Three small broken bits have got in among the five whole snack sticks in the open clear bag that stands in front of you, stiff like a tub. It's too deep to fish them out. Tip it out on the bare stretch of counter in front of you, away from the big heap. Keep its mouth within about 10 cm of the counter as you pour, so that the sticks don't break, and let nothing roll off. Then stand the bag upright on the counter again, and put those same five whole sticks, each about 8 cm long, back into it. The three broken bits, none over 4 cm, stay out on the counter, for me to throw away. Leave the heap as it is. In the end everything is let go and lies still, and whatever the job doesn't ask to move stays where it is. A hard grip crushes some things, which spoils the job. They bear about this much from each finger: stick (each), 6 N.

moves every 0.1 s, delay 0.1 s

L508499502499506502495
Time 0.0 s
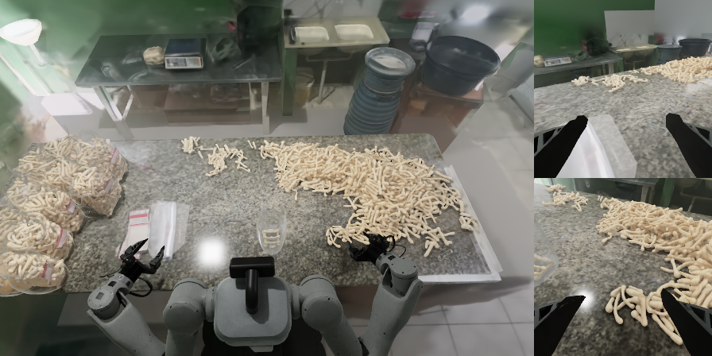C557 R587773356468559574591499540082e576776248 L386771349534526590593504464083e416782243

L517497504497511504495
L531494508494521507488e454471496
L543492510492530509490e436459502
L552495512489536513484
L557493513490540514488
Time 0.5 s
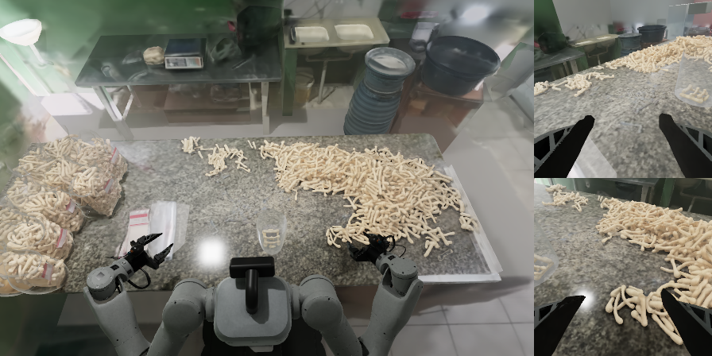C557 R587773356468559574591499540082e576776248 L404767354563541565569508428064e396769248

L563491517491539513485e430440556
L566492521491535512490e440428568
L568500522492528510491
L566502525495520508495
L565504526497513506500
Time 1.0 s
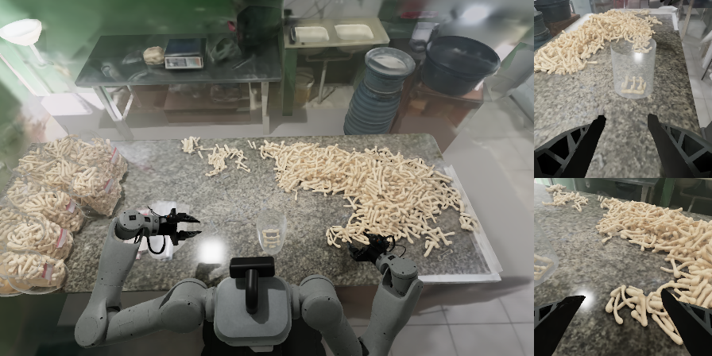C557 R587773356468559574591499540082e576776248 L438764366579558518520504402045e371738278

L565507527498509505500
L565510526497507505500
L564512525497507505500
L565512525497507504500
L566512526497507503500
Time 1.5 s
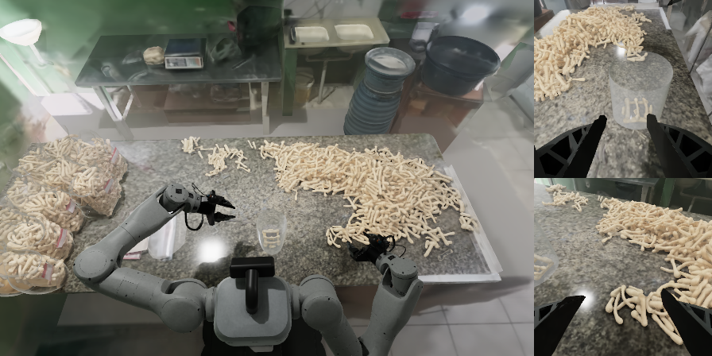C557 R587773356468559574591499540082e576776248 L471766383578562508509502400045e377709311

L561517520498506503500
L555522514499504502500
L538521505
L524518500
L511509500
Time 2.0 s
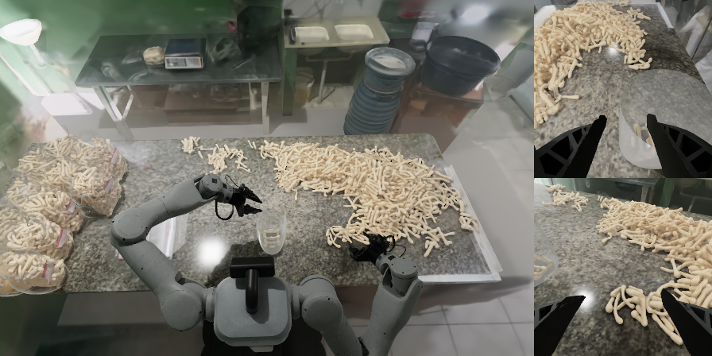C557 R587773356468559574591499540082e576776248 L494774390576564503503500400045e392704333

L504503499
hold
hold
L507504501
L512509501
L516513499
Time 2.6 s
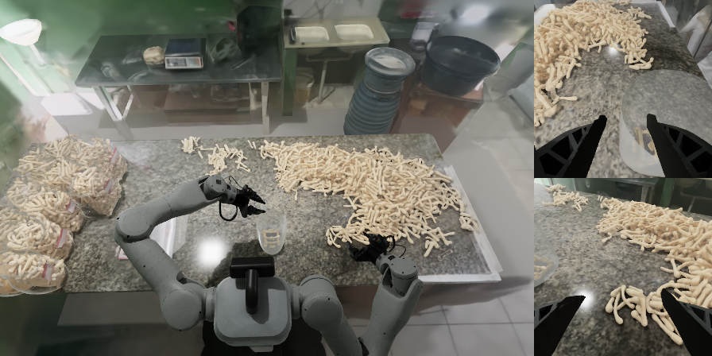C557 R587773356468559574591499540082e576776248 L497777390576564503503500400045e395705336

L518515499
L518515499
L516514499
L514511499
L513510499
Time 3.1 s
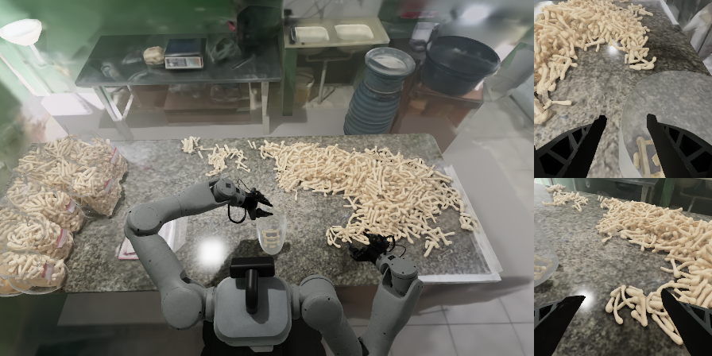C557 R587773356468559574591499540082e576776248 L505783391576564502503500400045e400708341

L507506499500500500460
L502502499500500500460
L501500499500500500470e503496500
L501500499500500500490
L500500499500501500495
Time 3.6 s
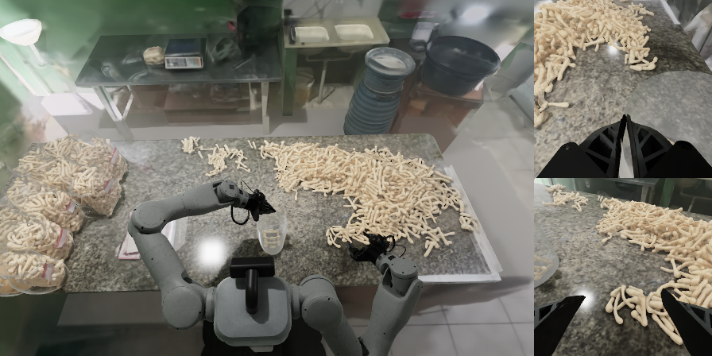C557 R587773356468559574591499540082e576776248 L507785390576564503503500400006e402708342

L500500500500500500495
L500500501500500500495
hold
hold
hold
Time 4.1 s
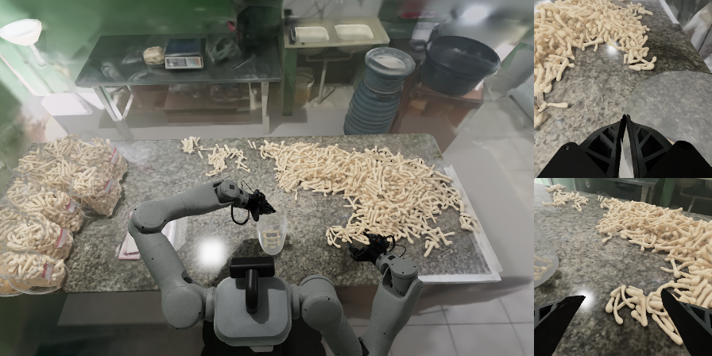C557 R587773356468559574591499540082e576776248 L507785390577564502503500400006e402707342

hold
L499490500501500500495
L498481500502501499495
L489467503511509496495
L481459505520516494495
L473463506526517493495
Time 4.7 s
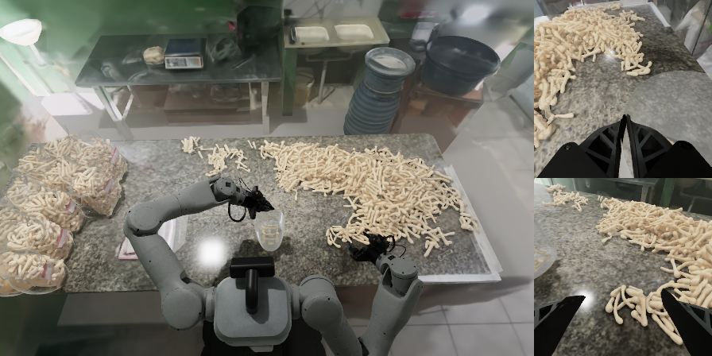C557 R587773356468559574591499540082e576776248 L503773390579561501489516402006e398705338

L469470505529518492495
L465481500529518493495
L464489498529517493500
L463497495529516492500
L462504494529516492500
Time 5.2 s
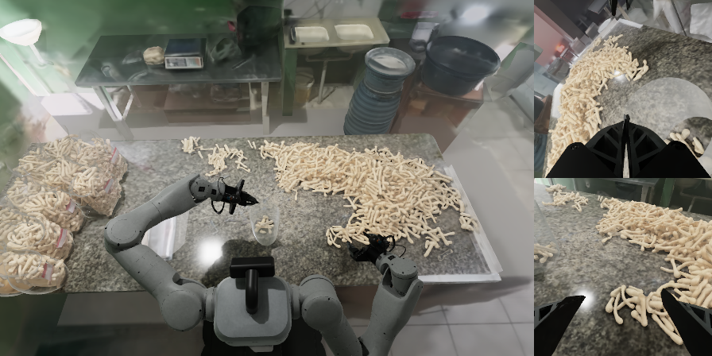C557 R587773356468559574591499540082e576776248 L486763390587549503464568436000e387707328

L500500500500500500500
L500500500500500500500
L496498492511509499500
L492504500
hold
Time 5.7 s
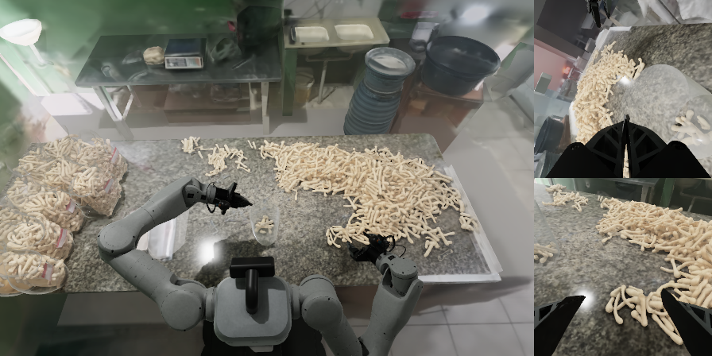C557 R587773356468559574591499540082e576776248 L483764388588547502461576447000e383709325

hold
L501502503495496501514
L502505506489493502507
L504509509481488504511
L505512514475483506508
L507514515470480508520
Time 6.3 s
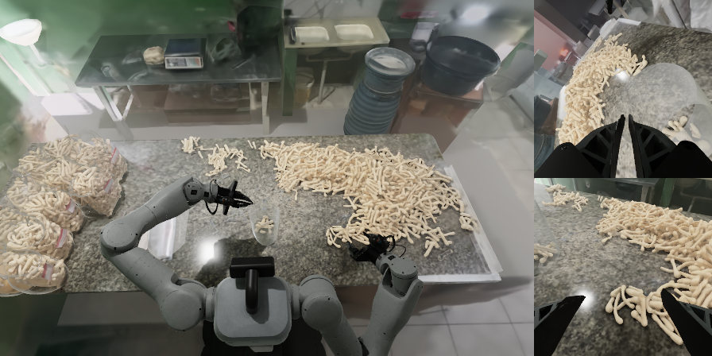C557 R587773356468559574591499540082e576776248 L484768392586551505471556422014e386708328

L508515517467478509515
L508514515470480507518
L507513514473482506512
L505511510480488505510
L505507507488493503505
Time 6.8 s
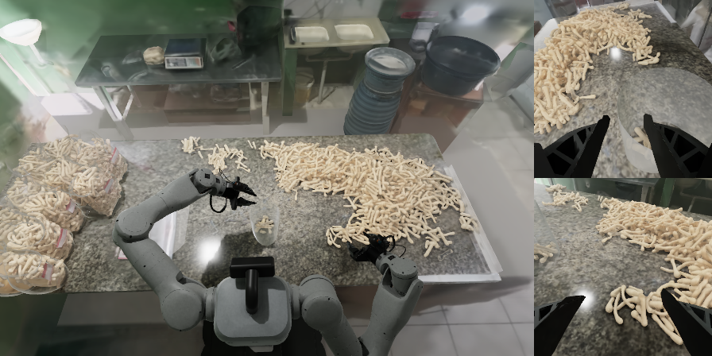C557 R587773356468559574591499540082e576776248 L486774400578563503500505400042e394705335

L503504503494496502500e503505505
hold
hold
hold
hold
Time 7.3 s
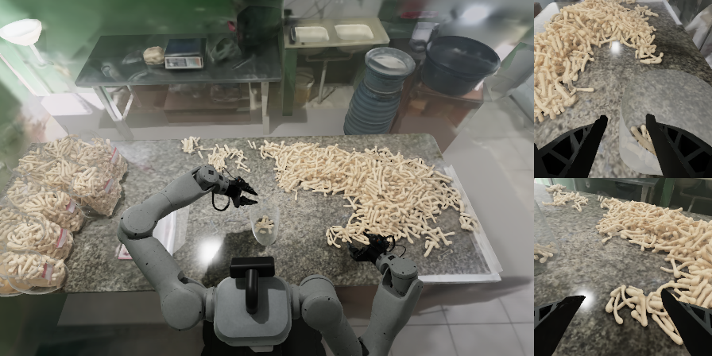C557 R587773356468559574591499540082e576776248 L487775401576564503504500400043e397706337

hold
L505504500
L511509500
L516513500
L518514500500501499500
L518514499
L517514499
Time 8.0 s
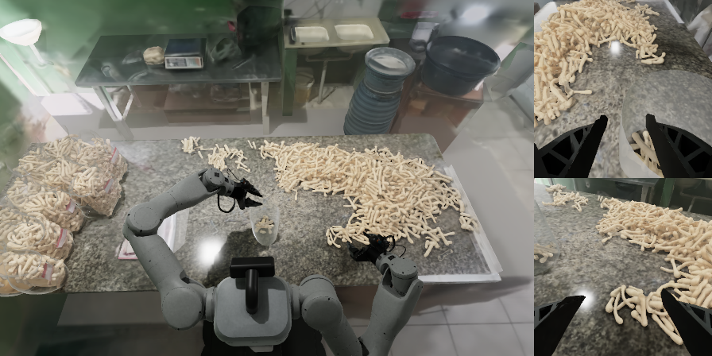C557 R587773356468559574591499540082e576776248 L494781401577564503503500400043e400708341

L515512499
L513510500
L508505500500500500460e509497504
L503501500500500500460e506495502
L500500501501500501472
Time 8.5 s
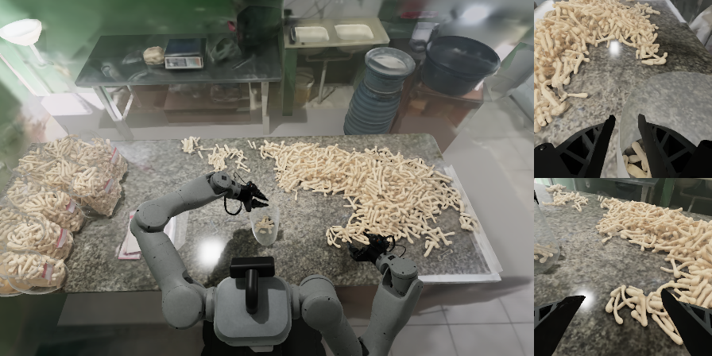C557 R587773356468559574591499540082e576776248 L499785401577564502503500400008e403709344

L501499500501500500492
L501499499500501500495
L500500500500501500495
L500500501500500500495
hold
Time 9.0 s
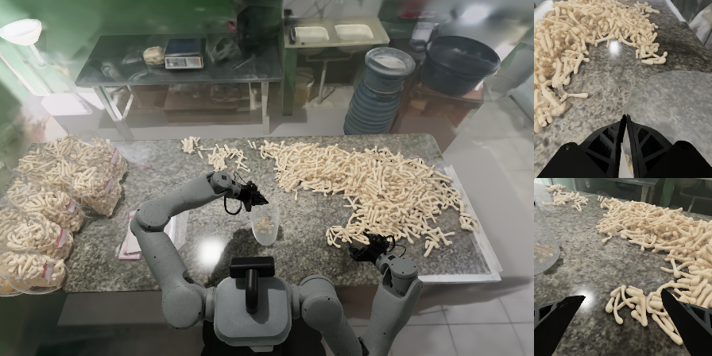C557 R587773356468559574591499540082e576776248 L499785402577564502503500400006e403708343

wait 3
L500491500501501500495
L499481500502501500495
L491466501512508497495
L484456500521516494495
L476461500526518493495
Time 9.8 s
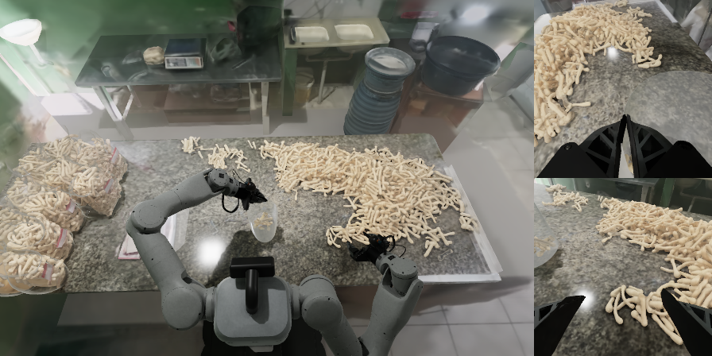C557 R587773356468559574591499540082e576776248 L496774400579561502490516402006e400706339

L474469497529519492495
L470480493529519492495
L468487492530518492495
L467497489530516492495
L466503487530515492495
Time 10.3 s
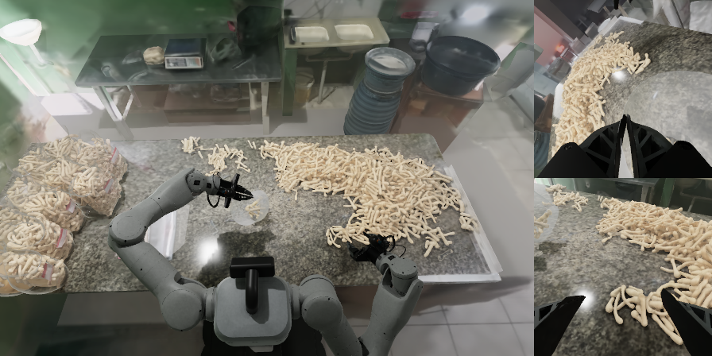C557 R587773356468559574591499540082e576776248 L482764396587549503464569437006e387709329

L466512485528514492495
L467516486526512492495e474536476
L469521485523510493495
L470523486522508493495
L471527485521508494495
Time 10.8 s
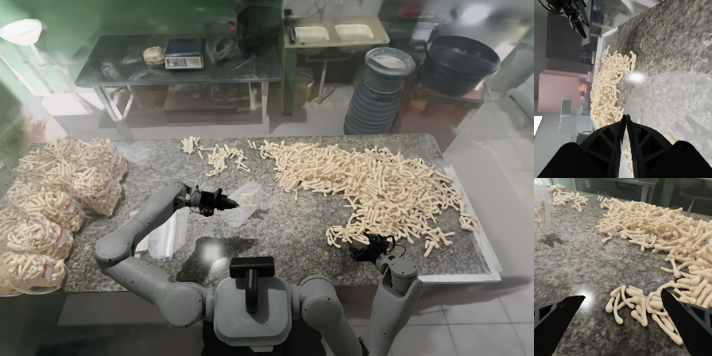C557 R587773356468559574591499540082e576776248 L466772388593538503463592488006e376722318

L470530485521508494495
L466536483524509494495
L461541481528510494495
L459535477529510494495
L460526476528510494495
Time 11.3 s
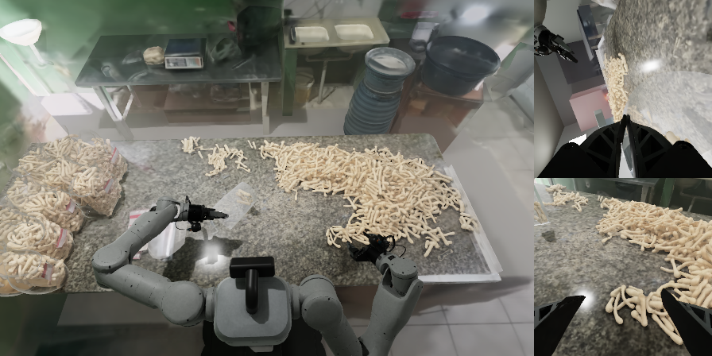C557 R587773356468559574591499540082e576776248 L451786380596526504474589537005e373729313

L486515486522506495495
L512509493520504496495
L537507494517505496495
L551507496513504497495
L558506496512504497495
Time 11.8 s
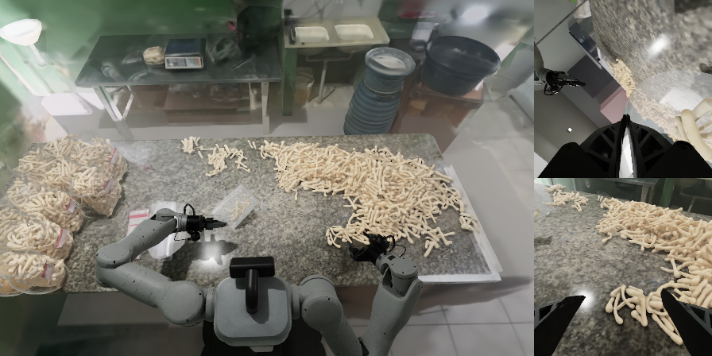C557 R587773356468559574591499540082e576776248 L459792377598518504484571569005e376730317

L557507497512504497495
L556508497512504497495
L557509497512504498495
L557509497511503498495
L557508497511503498496
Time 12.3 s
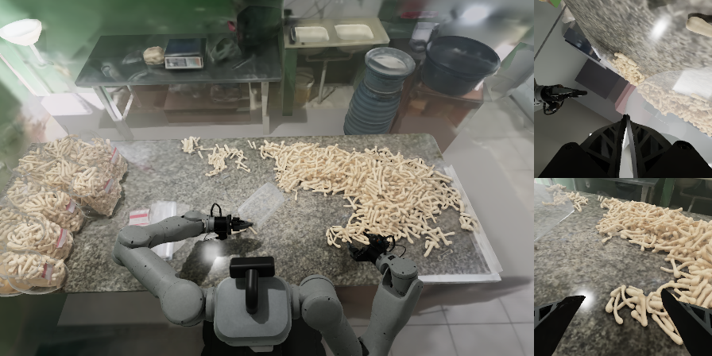C557 R587773356468559574591499540082e576776248 L488795379599513505489552585005e388729333

L555506498506503499496
L552503500e542496530
L539502501
L527501500
L512500502
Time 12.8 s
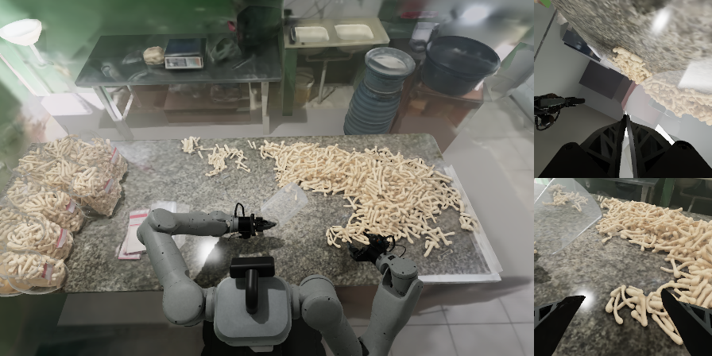C557 R587773356468559574591499540082e576776248 L510797380599512503492548587005e403728346

L504499500e509495504
Le506494503
hold
hold
hold
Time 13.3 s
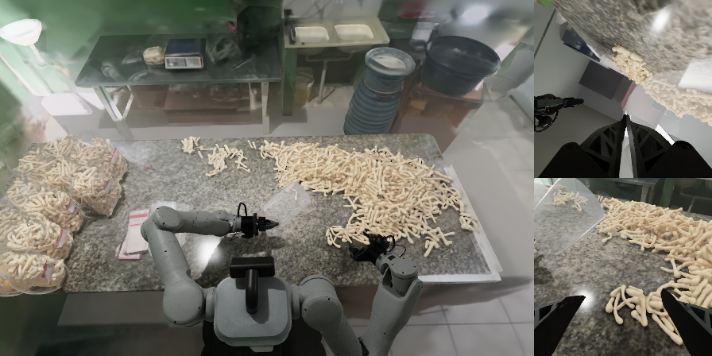C557 R587773356468559574591499540082e576776248 L511797380599512503492548587005e406726348

L503492502496499501496
L506485503490498502496
L511470506481497504496
L513460508474496506496e508458498
L516455513470494506496e512455498
L518461513466493508496
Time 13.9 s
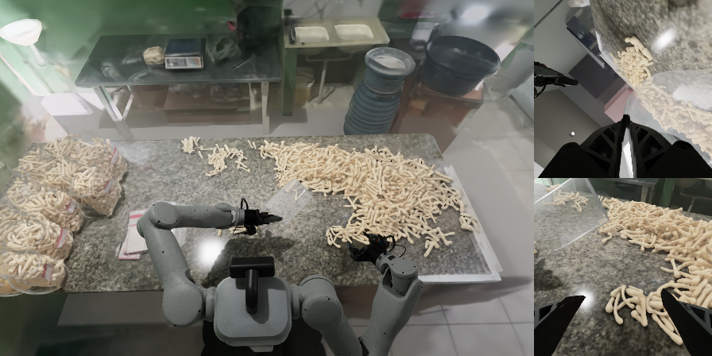C557 R587773356468559574591499540082e576776248 L516784383598521503481579558005e407715347

L518463516466491508496
L518464517466490508496
L516459519466488508496
L514453519467488507496
L512457519469487507496
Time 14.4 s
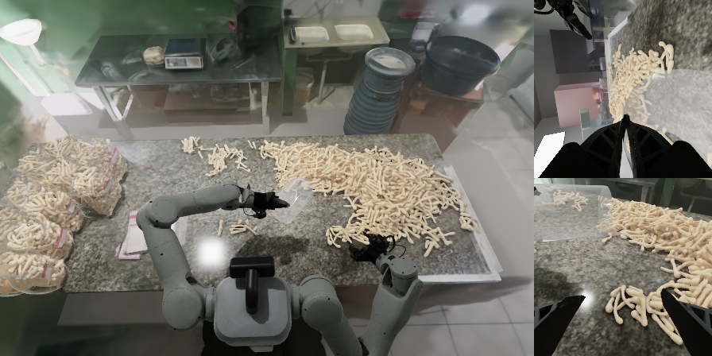C557 R587773356468559574591499540082e576776248 L524765392593536503464593487005e414700345

L511466519470486508496
L508478516468485509496e518484497
L507484516467483509496e514493500
L506498513467482508496
L504513511468482507496
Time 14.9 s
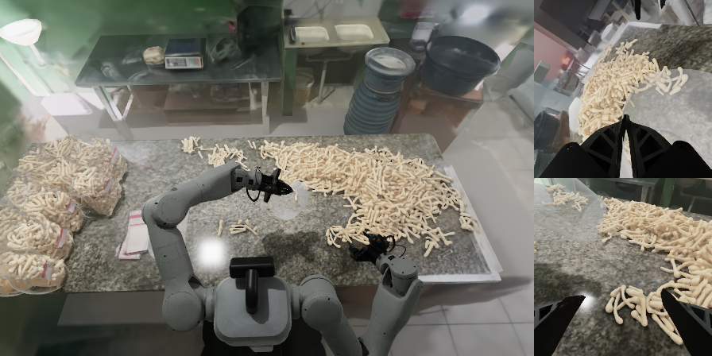C557 R587773356468559574591499540082e576776248 L527756401586551504467560427004e422693344

L499531507468480508496
L497541505468479508496
L494544502471480507496
L490545501475482507496
L492537500484488505496e498519508
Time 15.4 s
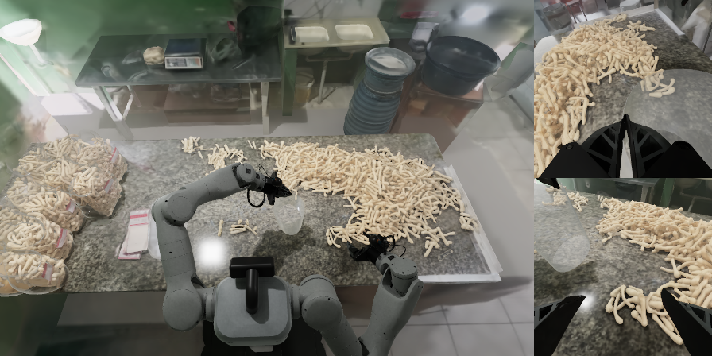C557 R587773356468559574591499540082e576776248 L525775403578563503497508400004e425698348

L496528500492494502496e498517507
L499519500496497500496
L499515501
L500509500500500500520
L500504500500500500520
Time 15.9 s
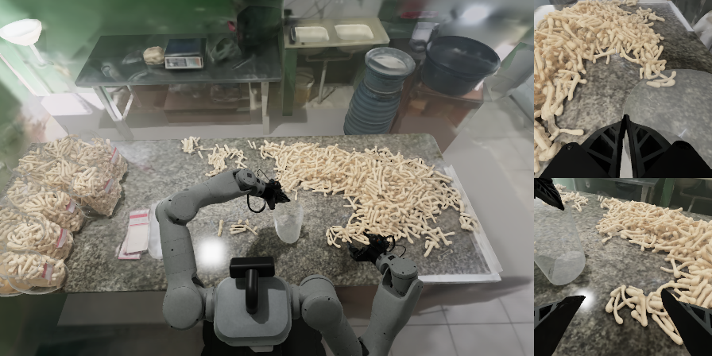C557 R587773356468559574591499540082e576776248 L524784403577564503503501400010e425704350

L499503500500500501513
hold
hold
hold
hold
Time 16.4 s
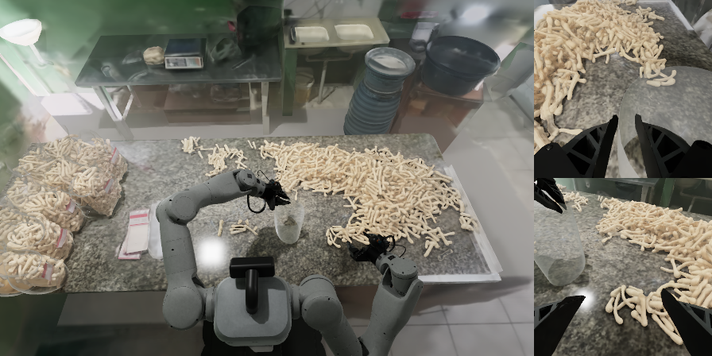C557 R587773356468559574591499540082e576776248 L524784403576564502502501400022e425704350

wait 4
L493493500
L486487500
L470479500
L458475499
L445484499500498499500
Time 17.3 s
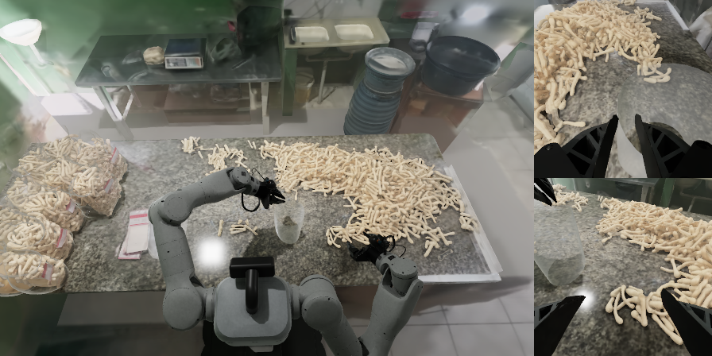C557 R587773356468559574591499540082e576776248 L513777402576565502502500400022e417701346

L438496495
L433511491499497500500
L435517491500497499500e452512477
L435521489499497499500e454518476
L435522489499497499500
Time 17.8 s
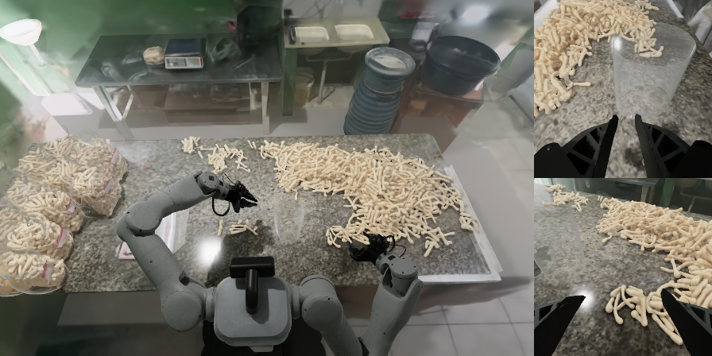C557 R587773356468559574591499540082e576776248 L480783398576565505505501400022e397701334

L435522489499497499500
L435521490499497499500
L435522490499497499500
L435522491500497499500e472522474
L441520492500497500500e477522476
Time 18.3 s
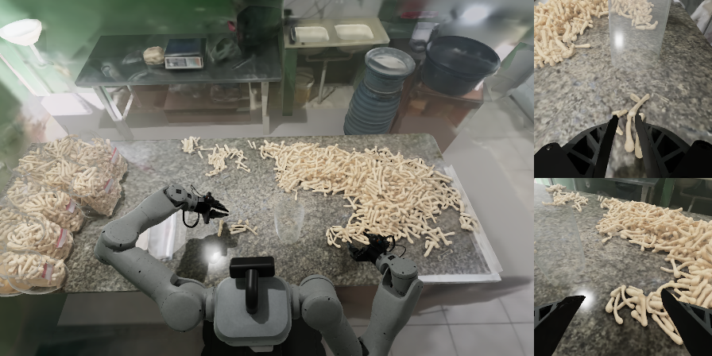C557 R587773356468559574591499540082e576776248 L446794391576565507508501400022e382708323

L449518492499496499500
L465513494
L475510495
L489505497
L496503499
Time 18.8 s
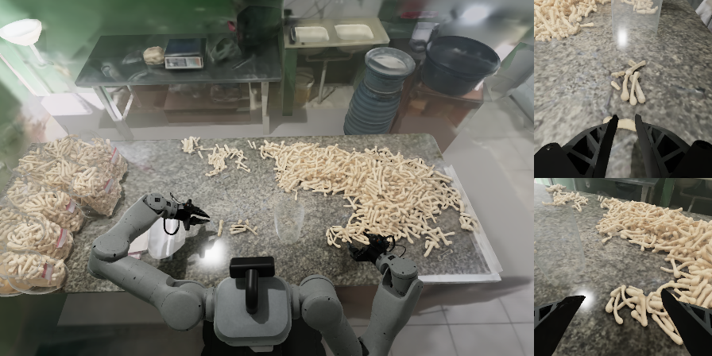C557 R587773356468559574591499540082e576776248 L430800388576564509512500401022e376714316

hold
hold
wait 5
L501502498500495501500
L503505496500490502500
L505507490499482503500
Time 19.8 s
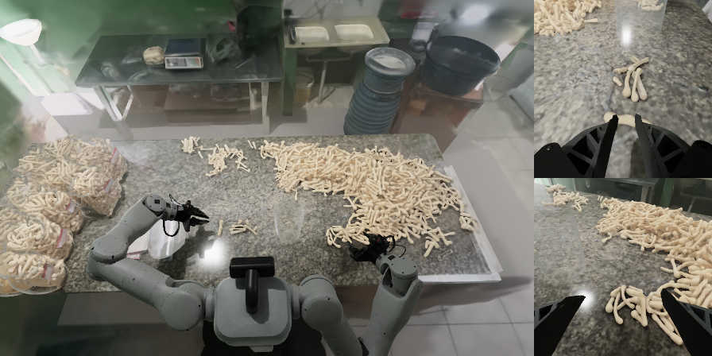C557 R587773356468559574591499540082e576776248 L430802387574566514519500402022e374717309

L507508488498476504500
L511505485498472503514
L512502485499469503514
L514497485499469501507
L517493489500470500500
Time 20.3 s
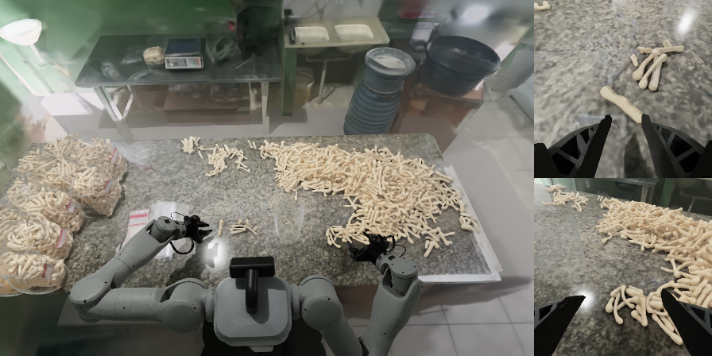C557 R587773356468559574591499540082e576776248 L432808379549576543568498426036e368732285

L514493490499472501500e508537473
L512495486497475501500e506521488
L509498485496479501500
L510496487496482501500
L509498492497484501500e500506515
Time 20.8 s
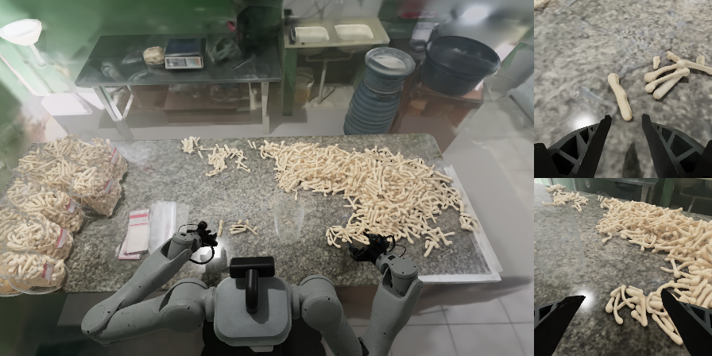C557 R587773356468559574591499540082e576776248 L435808373521581555594499466036e372752275

L510501496499485500500e499501521
L505511497499487503500
L508515499499488502500
L509515503500493499500
L507515506
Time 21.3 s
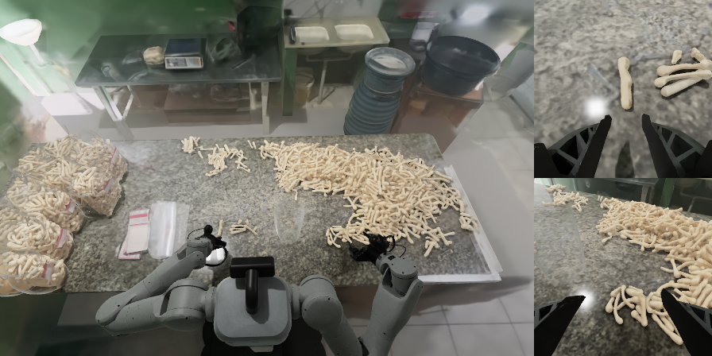C557 R587773356468559574591499540082e576776248 L438813372506582557599500488036e375761280

L501510503500500500490
L501503501500500500490
L501499501500500500494
hold
Le498497503
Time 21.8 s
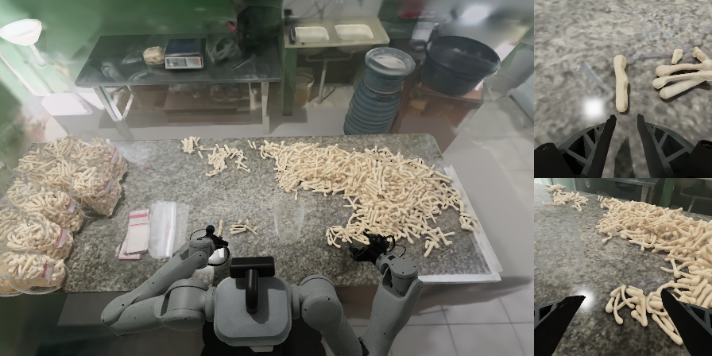C557 R587773356468559574591499540082e576776248 L438816373507582557599500489026e377764281

Le498496502
hold
hold
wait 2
L500508505
L500516511
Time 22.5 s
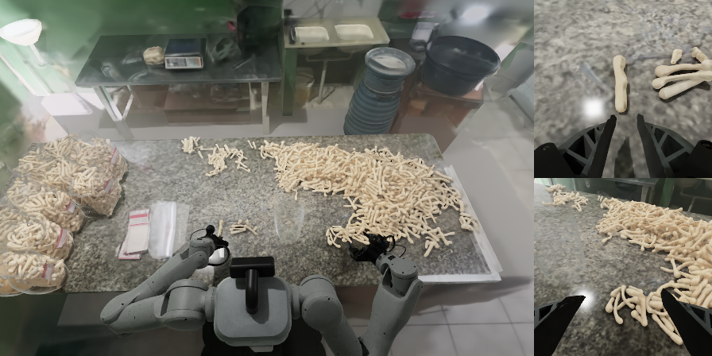C557 R587773356468559574591499540082e576776248 L438817374506582557599500489026e377765282

L502518513
L503516512
L503513510
L502511508
L501506505500500500487e500500506
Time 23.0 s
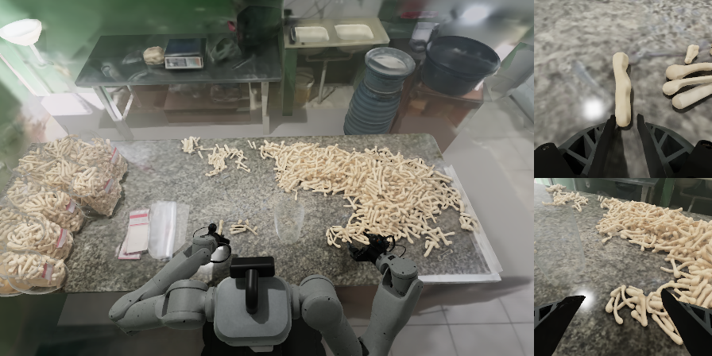C557 R587773356468559574591499540082e576776248 L438825380506582557599500489026e380769284

L501501502500500500487e498497504
L500499501501500501493
hold
hold
hold
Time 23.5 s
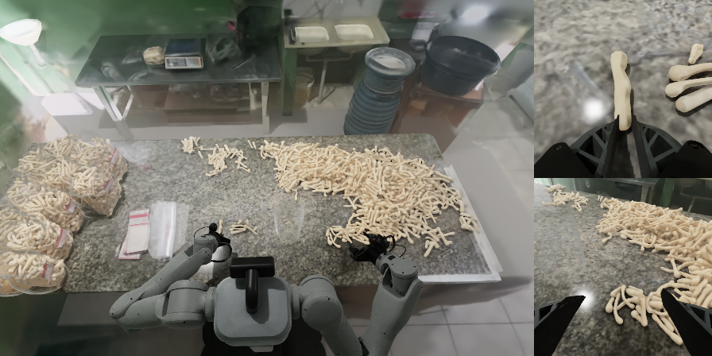C557 R587773356468559574591499540082e576776248 L439825380506582557599501489015e379768285

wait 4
L500490500
L500481500
L502470502500512500500
L504466502500524501500
L500468505501529503500e475445511
L501475504500531503500e481448512
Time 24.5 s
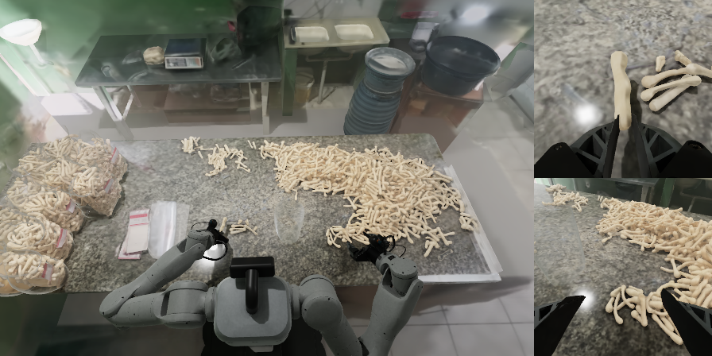C557 R587773356468559574591499540082e576776248 L444813379525582551591498459015e374758288

L497479505500530504500
L498480505500529503500
L500479505500529502500
L502478505500530502500
L505472505500533503500
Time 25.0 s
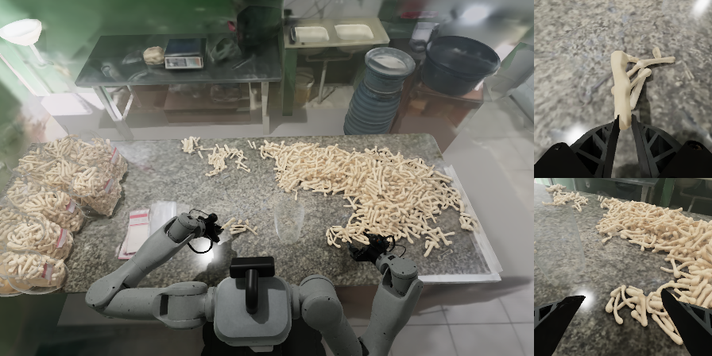C557 R587773356468559574591499540082e576776248 L446804378545584530557500418015e371746297

L510467506500536503500
L522452508500534506500e518501556
L532440509500530510500e526491569
L543432512502519510500
L545434513503510510500
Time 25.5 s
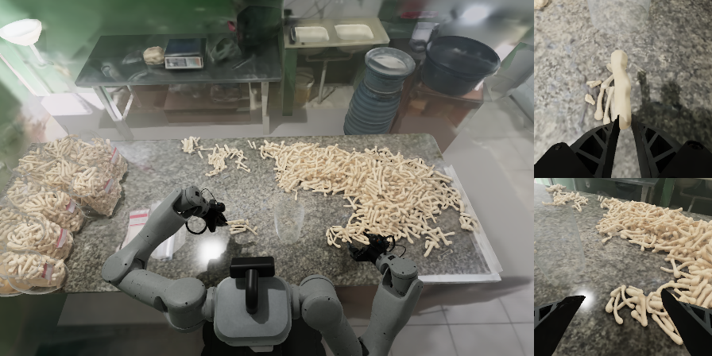C557 R587773356468559574591499540082e576776248 L457783379542591502510498400015e380739319

L549443509502507511500
L551448509503506513500
L558461509503505514500
L560471512504503516500
L562487511504502516500e590425512
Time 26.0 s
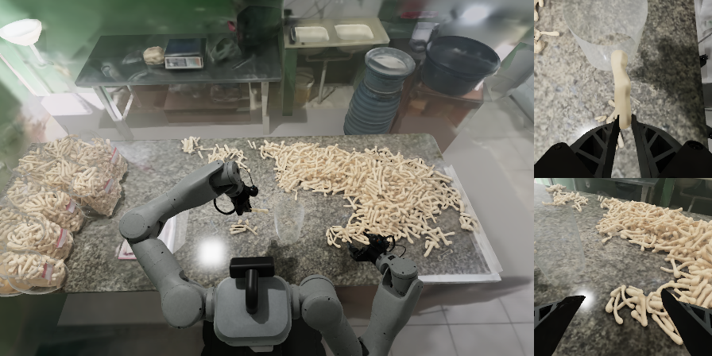C557 R587773356468559574591499540082e576776248 L486763383522598497500497400015e406708341

L566498509504501514500
L558505507503500513500
L555507503501501511500
L539505503501500508500
L527503502501500505500
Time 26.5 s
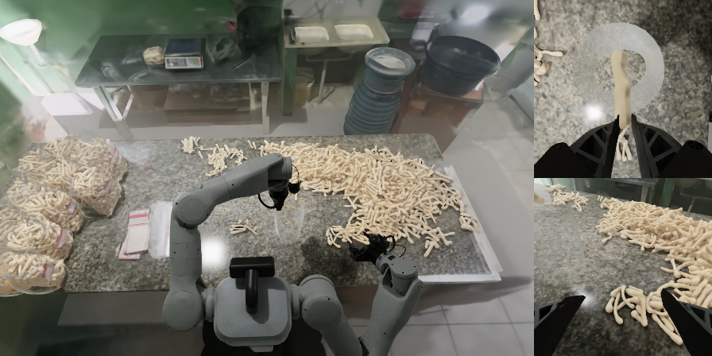C557 R587773356468559574591499540082e576776248 L514765386502600499499499400015e443691345

L512501503e522495492
L504500501e509494494
L498498503
L500498501
L500499501
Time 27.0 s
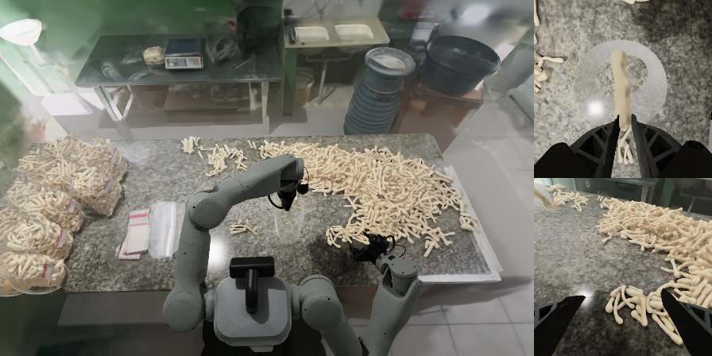C557 R587773356468559574591499540082e576776248 L517765387500600500500500400015e452691344

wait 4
L500508500
L500516500
L500532498
L500543498e499516510
L500552496e500521511
L499555498
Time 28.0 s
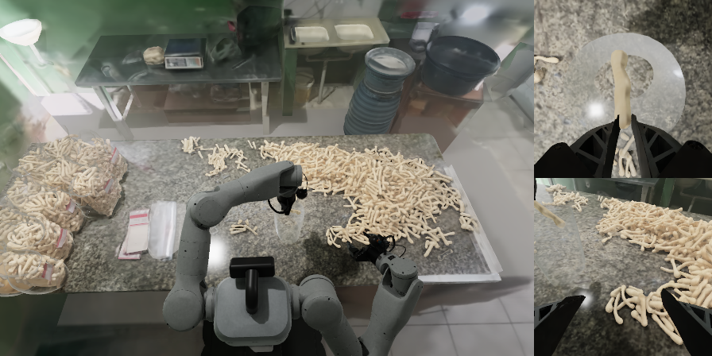C557 R587773356468559574591499540082e576776248 L517781388500600501500501400015e451697347

L500554496
L500550495
L500537495e505514504
L501526495e507505500
L499511500501501501509
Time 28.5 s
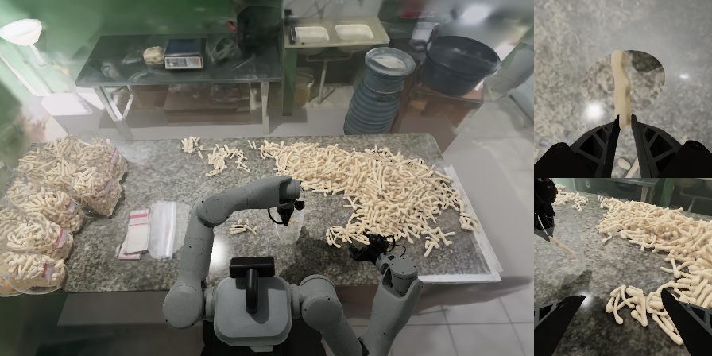C557 R587773356468559574591499540082e576776248 L517802387500600500500500400015e452707352

L500503500501501500509
L501501498500500500505
hold
hold
hold
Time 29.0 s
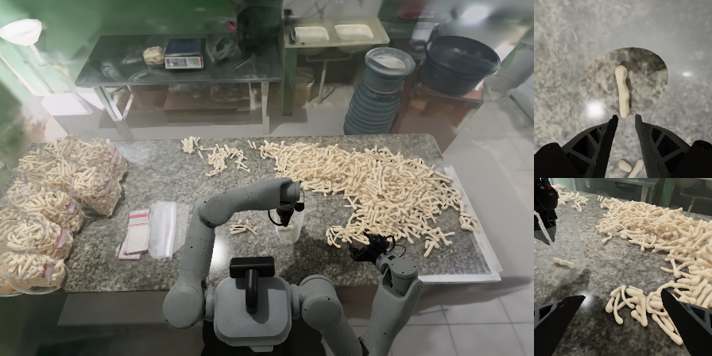C557 R587773356468559574591499540082e576776248 L517803387499600500500500400023e453707351

hold
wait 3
L500491500
L500482500
L500463502
L499450502e503463483
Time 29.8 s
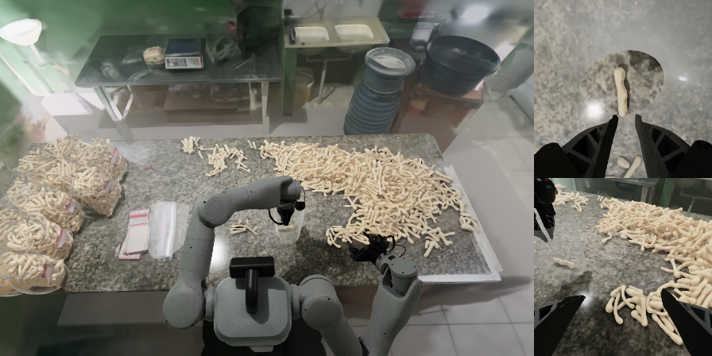C557 R587773356468559574591499540082e576776248 L518796386499600498499498400023e451702349

L493439505502500498500e494456479
L486434506503500497500
L462456505502498489500
L442481503501498482500
L430501499498497480500
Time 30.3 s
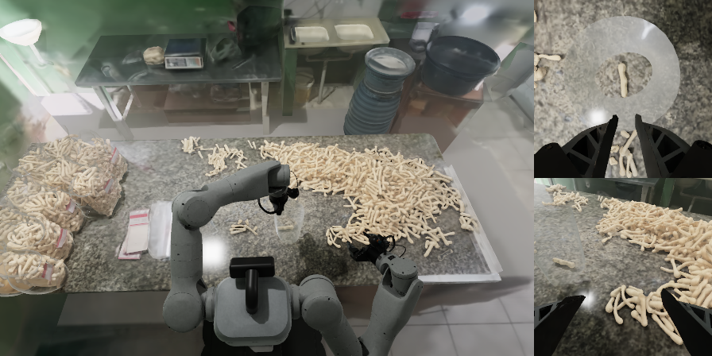C557 R587773356468559574591499540082e576776248 L505774387515599501499501400023e434690341

L431509499499496479500
L432520498499496479500
L433526498499496480500
L437533497498496481500
L440537497498496481500
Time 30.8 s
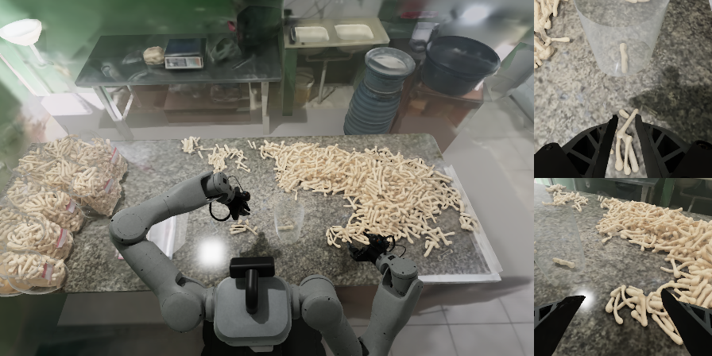C557 R587773356468559574591499540082e576776248 L472783386551586504503502400023e391702328

L441542496498496482500e454552463
L441544497498496482500e465551466
L443545497498495481500
L442546497498495483500
L458549496498497487500
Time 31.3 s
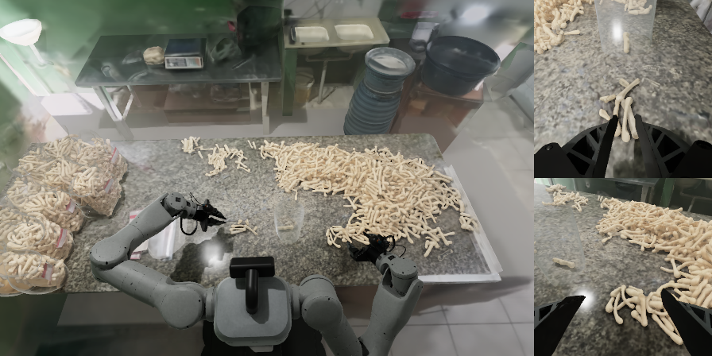C557 R587773356468559574591499540082e576776248 L444802385577563507507502400023e375723315

L475551497498497492500
L494540495498499497500e506522511
L503529496e505517508
L506513498
L502505498
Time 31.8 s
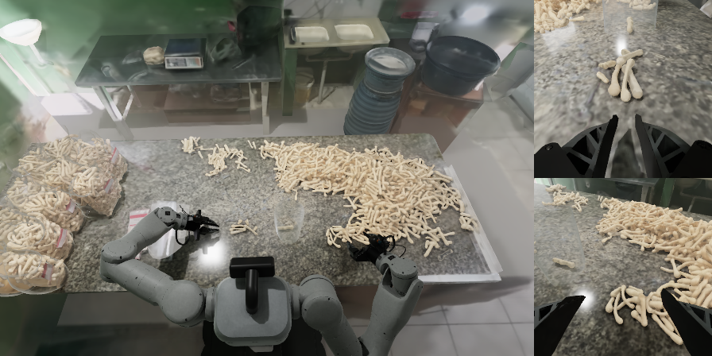C557 R587773356468559574591499540082e576776248 L440819384581558508510500401023e376731318

hold
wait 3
L507506499
L514511500
L518513498
L519512498
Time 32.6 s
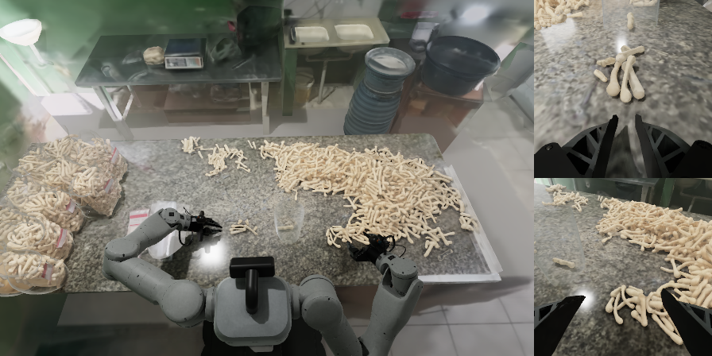C557 R587773356468559574591499540082e576776248 L444822385581558509510501401023e377733320

L517510498
L515509498
L513505499
L513502499
L512500500
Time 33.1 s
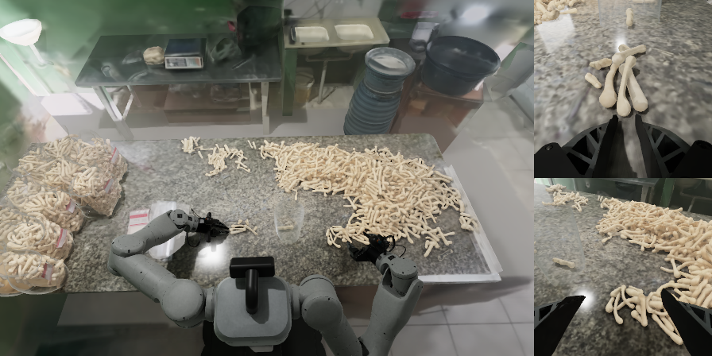C557 R587773356468559574591499540082e576776248 L451825386581558509510501401023e379735324

L511500499
L507500499e500505500
L503500499e500505499
hold
hold
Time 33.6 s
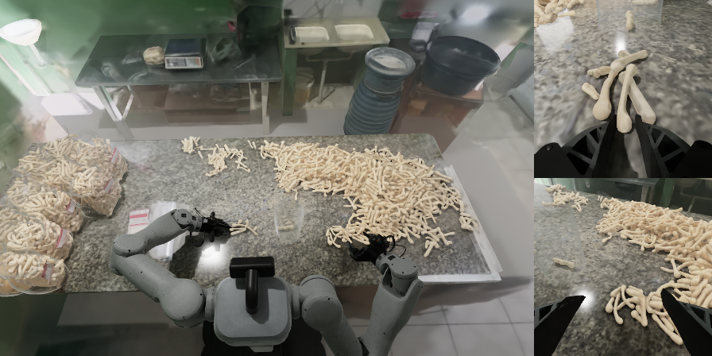C557 R587773356468559574591499540082e576776248 L454825386581558508510501400023e380735324

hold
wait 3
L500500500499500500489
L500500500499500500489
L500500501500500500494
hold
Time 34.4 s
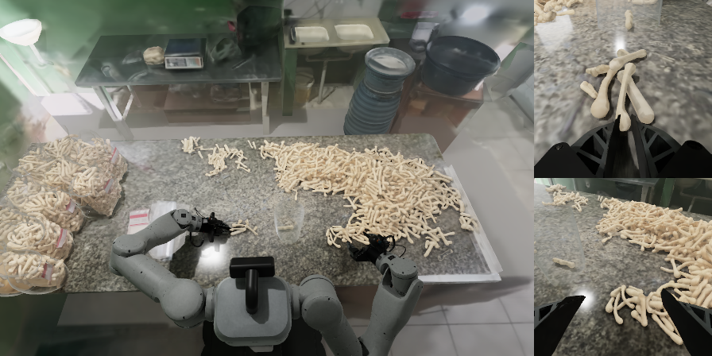C557 R587773356468559574591499540082e576776248 L454825385581558508510500400014e379735324

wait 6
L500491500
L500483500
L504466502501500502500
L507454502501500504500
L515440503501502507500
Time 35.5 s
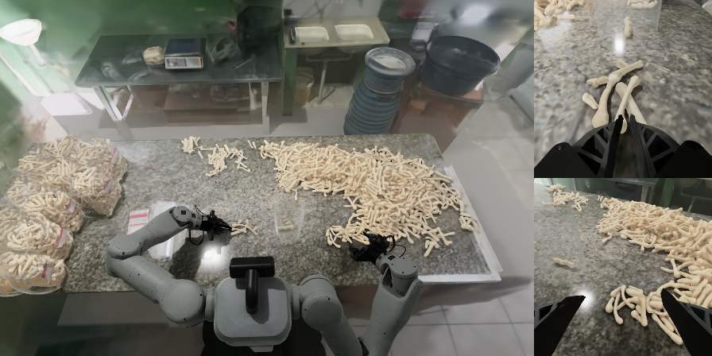C557 R587773356468559574591499540082e576776248 L456815385579561507510499400013e378730321

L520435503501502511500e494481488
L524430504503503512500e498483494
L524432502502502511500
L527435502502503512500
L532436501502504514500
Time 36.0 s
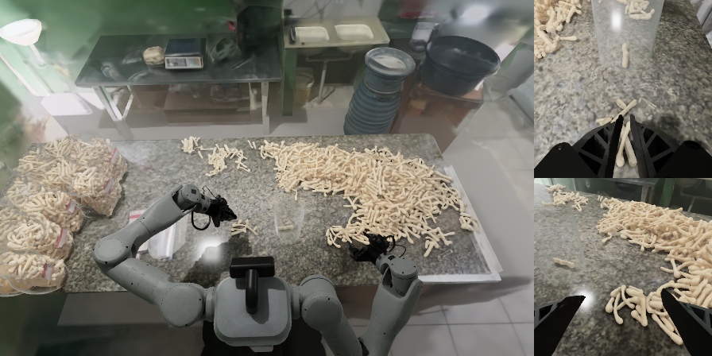C557 R587773356468559574591499540082e576776248 L466784385563578503508498400013e380718322

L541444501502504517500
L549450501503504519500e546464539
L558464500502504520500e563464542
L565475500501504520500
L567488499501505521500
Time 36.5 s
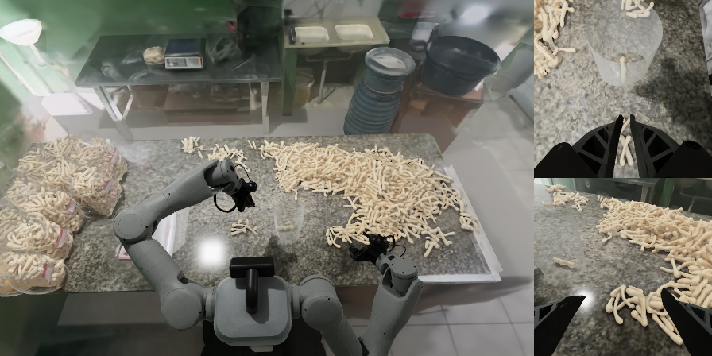C557 R587773356468559574591499540082e576776248 L490762386533595500505498400013e405701338

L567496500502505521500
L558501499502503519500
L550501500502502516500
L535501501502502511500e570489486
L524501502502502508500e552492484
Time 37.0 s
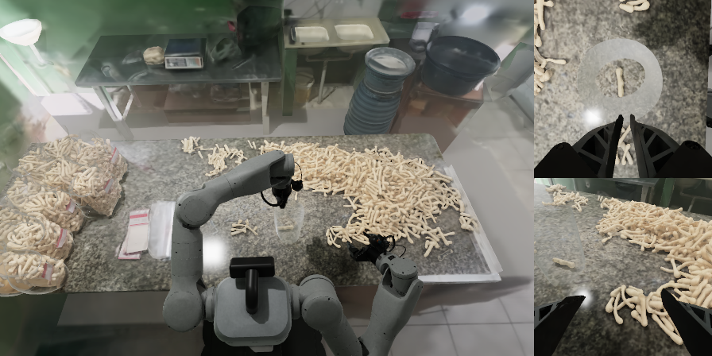C557 R587773356468559574591499540082e576776248 L518762386505600498499498400013e446690344

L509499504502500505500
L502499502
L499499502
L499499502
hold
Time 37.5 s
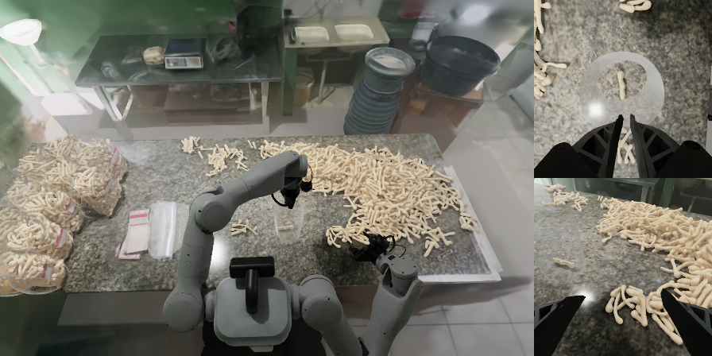C557 R587773356468559574591499540082e576776248 L521762387500600499499499400013e454689342

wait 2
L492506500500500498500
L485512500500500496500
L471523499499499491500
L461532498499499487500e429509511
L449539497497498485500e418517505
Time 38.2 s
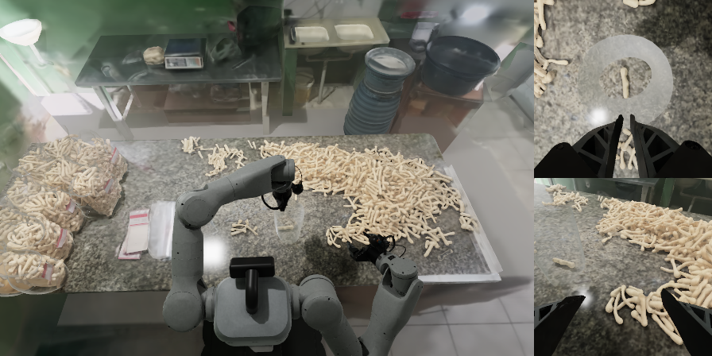C557 R587773356468559574591499540082e576776248 L511771387513599501499501400013e436692344

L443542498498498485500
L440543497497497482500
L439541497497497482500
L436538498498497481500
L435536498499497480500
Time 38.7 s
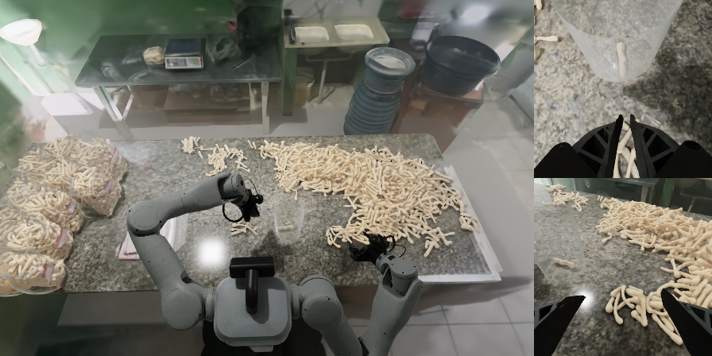C557 R587773356468559574591499540082e576776248 L482790386544590502500502400013e397707336

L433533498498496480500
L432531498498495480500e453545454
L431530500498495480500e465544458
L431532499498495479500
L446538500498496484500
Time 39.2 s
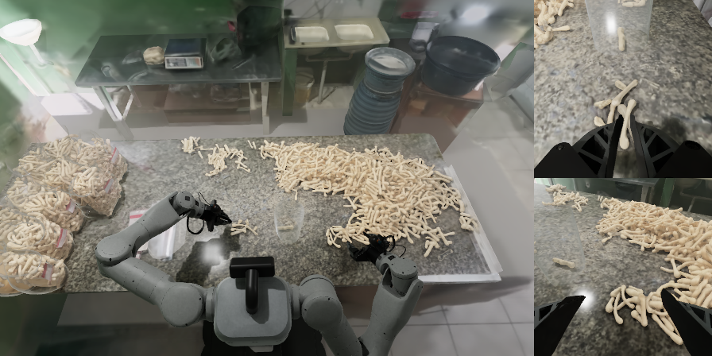C557 R587773356468559574591499540082e576776248 L449804385575566504503503400013e376725319

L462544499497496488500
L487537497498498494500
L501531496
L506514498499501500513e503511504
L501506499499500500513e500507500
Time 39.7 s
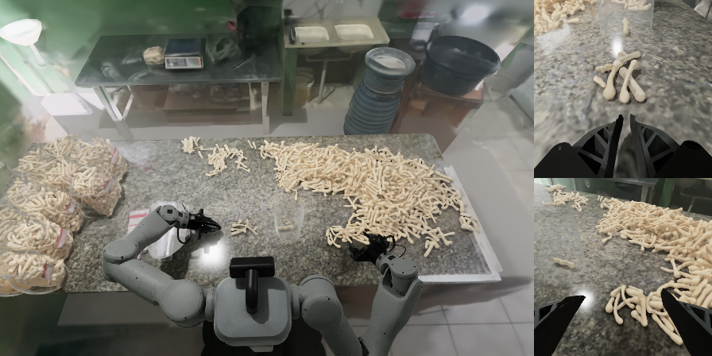C557 R587773356468559574591499540082e576776248 L442818385582558505506500400018e376733318

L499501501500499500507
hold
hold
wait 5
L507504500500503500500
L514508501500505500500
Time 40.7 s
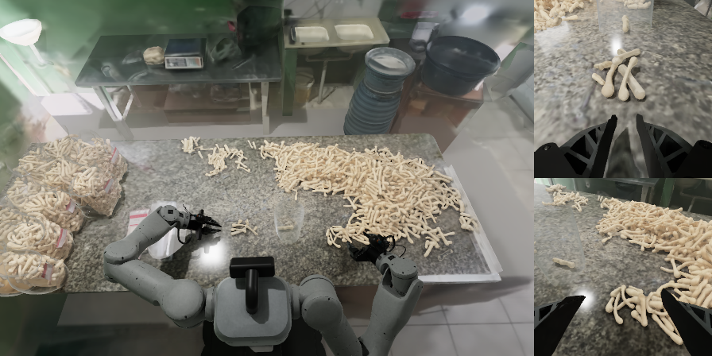C557 R587773356468559574591499540082e576776248 L442819385582558505505500400025e377735320

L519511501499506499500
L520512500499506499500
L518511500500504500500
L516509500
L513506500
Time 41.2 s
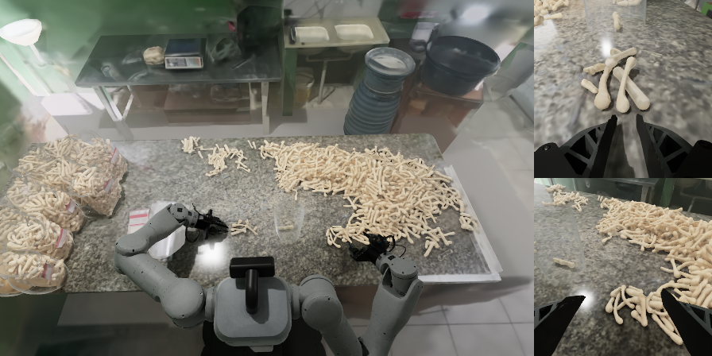C557 R587773356468559574591499540082e576776248 L451824386582557498498500400025e381738326

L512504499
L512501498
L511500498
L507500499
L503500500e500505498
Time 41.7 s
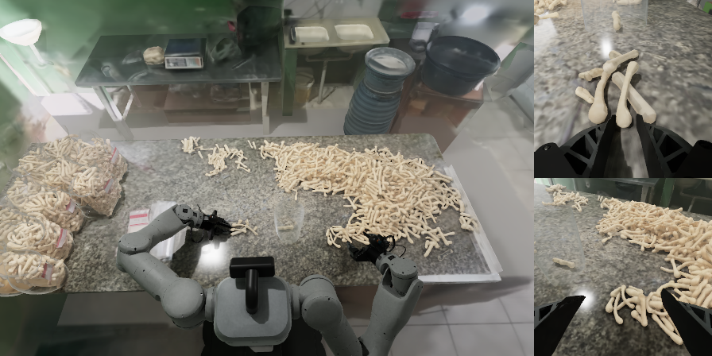C557 R587773356468559574591499540082e576776248 L455825385582557498498500400025e383739327

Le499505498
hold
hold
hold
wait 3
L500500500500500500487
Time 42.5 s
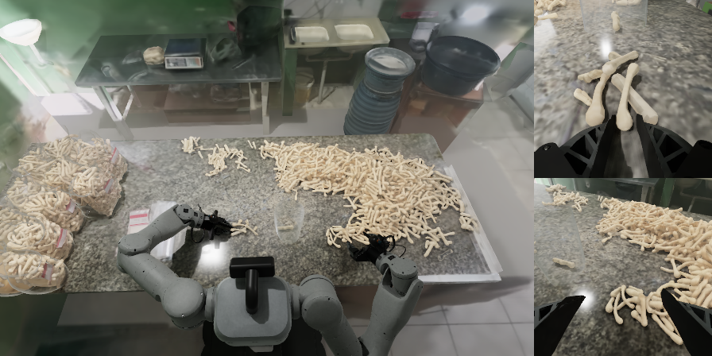C557 R587773356468559574591499540082e576776248 L456825385582557498498500400025e382740327

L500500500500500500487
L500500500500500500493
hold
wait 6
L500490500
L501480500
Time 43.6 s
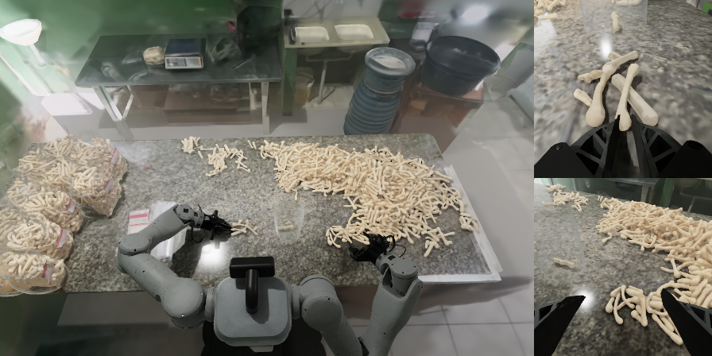C557 R587773356468559574591499540082e576776248 L455825385582558498498499400015e382738326

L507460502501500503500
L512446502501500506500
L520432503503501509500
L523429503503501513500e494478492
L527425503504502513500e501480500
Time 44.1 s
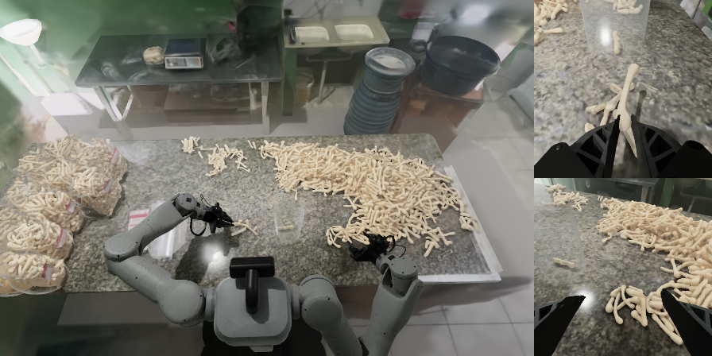C557 R587773356468559574591499540082e576776248 L461799385571571497499497400015e380727324

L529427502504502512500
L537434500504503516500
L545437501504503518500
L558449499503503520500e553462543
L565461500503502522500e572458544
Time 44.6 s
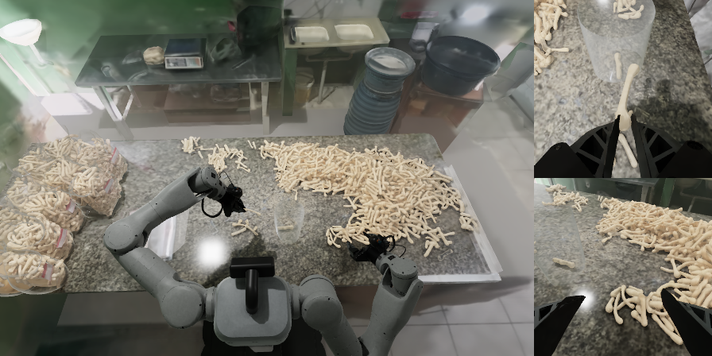C557 R587773356468559574591499540082e576776248 L479769387545589499501498400014e394711333

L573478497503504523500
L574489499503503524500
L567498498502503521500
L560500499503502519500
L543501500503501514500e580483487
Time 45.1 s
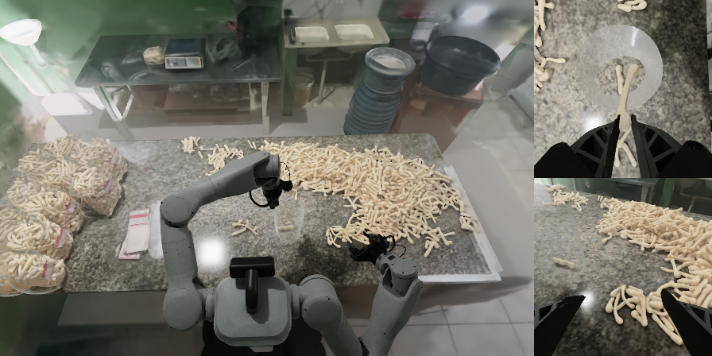C557 R587773356468559574591499540082e576776248 L513763387508600498499498400014e435695347

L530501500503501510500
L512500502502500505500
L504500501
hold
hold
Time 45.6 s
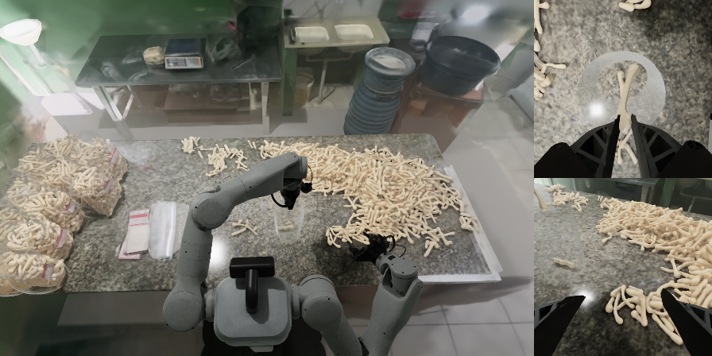C557 R587773356468559574591499540082e576776248 L520763387500600500498500400014e454693345

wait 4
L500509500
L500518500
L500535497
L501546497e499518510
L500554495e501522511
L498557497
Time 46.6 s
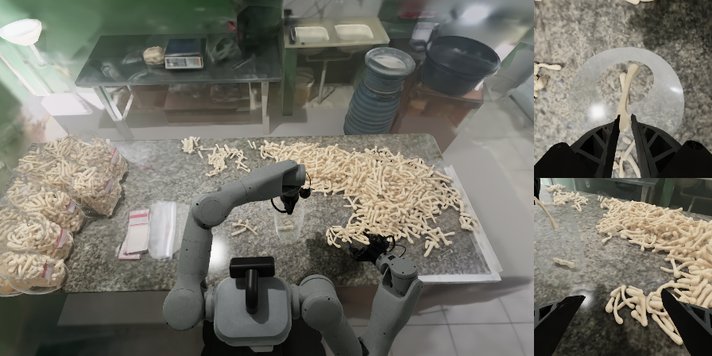C557 R587773356468559574591499540082e576776248 L521780389501600502498502400014e453700348

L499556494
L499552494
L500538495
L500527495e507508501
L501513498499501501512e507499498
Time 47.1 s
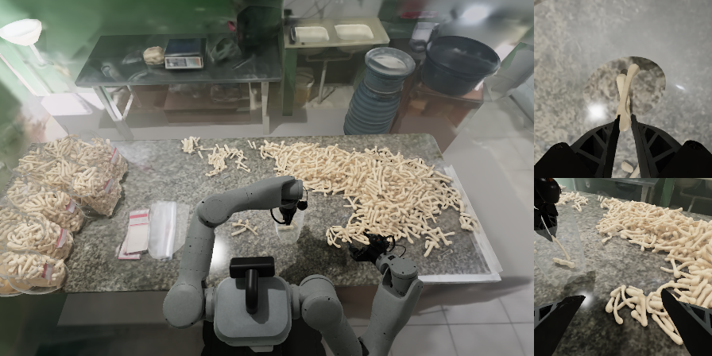C557 R587773356468559574591499540082e576776248 L521802387501600499498499400014e453711353

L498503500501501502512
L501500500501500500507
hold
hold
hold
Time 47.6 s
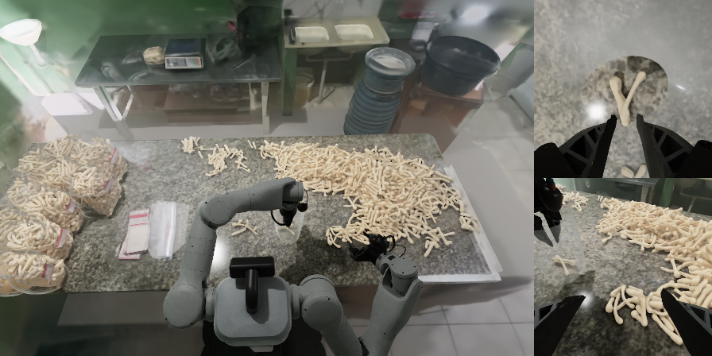C557 R587773356468559574591499540082e576776248 L520803387499600501497501400025e454710352

hold
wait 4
L500491500
L500482500
L500464502
L500452502e504464485
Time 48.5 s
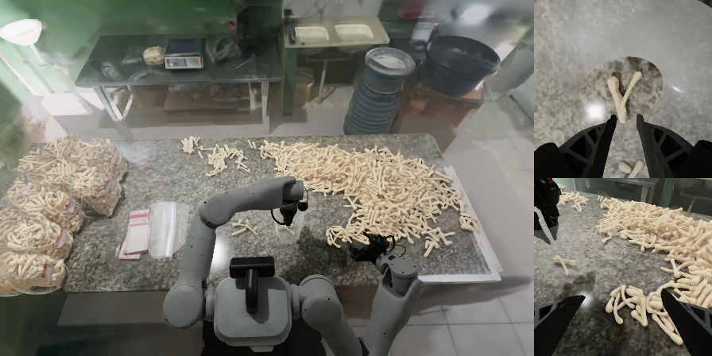C557 R587773356468559574591499540082e576776248 L520796386499600499497499400025e452706351

L496441504502499498500e497456482
L490435506503499498500
L467455502502496490500
L446478499503492483500
L434498494500490479500
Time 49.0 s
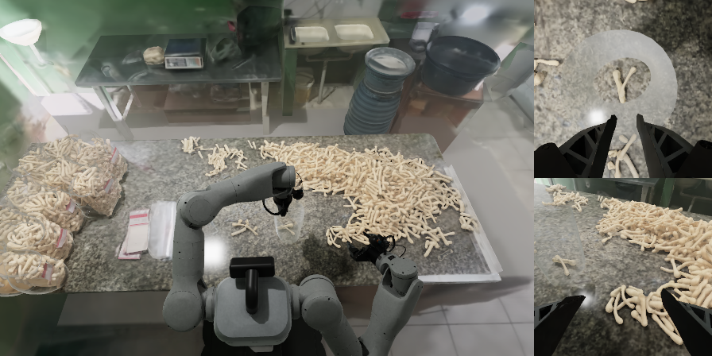C557 R587773356468559574591499540082e576776248 L509774386513599503503502400025e434694343

L436510491500491478500
L436521490500491479500e402530465
L438525490501490479500e413534453
L439532492502490481500
L442537492502490481500
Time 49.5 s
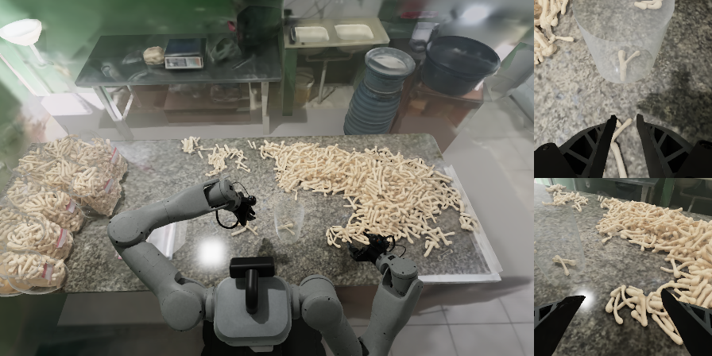C557 R587773356468559574591499540082e576776248 L478783381549586513519504402025e387708326

L444541490502490481500
L445543490502491482500
L446545490501491482500
L445545492502490482500e486530452
L460548494501492488500e495520479
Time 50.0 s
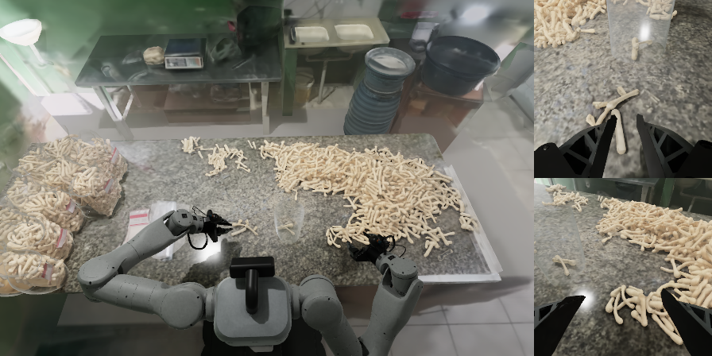C557 R587773356468559574591499540082e576776248 L452802378573562528533503406025e370726301

L477552496499494493500
L495539498498498497500
L503529497
L505512500
L502505498
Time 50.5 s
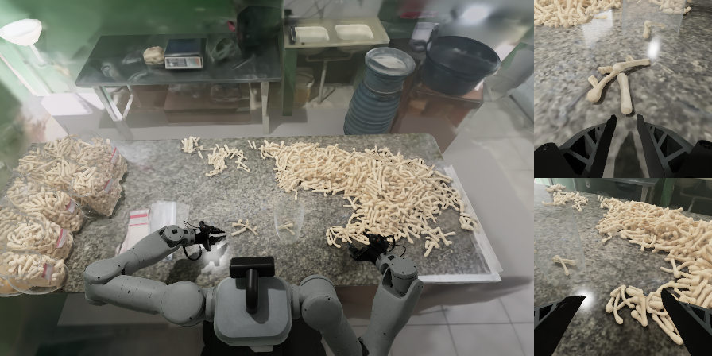C557 R587773356468559574591499540082e576776248 L448818377575558531538500407025e370731302

hold
hold
L507506502
L514512504
L517514503
L516514502
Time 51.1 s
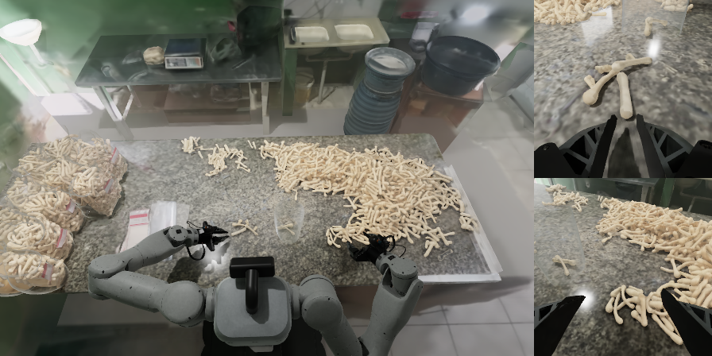C557 R587773356468559574591499540082e576776248 L452822379575558531538500408025e371731307

L513511502
L511509502
L506505502501500499487
L502502501501500499487
L500501501500500500493
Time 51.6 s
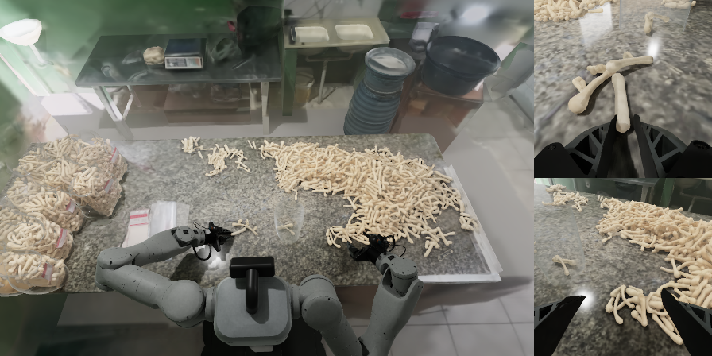C557 R587773356468559574591499540082e576776248 L457825380576557532538500408015e373733312

hold
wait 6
L500490500
L500480500
L506460502500501503500
L511446503499502506500
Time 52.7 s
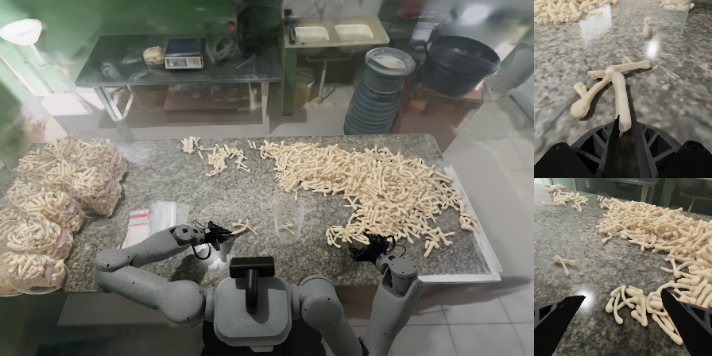C557 R587773356468559574591499540082e576776248 L457819379574561529538499407014e372730310

L520430506500504508500
L523426506499505511500
L528423506500506512500e506486513
L529425506500507513500e512483525
L537432503498508514500
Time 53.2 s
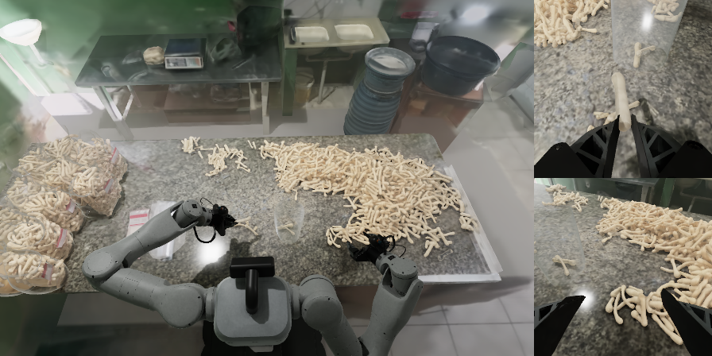C557 R587773356468559574591499540082e576776248 L467785380560578519531499405014e377719314

L543437505498509517500
L556448507499511520500
L564459508500512522500
L571476505500513523500
L572489507500512524500e623441523
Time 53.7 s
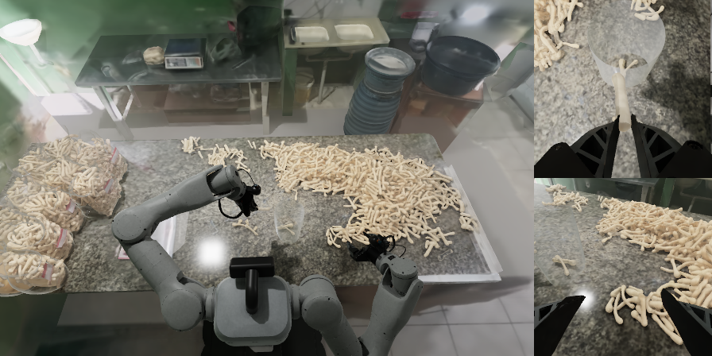C557 R587773356468559574591499540082e576776248 L494762384531595504514500401014e407699336

L564498506500511523500e622461507
L558500508502509521500
L541502506501506515500
L529502504501505509500
L512501505501502504500
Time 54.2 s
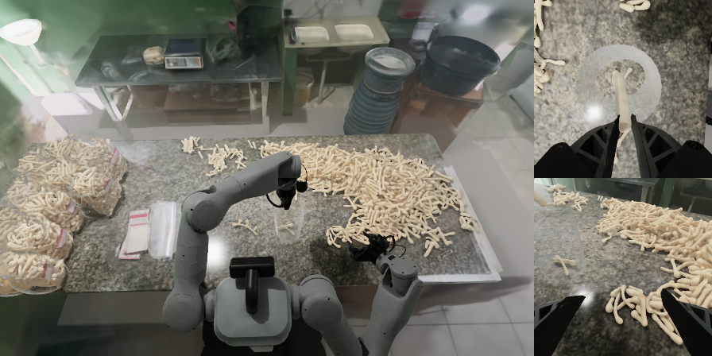C557 R587773356468559574591499540082e576776248 L519762387501600499500499400014e453686340

L504501502e511498494
L499501501e504496496
L498499502
hold
hold
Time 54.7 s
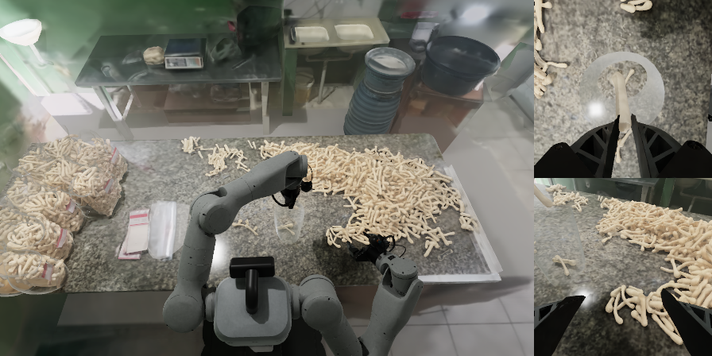C557 R587773356468559574591499540082e576776248 L521762387500600500499500400014e458686339

hold
hold
L499509500
L500519501
L500535498
L500547498
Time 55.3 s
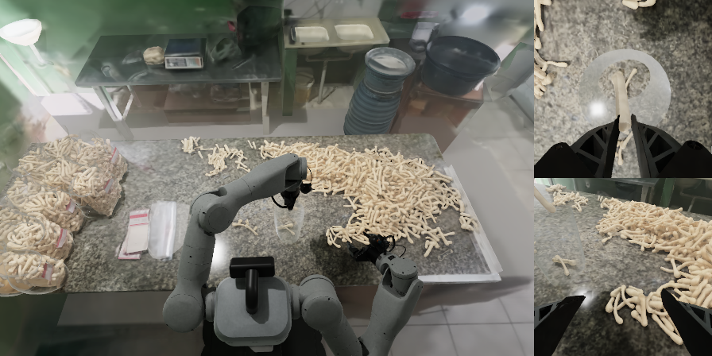C557 R587773356468559574591499540082e576776248 L520769388500600502499502400014e458689341

L500555496e500522514
L500558496e503525513
L498556496
L499554495
L500540495
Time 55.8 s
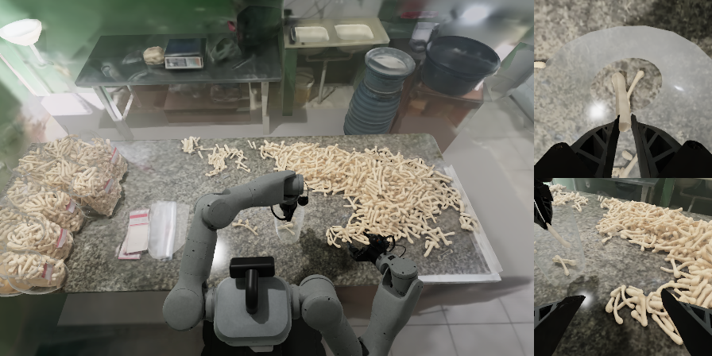C557 R587773356468559574591499540082e576776248 L520796388500600501499501400014e457700347

L500528495
L501513498500500500514
L501505499500500501514e505499498
L501501499500500501508e505497497
hold
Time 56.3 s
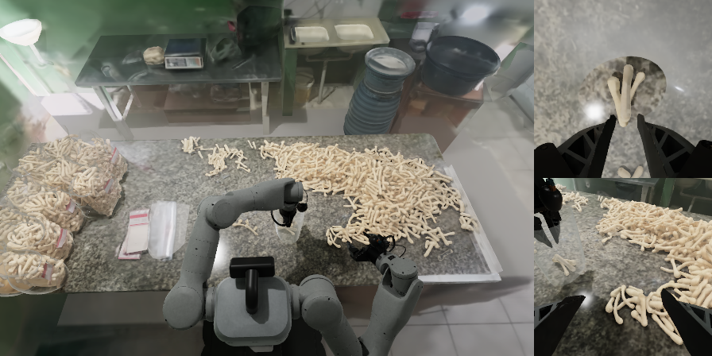C557 R587773356468559574591499540082e576776248 L520803387499600500499500400027e458705349

hold
hold
hold
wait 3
L500491500
L500482500
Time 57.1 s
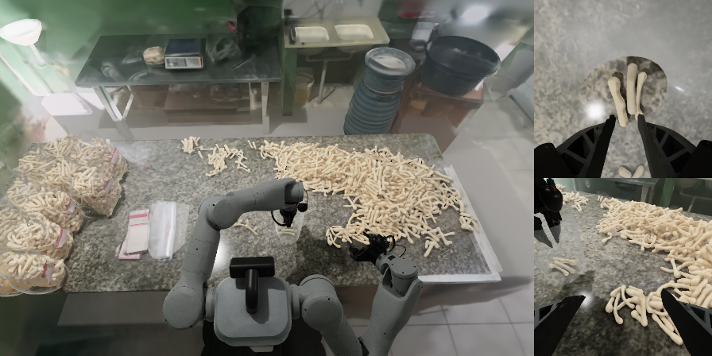C557 R587773356468559574591499540082e576776248 L520802387499600500499500400028e459703348

L500466500
L500454500
L497442503501500498500
L493435504501500496500
L469454507501500489500
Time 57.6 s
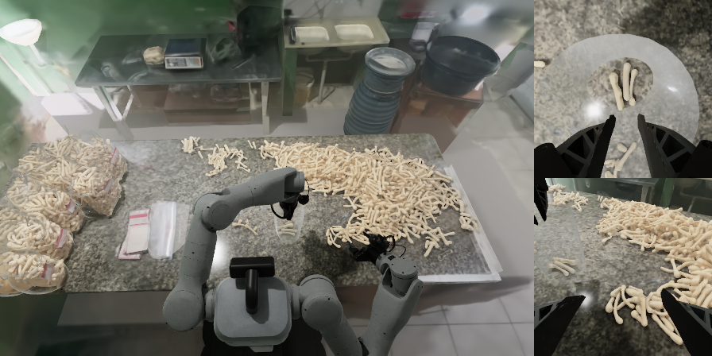C557 R587773356468559574591499540082e576776248 L519779386501600499499499400028e450693344

L448477509501500482500e415478496
L435499507498499479500e400497496
L433509506498499479500
L435521503497499479500
L437527504497499479500
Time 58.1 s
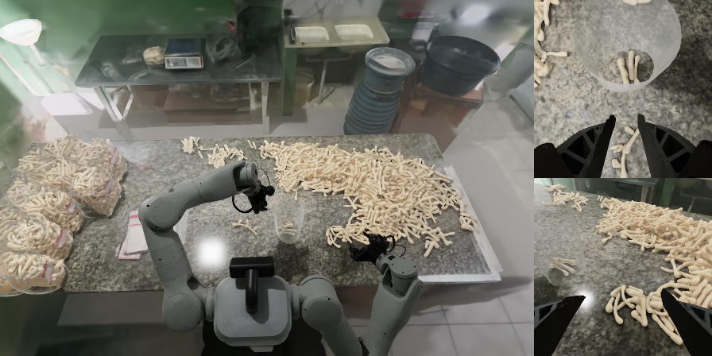C557 R587773356468559574591499540082e576776248 L490777390537593501497502400028e413692338

L440534503497499480500e429549482
L443539502497498481500e440554481
L447542501496499480500
L446544503497499481500
L445546503497498482500
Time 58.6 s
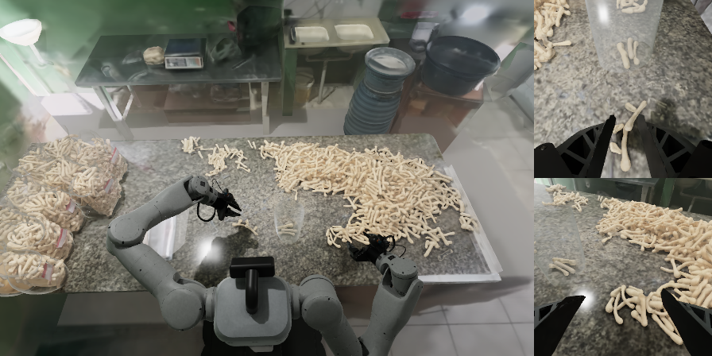C557 R587773356468559574591499540082e576776248 L462794392568573499495502400028e387713330

L446547502496498483500
L463550501497498488500e497545503
L480551499497498492500e505543507
L498538496498500495500
L505528496
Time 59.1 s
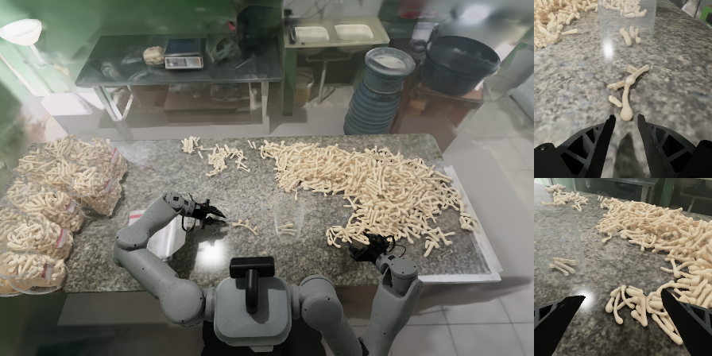C557 R587773356468559574591499540082e576776248 L447816393582558498498500400028e384731330

L507511498
L502504499
hold
hold
hold
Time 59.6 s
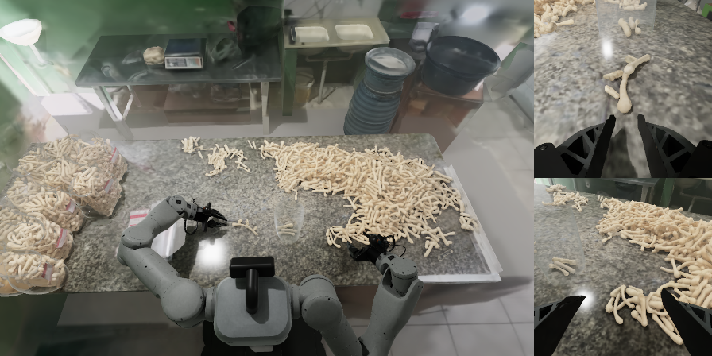C557 R587773356468559574591499540082e576776248 L448819393582557498497500400028e386734332

hold
L508505498
L516510498
L519512496
L518512496
L514510497
L512509497
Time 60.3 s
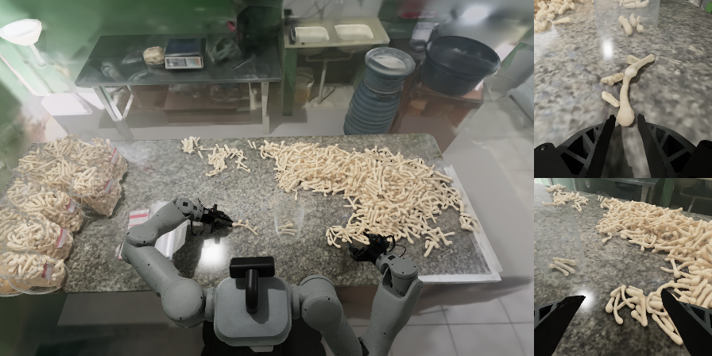C557 R587773356468559574591499540082e576776248 L456824392582557498497501400028e388736334

L507505498499500500487
L502502498499500500487
L500500499499500500493
hold
hold
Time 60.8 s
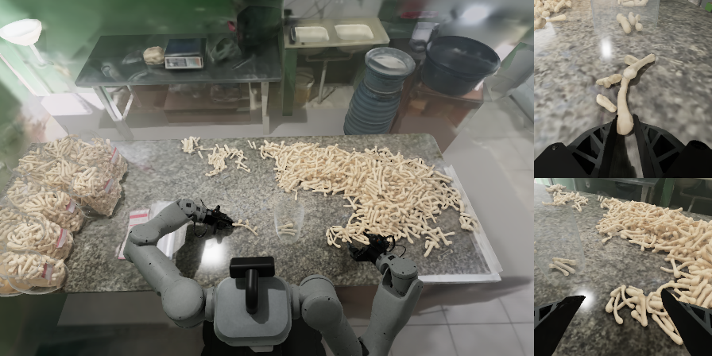C557 R587773356468559574591499540082e576776248 L458825392582557497497500400018e388737334

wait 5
L493498500
L486496501
L485482503
L488468503
L502451502502500504500
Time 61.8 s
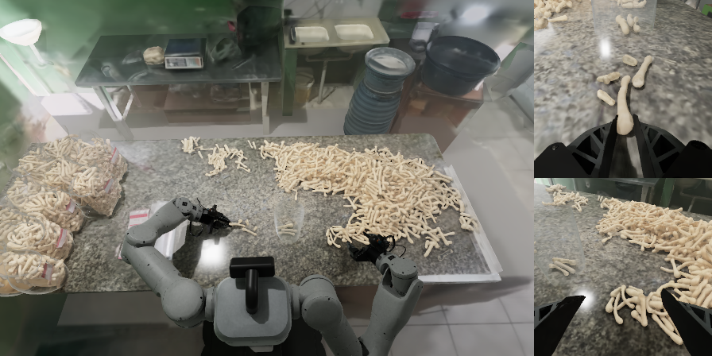C557 R587773356468559574591499540082e576776248 L453819391582557496497498400018e386733332

L514440501502499509500
L525430501503501511500e487470482
L527429500504501512500e492475487
L532429500504501511500
L532432499504501513500
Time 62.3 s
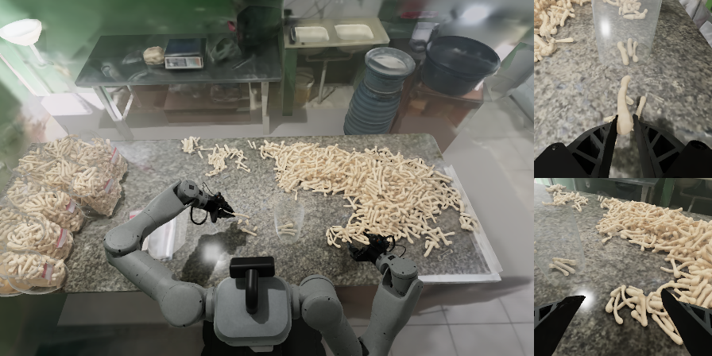C557 R587773356468559574591499540082e576776248 L463788391567574498499497400018e384718328

L540436497504502516500
L547441496503502518500e534466523
L557453494503503520500e551466531
L564465494503503521500
L569480492503503523500
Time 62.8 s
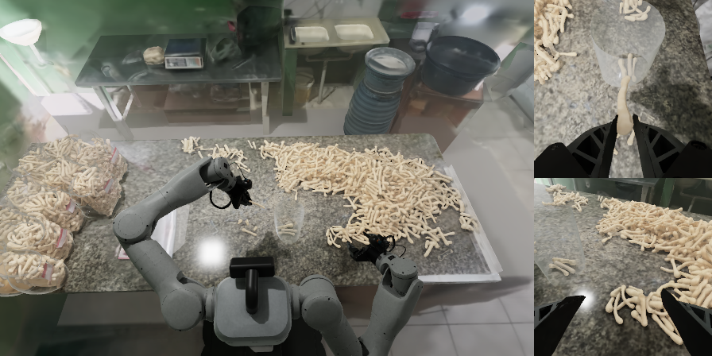C557 R587773356468559574591499540082e576776248 L487763389537593498500498400018e405701337

L572489493503502523500
L565497492502502521500
L557501494503502519500
L540502497503501514500
L527501499502501509500
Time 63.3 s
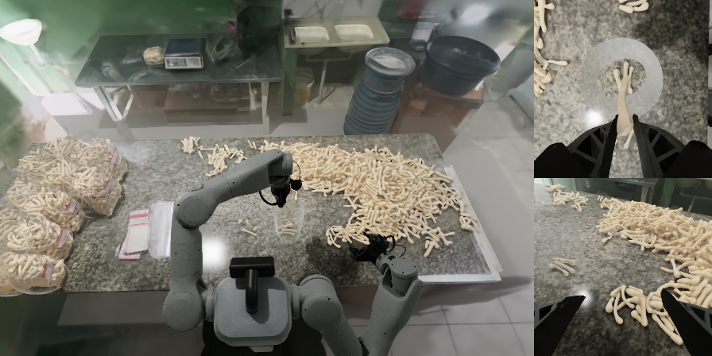C557 R587773356468559574591499540082e576776248 L518761386504600499498499400018e446689344

L511500502501500505500e529495489
L503500502e512494492
L498498504
L499499503
hold
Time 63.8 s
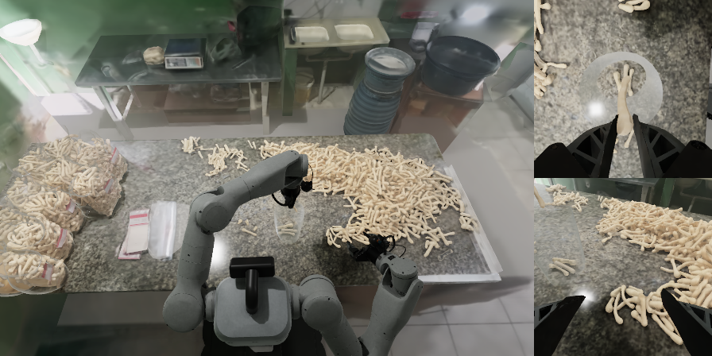C557 R587773356468559574591499540082e576776248 L521761387500600500498500400018e457688341

hold
hold
L500509500
L500518500
L499535498
L500546498e496516511
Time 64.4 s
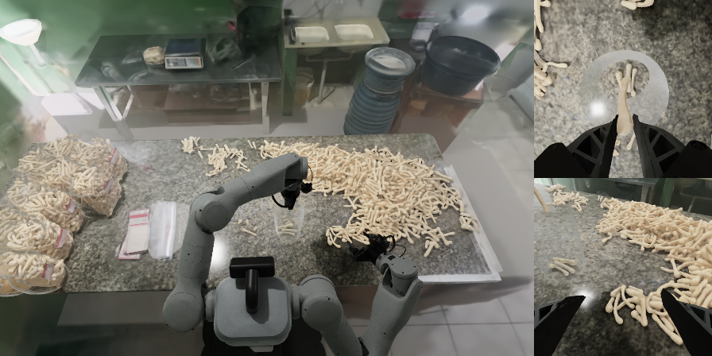C557 R587773356468559574591499540082e576776248 L521768388500600502498502400018e456692343

L500554496e498520513
L498557497
L498556495
L499552495
L500538496
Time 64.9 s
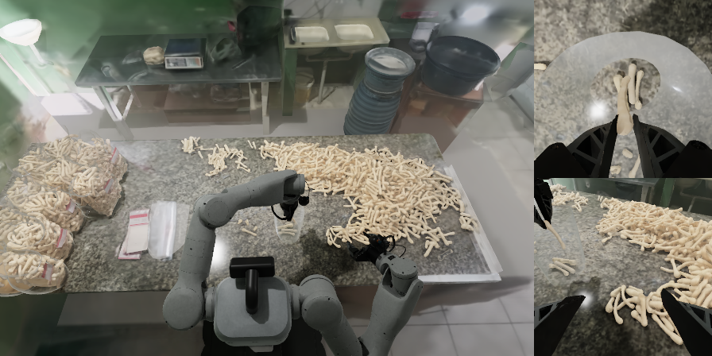C557 R587773356468559574591499540082e576776248 L521794388500600501498501400018e456702349

L499527496e505508501
L500513498500500500511e505499498
L498503502501500501511
L499500500500500500506
hold
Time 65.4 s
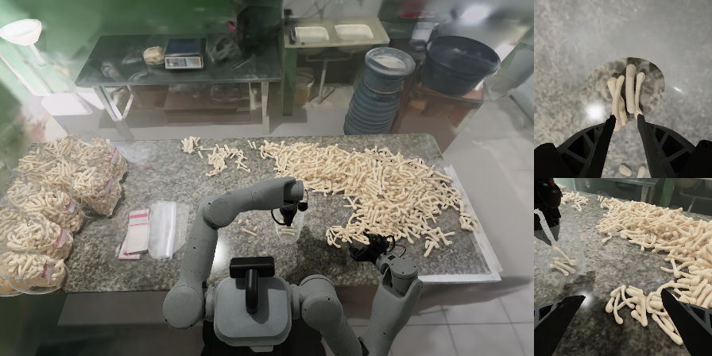C557 R587773356468559574591499540082e576776248 L521801387500600500498500400027e457706350

hold
hold
hold
hold
hold
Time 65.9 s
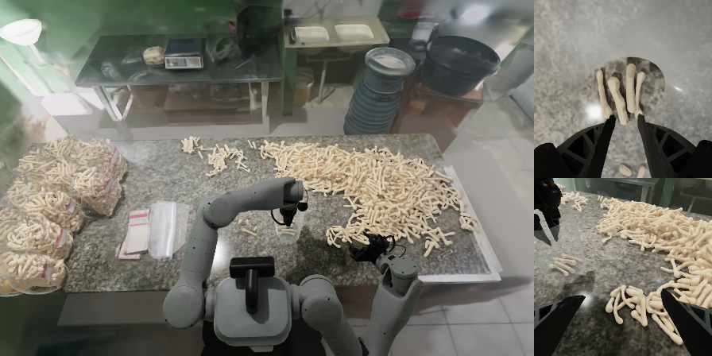C557 R587773356468559574591499540082e576776248 L520801387500600500498500400028e456706350

hold
L500491500
L500482500
L501465502
L500453502e504468484
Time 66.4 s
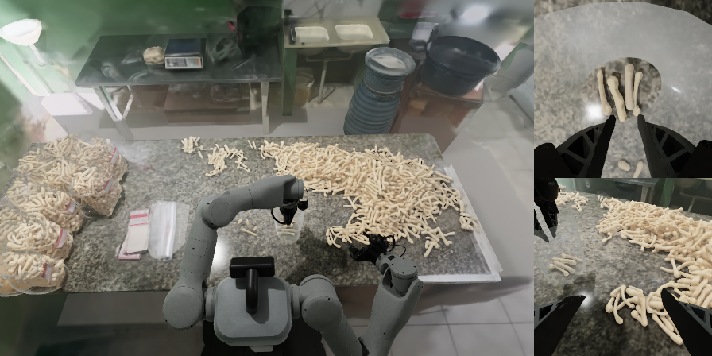C557 R587773356468559574591499540082e576776248 L520795386500600498498498400028e454701348

L495441505502501497500e493461482
L488436506502502496500
L465460506500505486500
L445487507499508477500
L433510504495507475500
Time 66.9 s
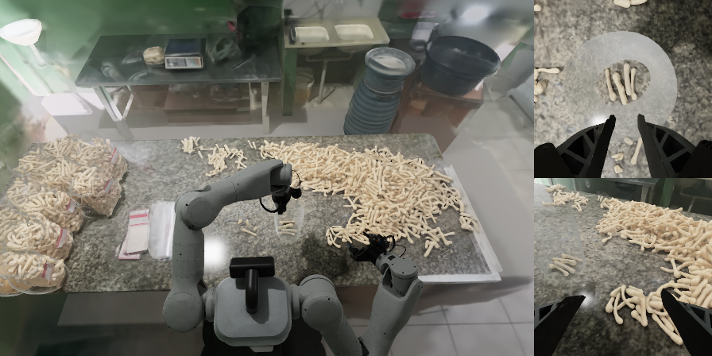C557 R587773356468559574591499540082e576776248 L509773387520598498488500401028e437691343

L436522504494507476500
L439534502493506478500
L442540503492506479500e436555493
L445546502491506480500e451561495
L449549504491505480500
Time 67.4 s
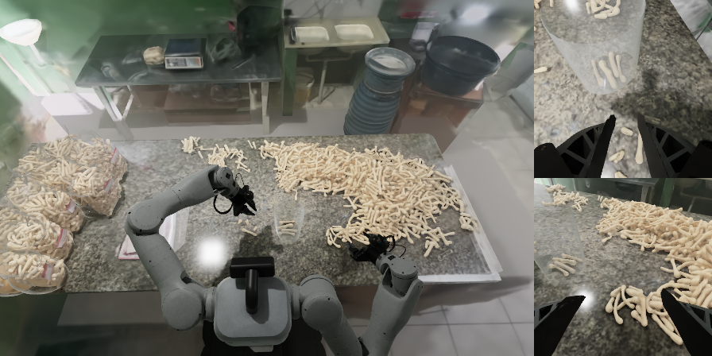C557 R587773356468559574591499540082e576776248 L479788388557580483471500404028e400709340

L450551503492505481500
L450553504492505482500
L467553500493503487500
L485553497495502492500
L500538494497502496500
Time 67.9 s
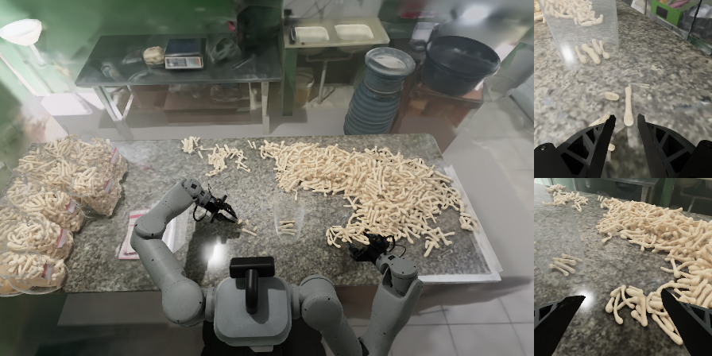C557 R587773356468559574591499540082e576776248 L461812389576558470462502408028e396732341

L505527495e507521502
L505512497e502511500
L502504499
hold
hold
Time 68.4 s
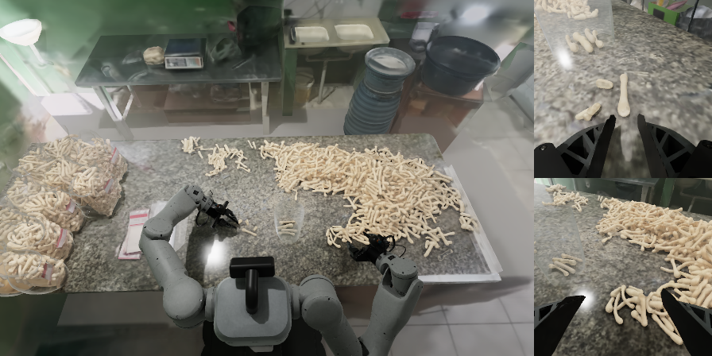C557 R587773356468559574591499540082e576776248 L462818388576557469462501407028e399740343

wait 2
L507507496
L513512492
L515513489
L514512490
L512510492
L510509493
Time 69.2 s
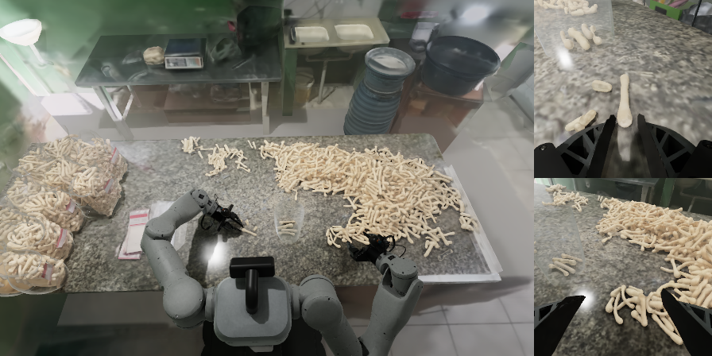C557 R587773356468559574591499540082e576776248 L469824385576558470462501407028e400741343

L505506496499500500486
L502503497499501500486
L500501499500500500492
hold
hold
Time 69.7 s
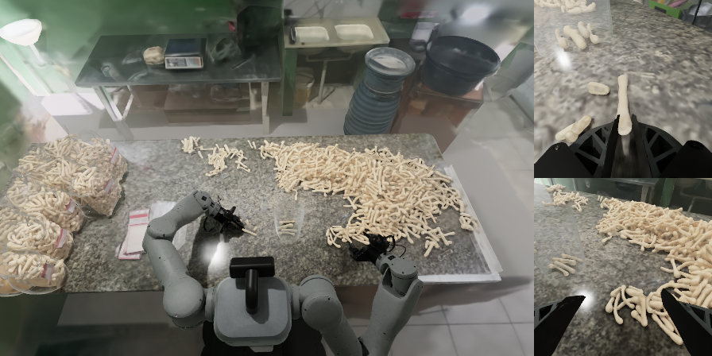C557 R587773356468559574591499540082e576776248 L470825384576557469462501407015e400742343

hold
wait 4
L500491500
L500483500
L504466502501500502500
L507454502502501504500
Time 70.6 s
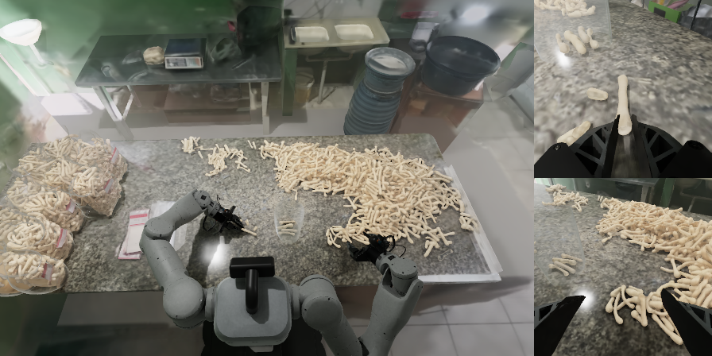C557 R587773356468559574591499540082e576776248 L470819383575559469462498407015e398737342

L513441504506501507500
L516435504507500511500e487462490
L519430503508502511500e492465492
L520430503508502510500
L525434503508501513500
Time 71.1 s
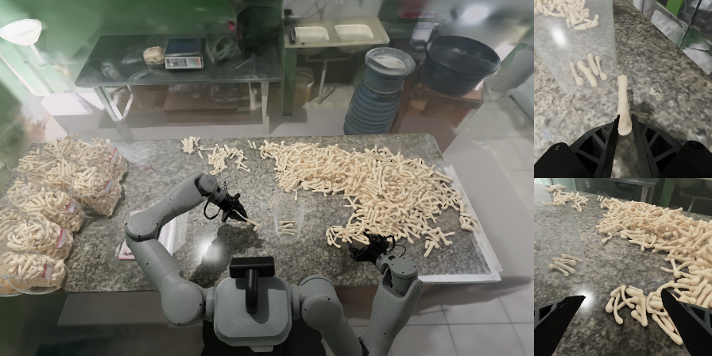C557 R587773356468559574591499540082e576776248 L477789384561575474463498407015e396718340

L531436503509502515500
L542444501511503518500e539460512
L550452502512503521500e556460514
L561467500511503522500
L566479502512502523500
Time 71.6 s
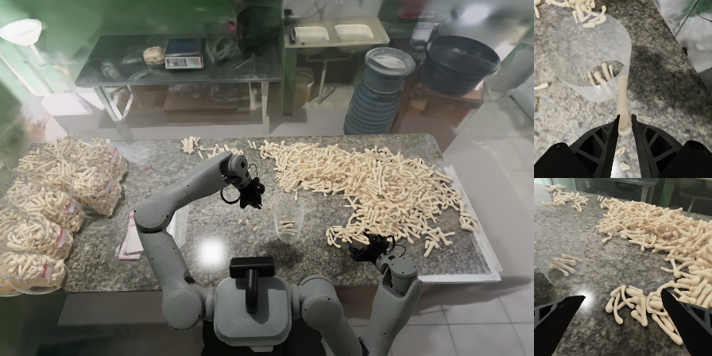C557 R587773356468559574591499540082e576776248 L497764387529595487463499407015e417700344

L560491499511503521500
L553497500510502518500
L538500500506501513500
L527501499504501509500
L513500501502500504500
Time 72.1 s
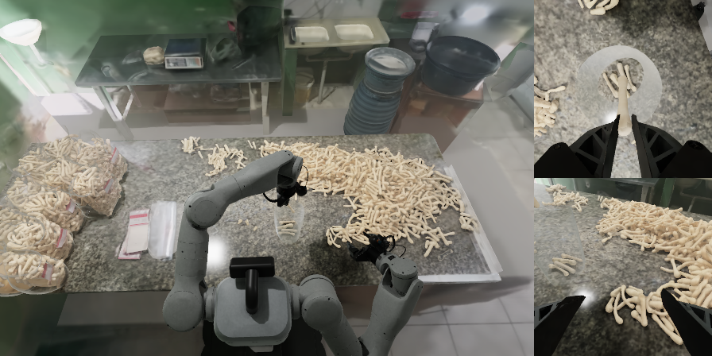C557 R587773356468559574591499540082e576776248 L519762388500600499461499408015e451692345

L506500499
hold
Le501496497
Le501496497
hold
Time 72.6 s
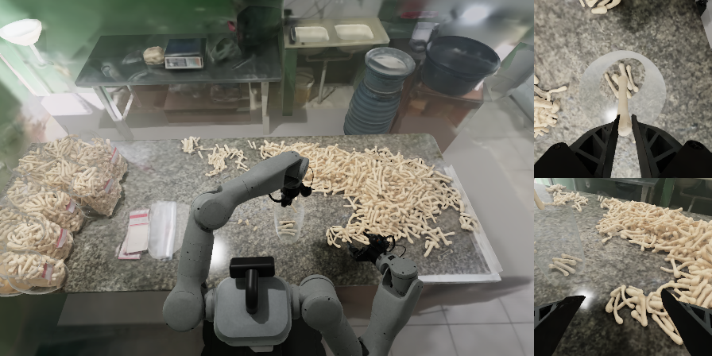C557 R587773356468559574591499540082e576776248 L521763388499600500461499408015e456692344

hold
hold
hold
hold
hold
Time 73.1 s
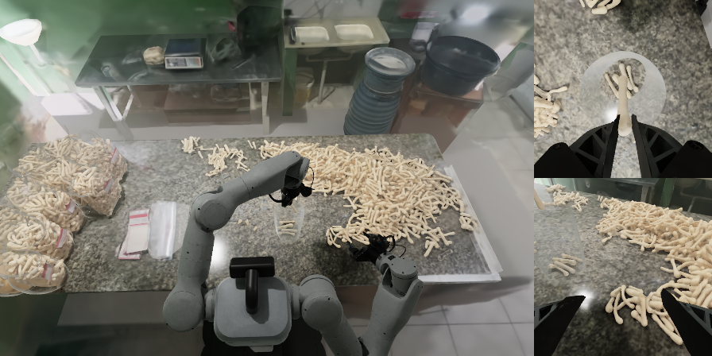C557 R587773356468559574591499540082e576776248 L521762388500600500461499408015e456692344

hold
L500509500
L500517500
L498534498
L498546498
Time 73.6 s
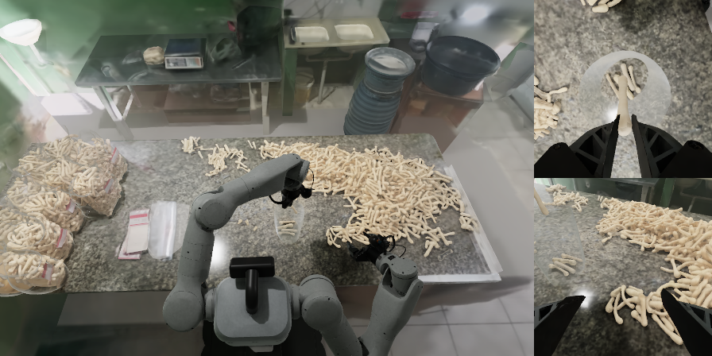C557 R587773356468559574591499540082e576776248 L521769389500600501461501408015e456695345

L498554496
L498557496
L498555496
L498551496
L498538497
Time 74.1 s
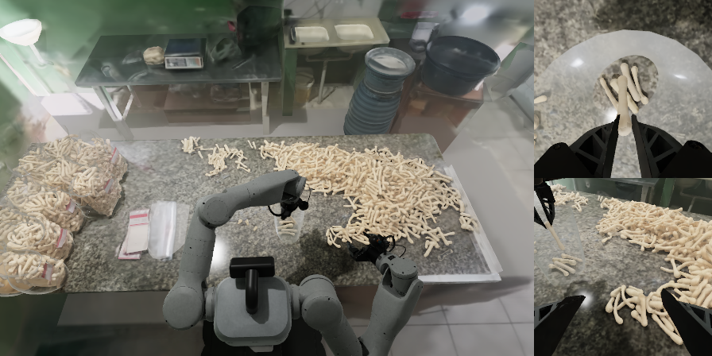C557 R587773356468559574591499540082e576776248 L521795389500600501461501408015e455705350

L499527496
L500513497500501500510
L499505498500501500510
L499501499500500500506
hold
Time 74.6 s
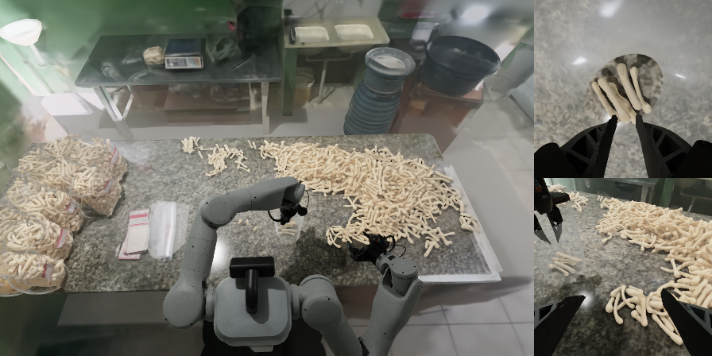C557 R587773356468559574591499540082e576776248 L521802388500600500461500408024e455710352

hold
hold
hold
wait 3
L500491500
L500482500
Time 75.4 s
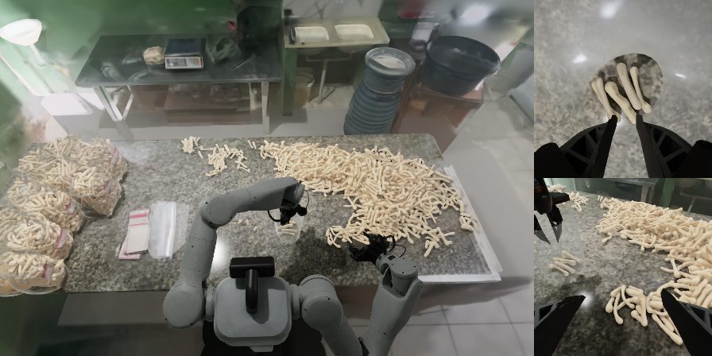C557 R587773356468559574591499540082e576776248 L521801387500600500461500408024e455708351

L500463501
L500451501
L500438503
L499432503
L478442500501497496508
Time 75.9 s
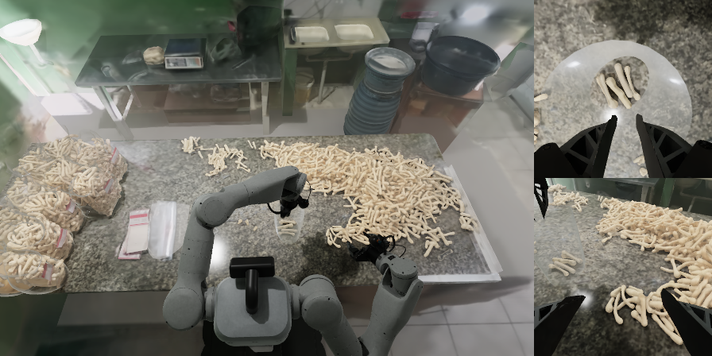C557 R587773356468559574591499540082e576776248 L520776386499600499461499408024e448698347

L458457495500494492508
L440476492498492491512
L435488490498491490509
L432495488498491489513
L433494487498491489509
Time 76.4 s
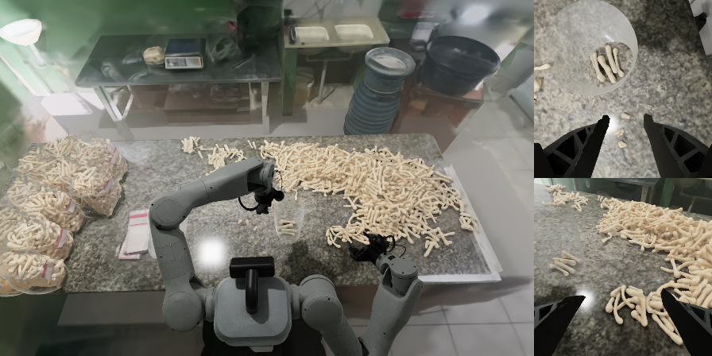C557 R587773356468559574591499540082e576776248 L492765381516599498473503404044e417692339

L433495487497491489513
L433495488498491489509e427527459
L432496488498491490513e434533453
L434496487497491489509
L434496488497490489513
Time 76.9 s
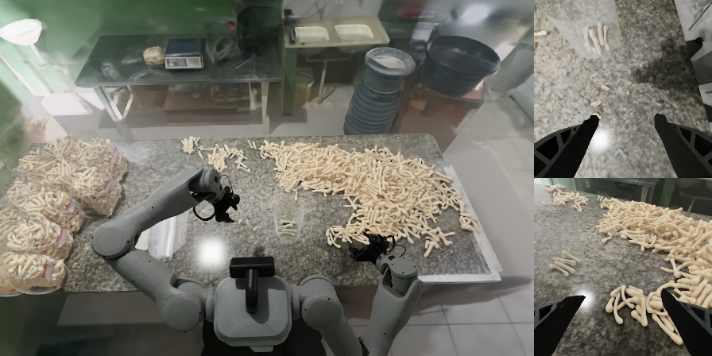C557 R587773356468559574591499540082e576776248 L458763373534594498488502401064e383703318

L434496488498490489509
L442496489499492490511
L449497491499493491507
L464497495499494493506
L476498497499495495500
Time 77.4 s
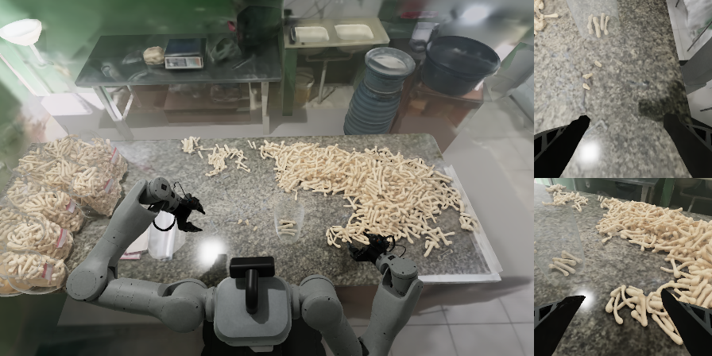C557 R587773356468559574591499540082e576776248 L431762367548588501501500400080e369718296

L488499499
L496499501
hold
hold
hold
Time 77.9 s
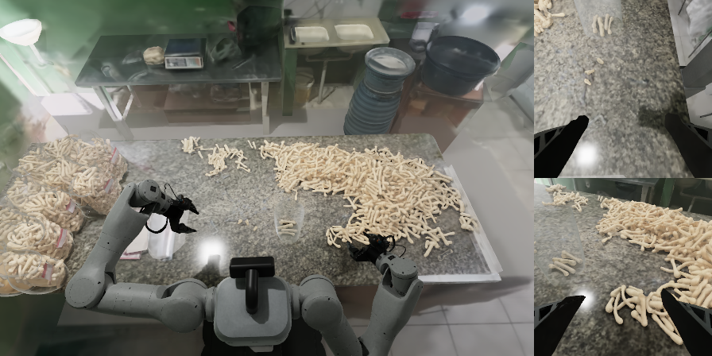C557 R587773356468559574591499540082e576776248 L428762366550587501503500400081e368721293

hold
hold
hold
hold
hold
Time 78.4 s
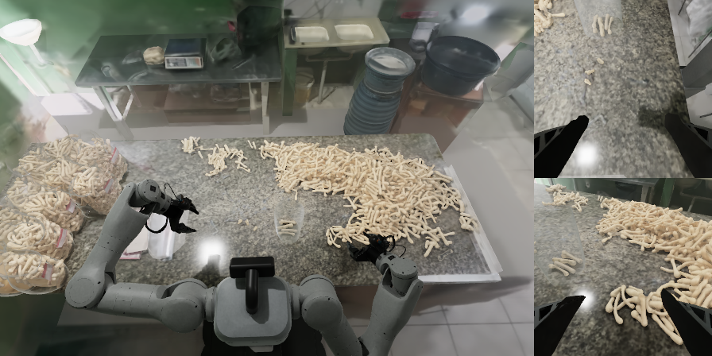C557 R587773356468559574591499540082e576776248 L428762366550587501503500400081e368721293

hold
hold
hold
hold
hold
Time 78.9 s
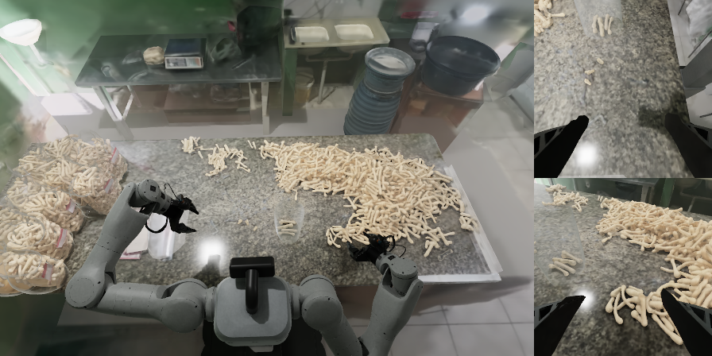C557 R587773356468559574591499540082e576776248 L428762366550587501503500400081e368721293

done
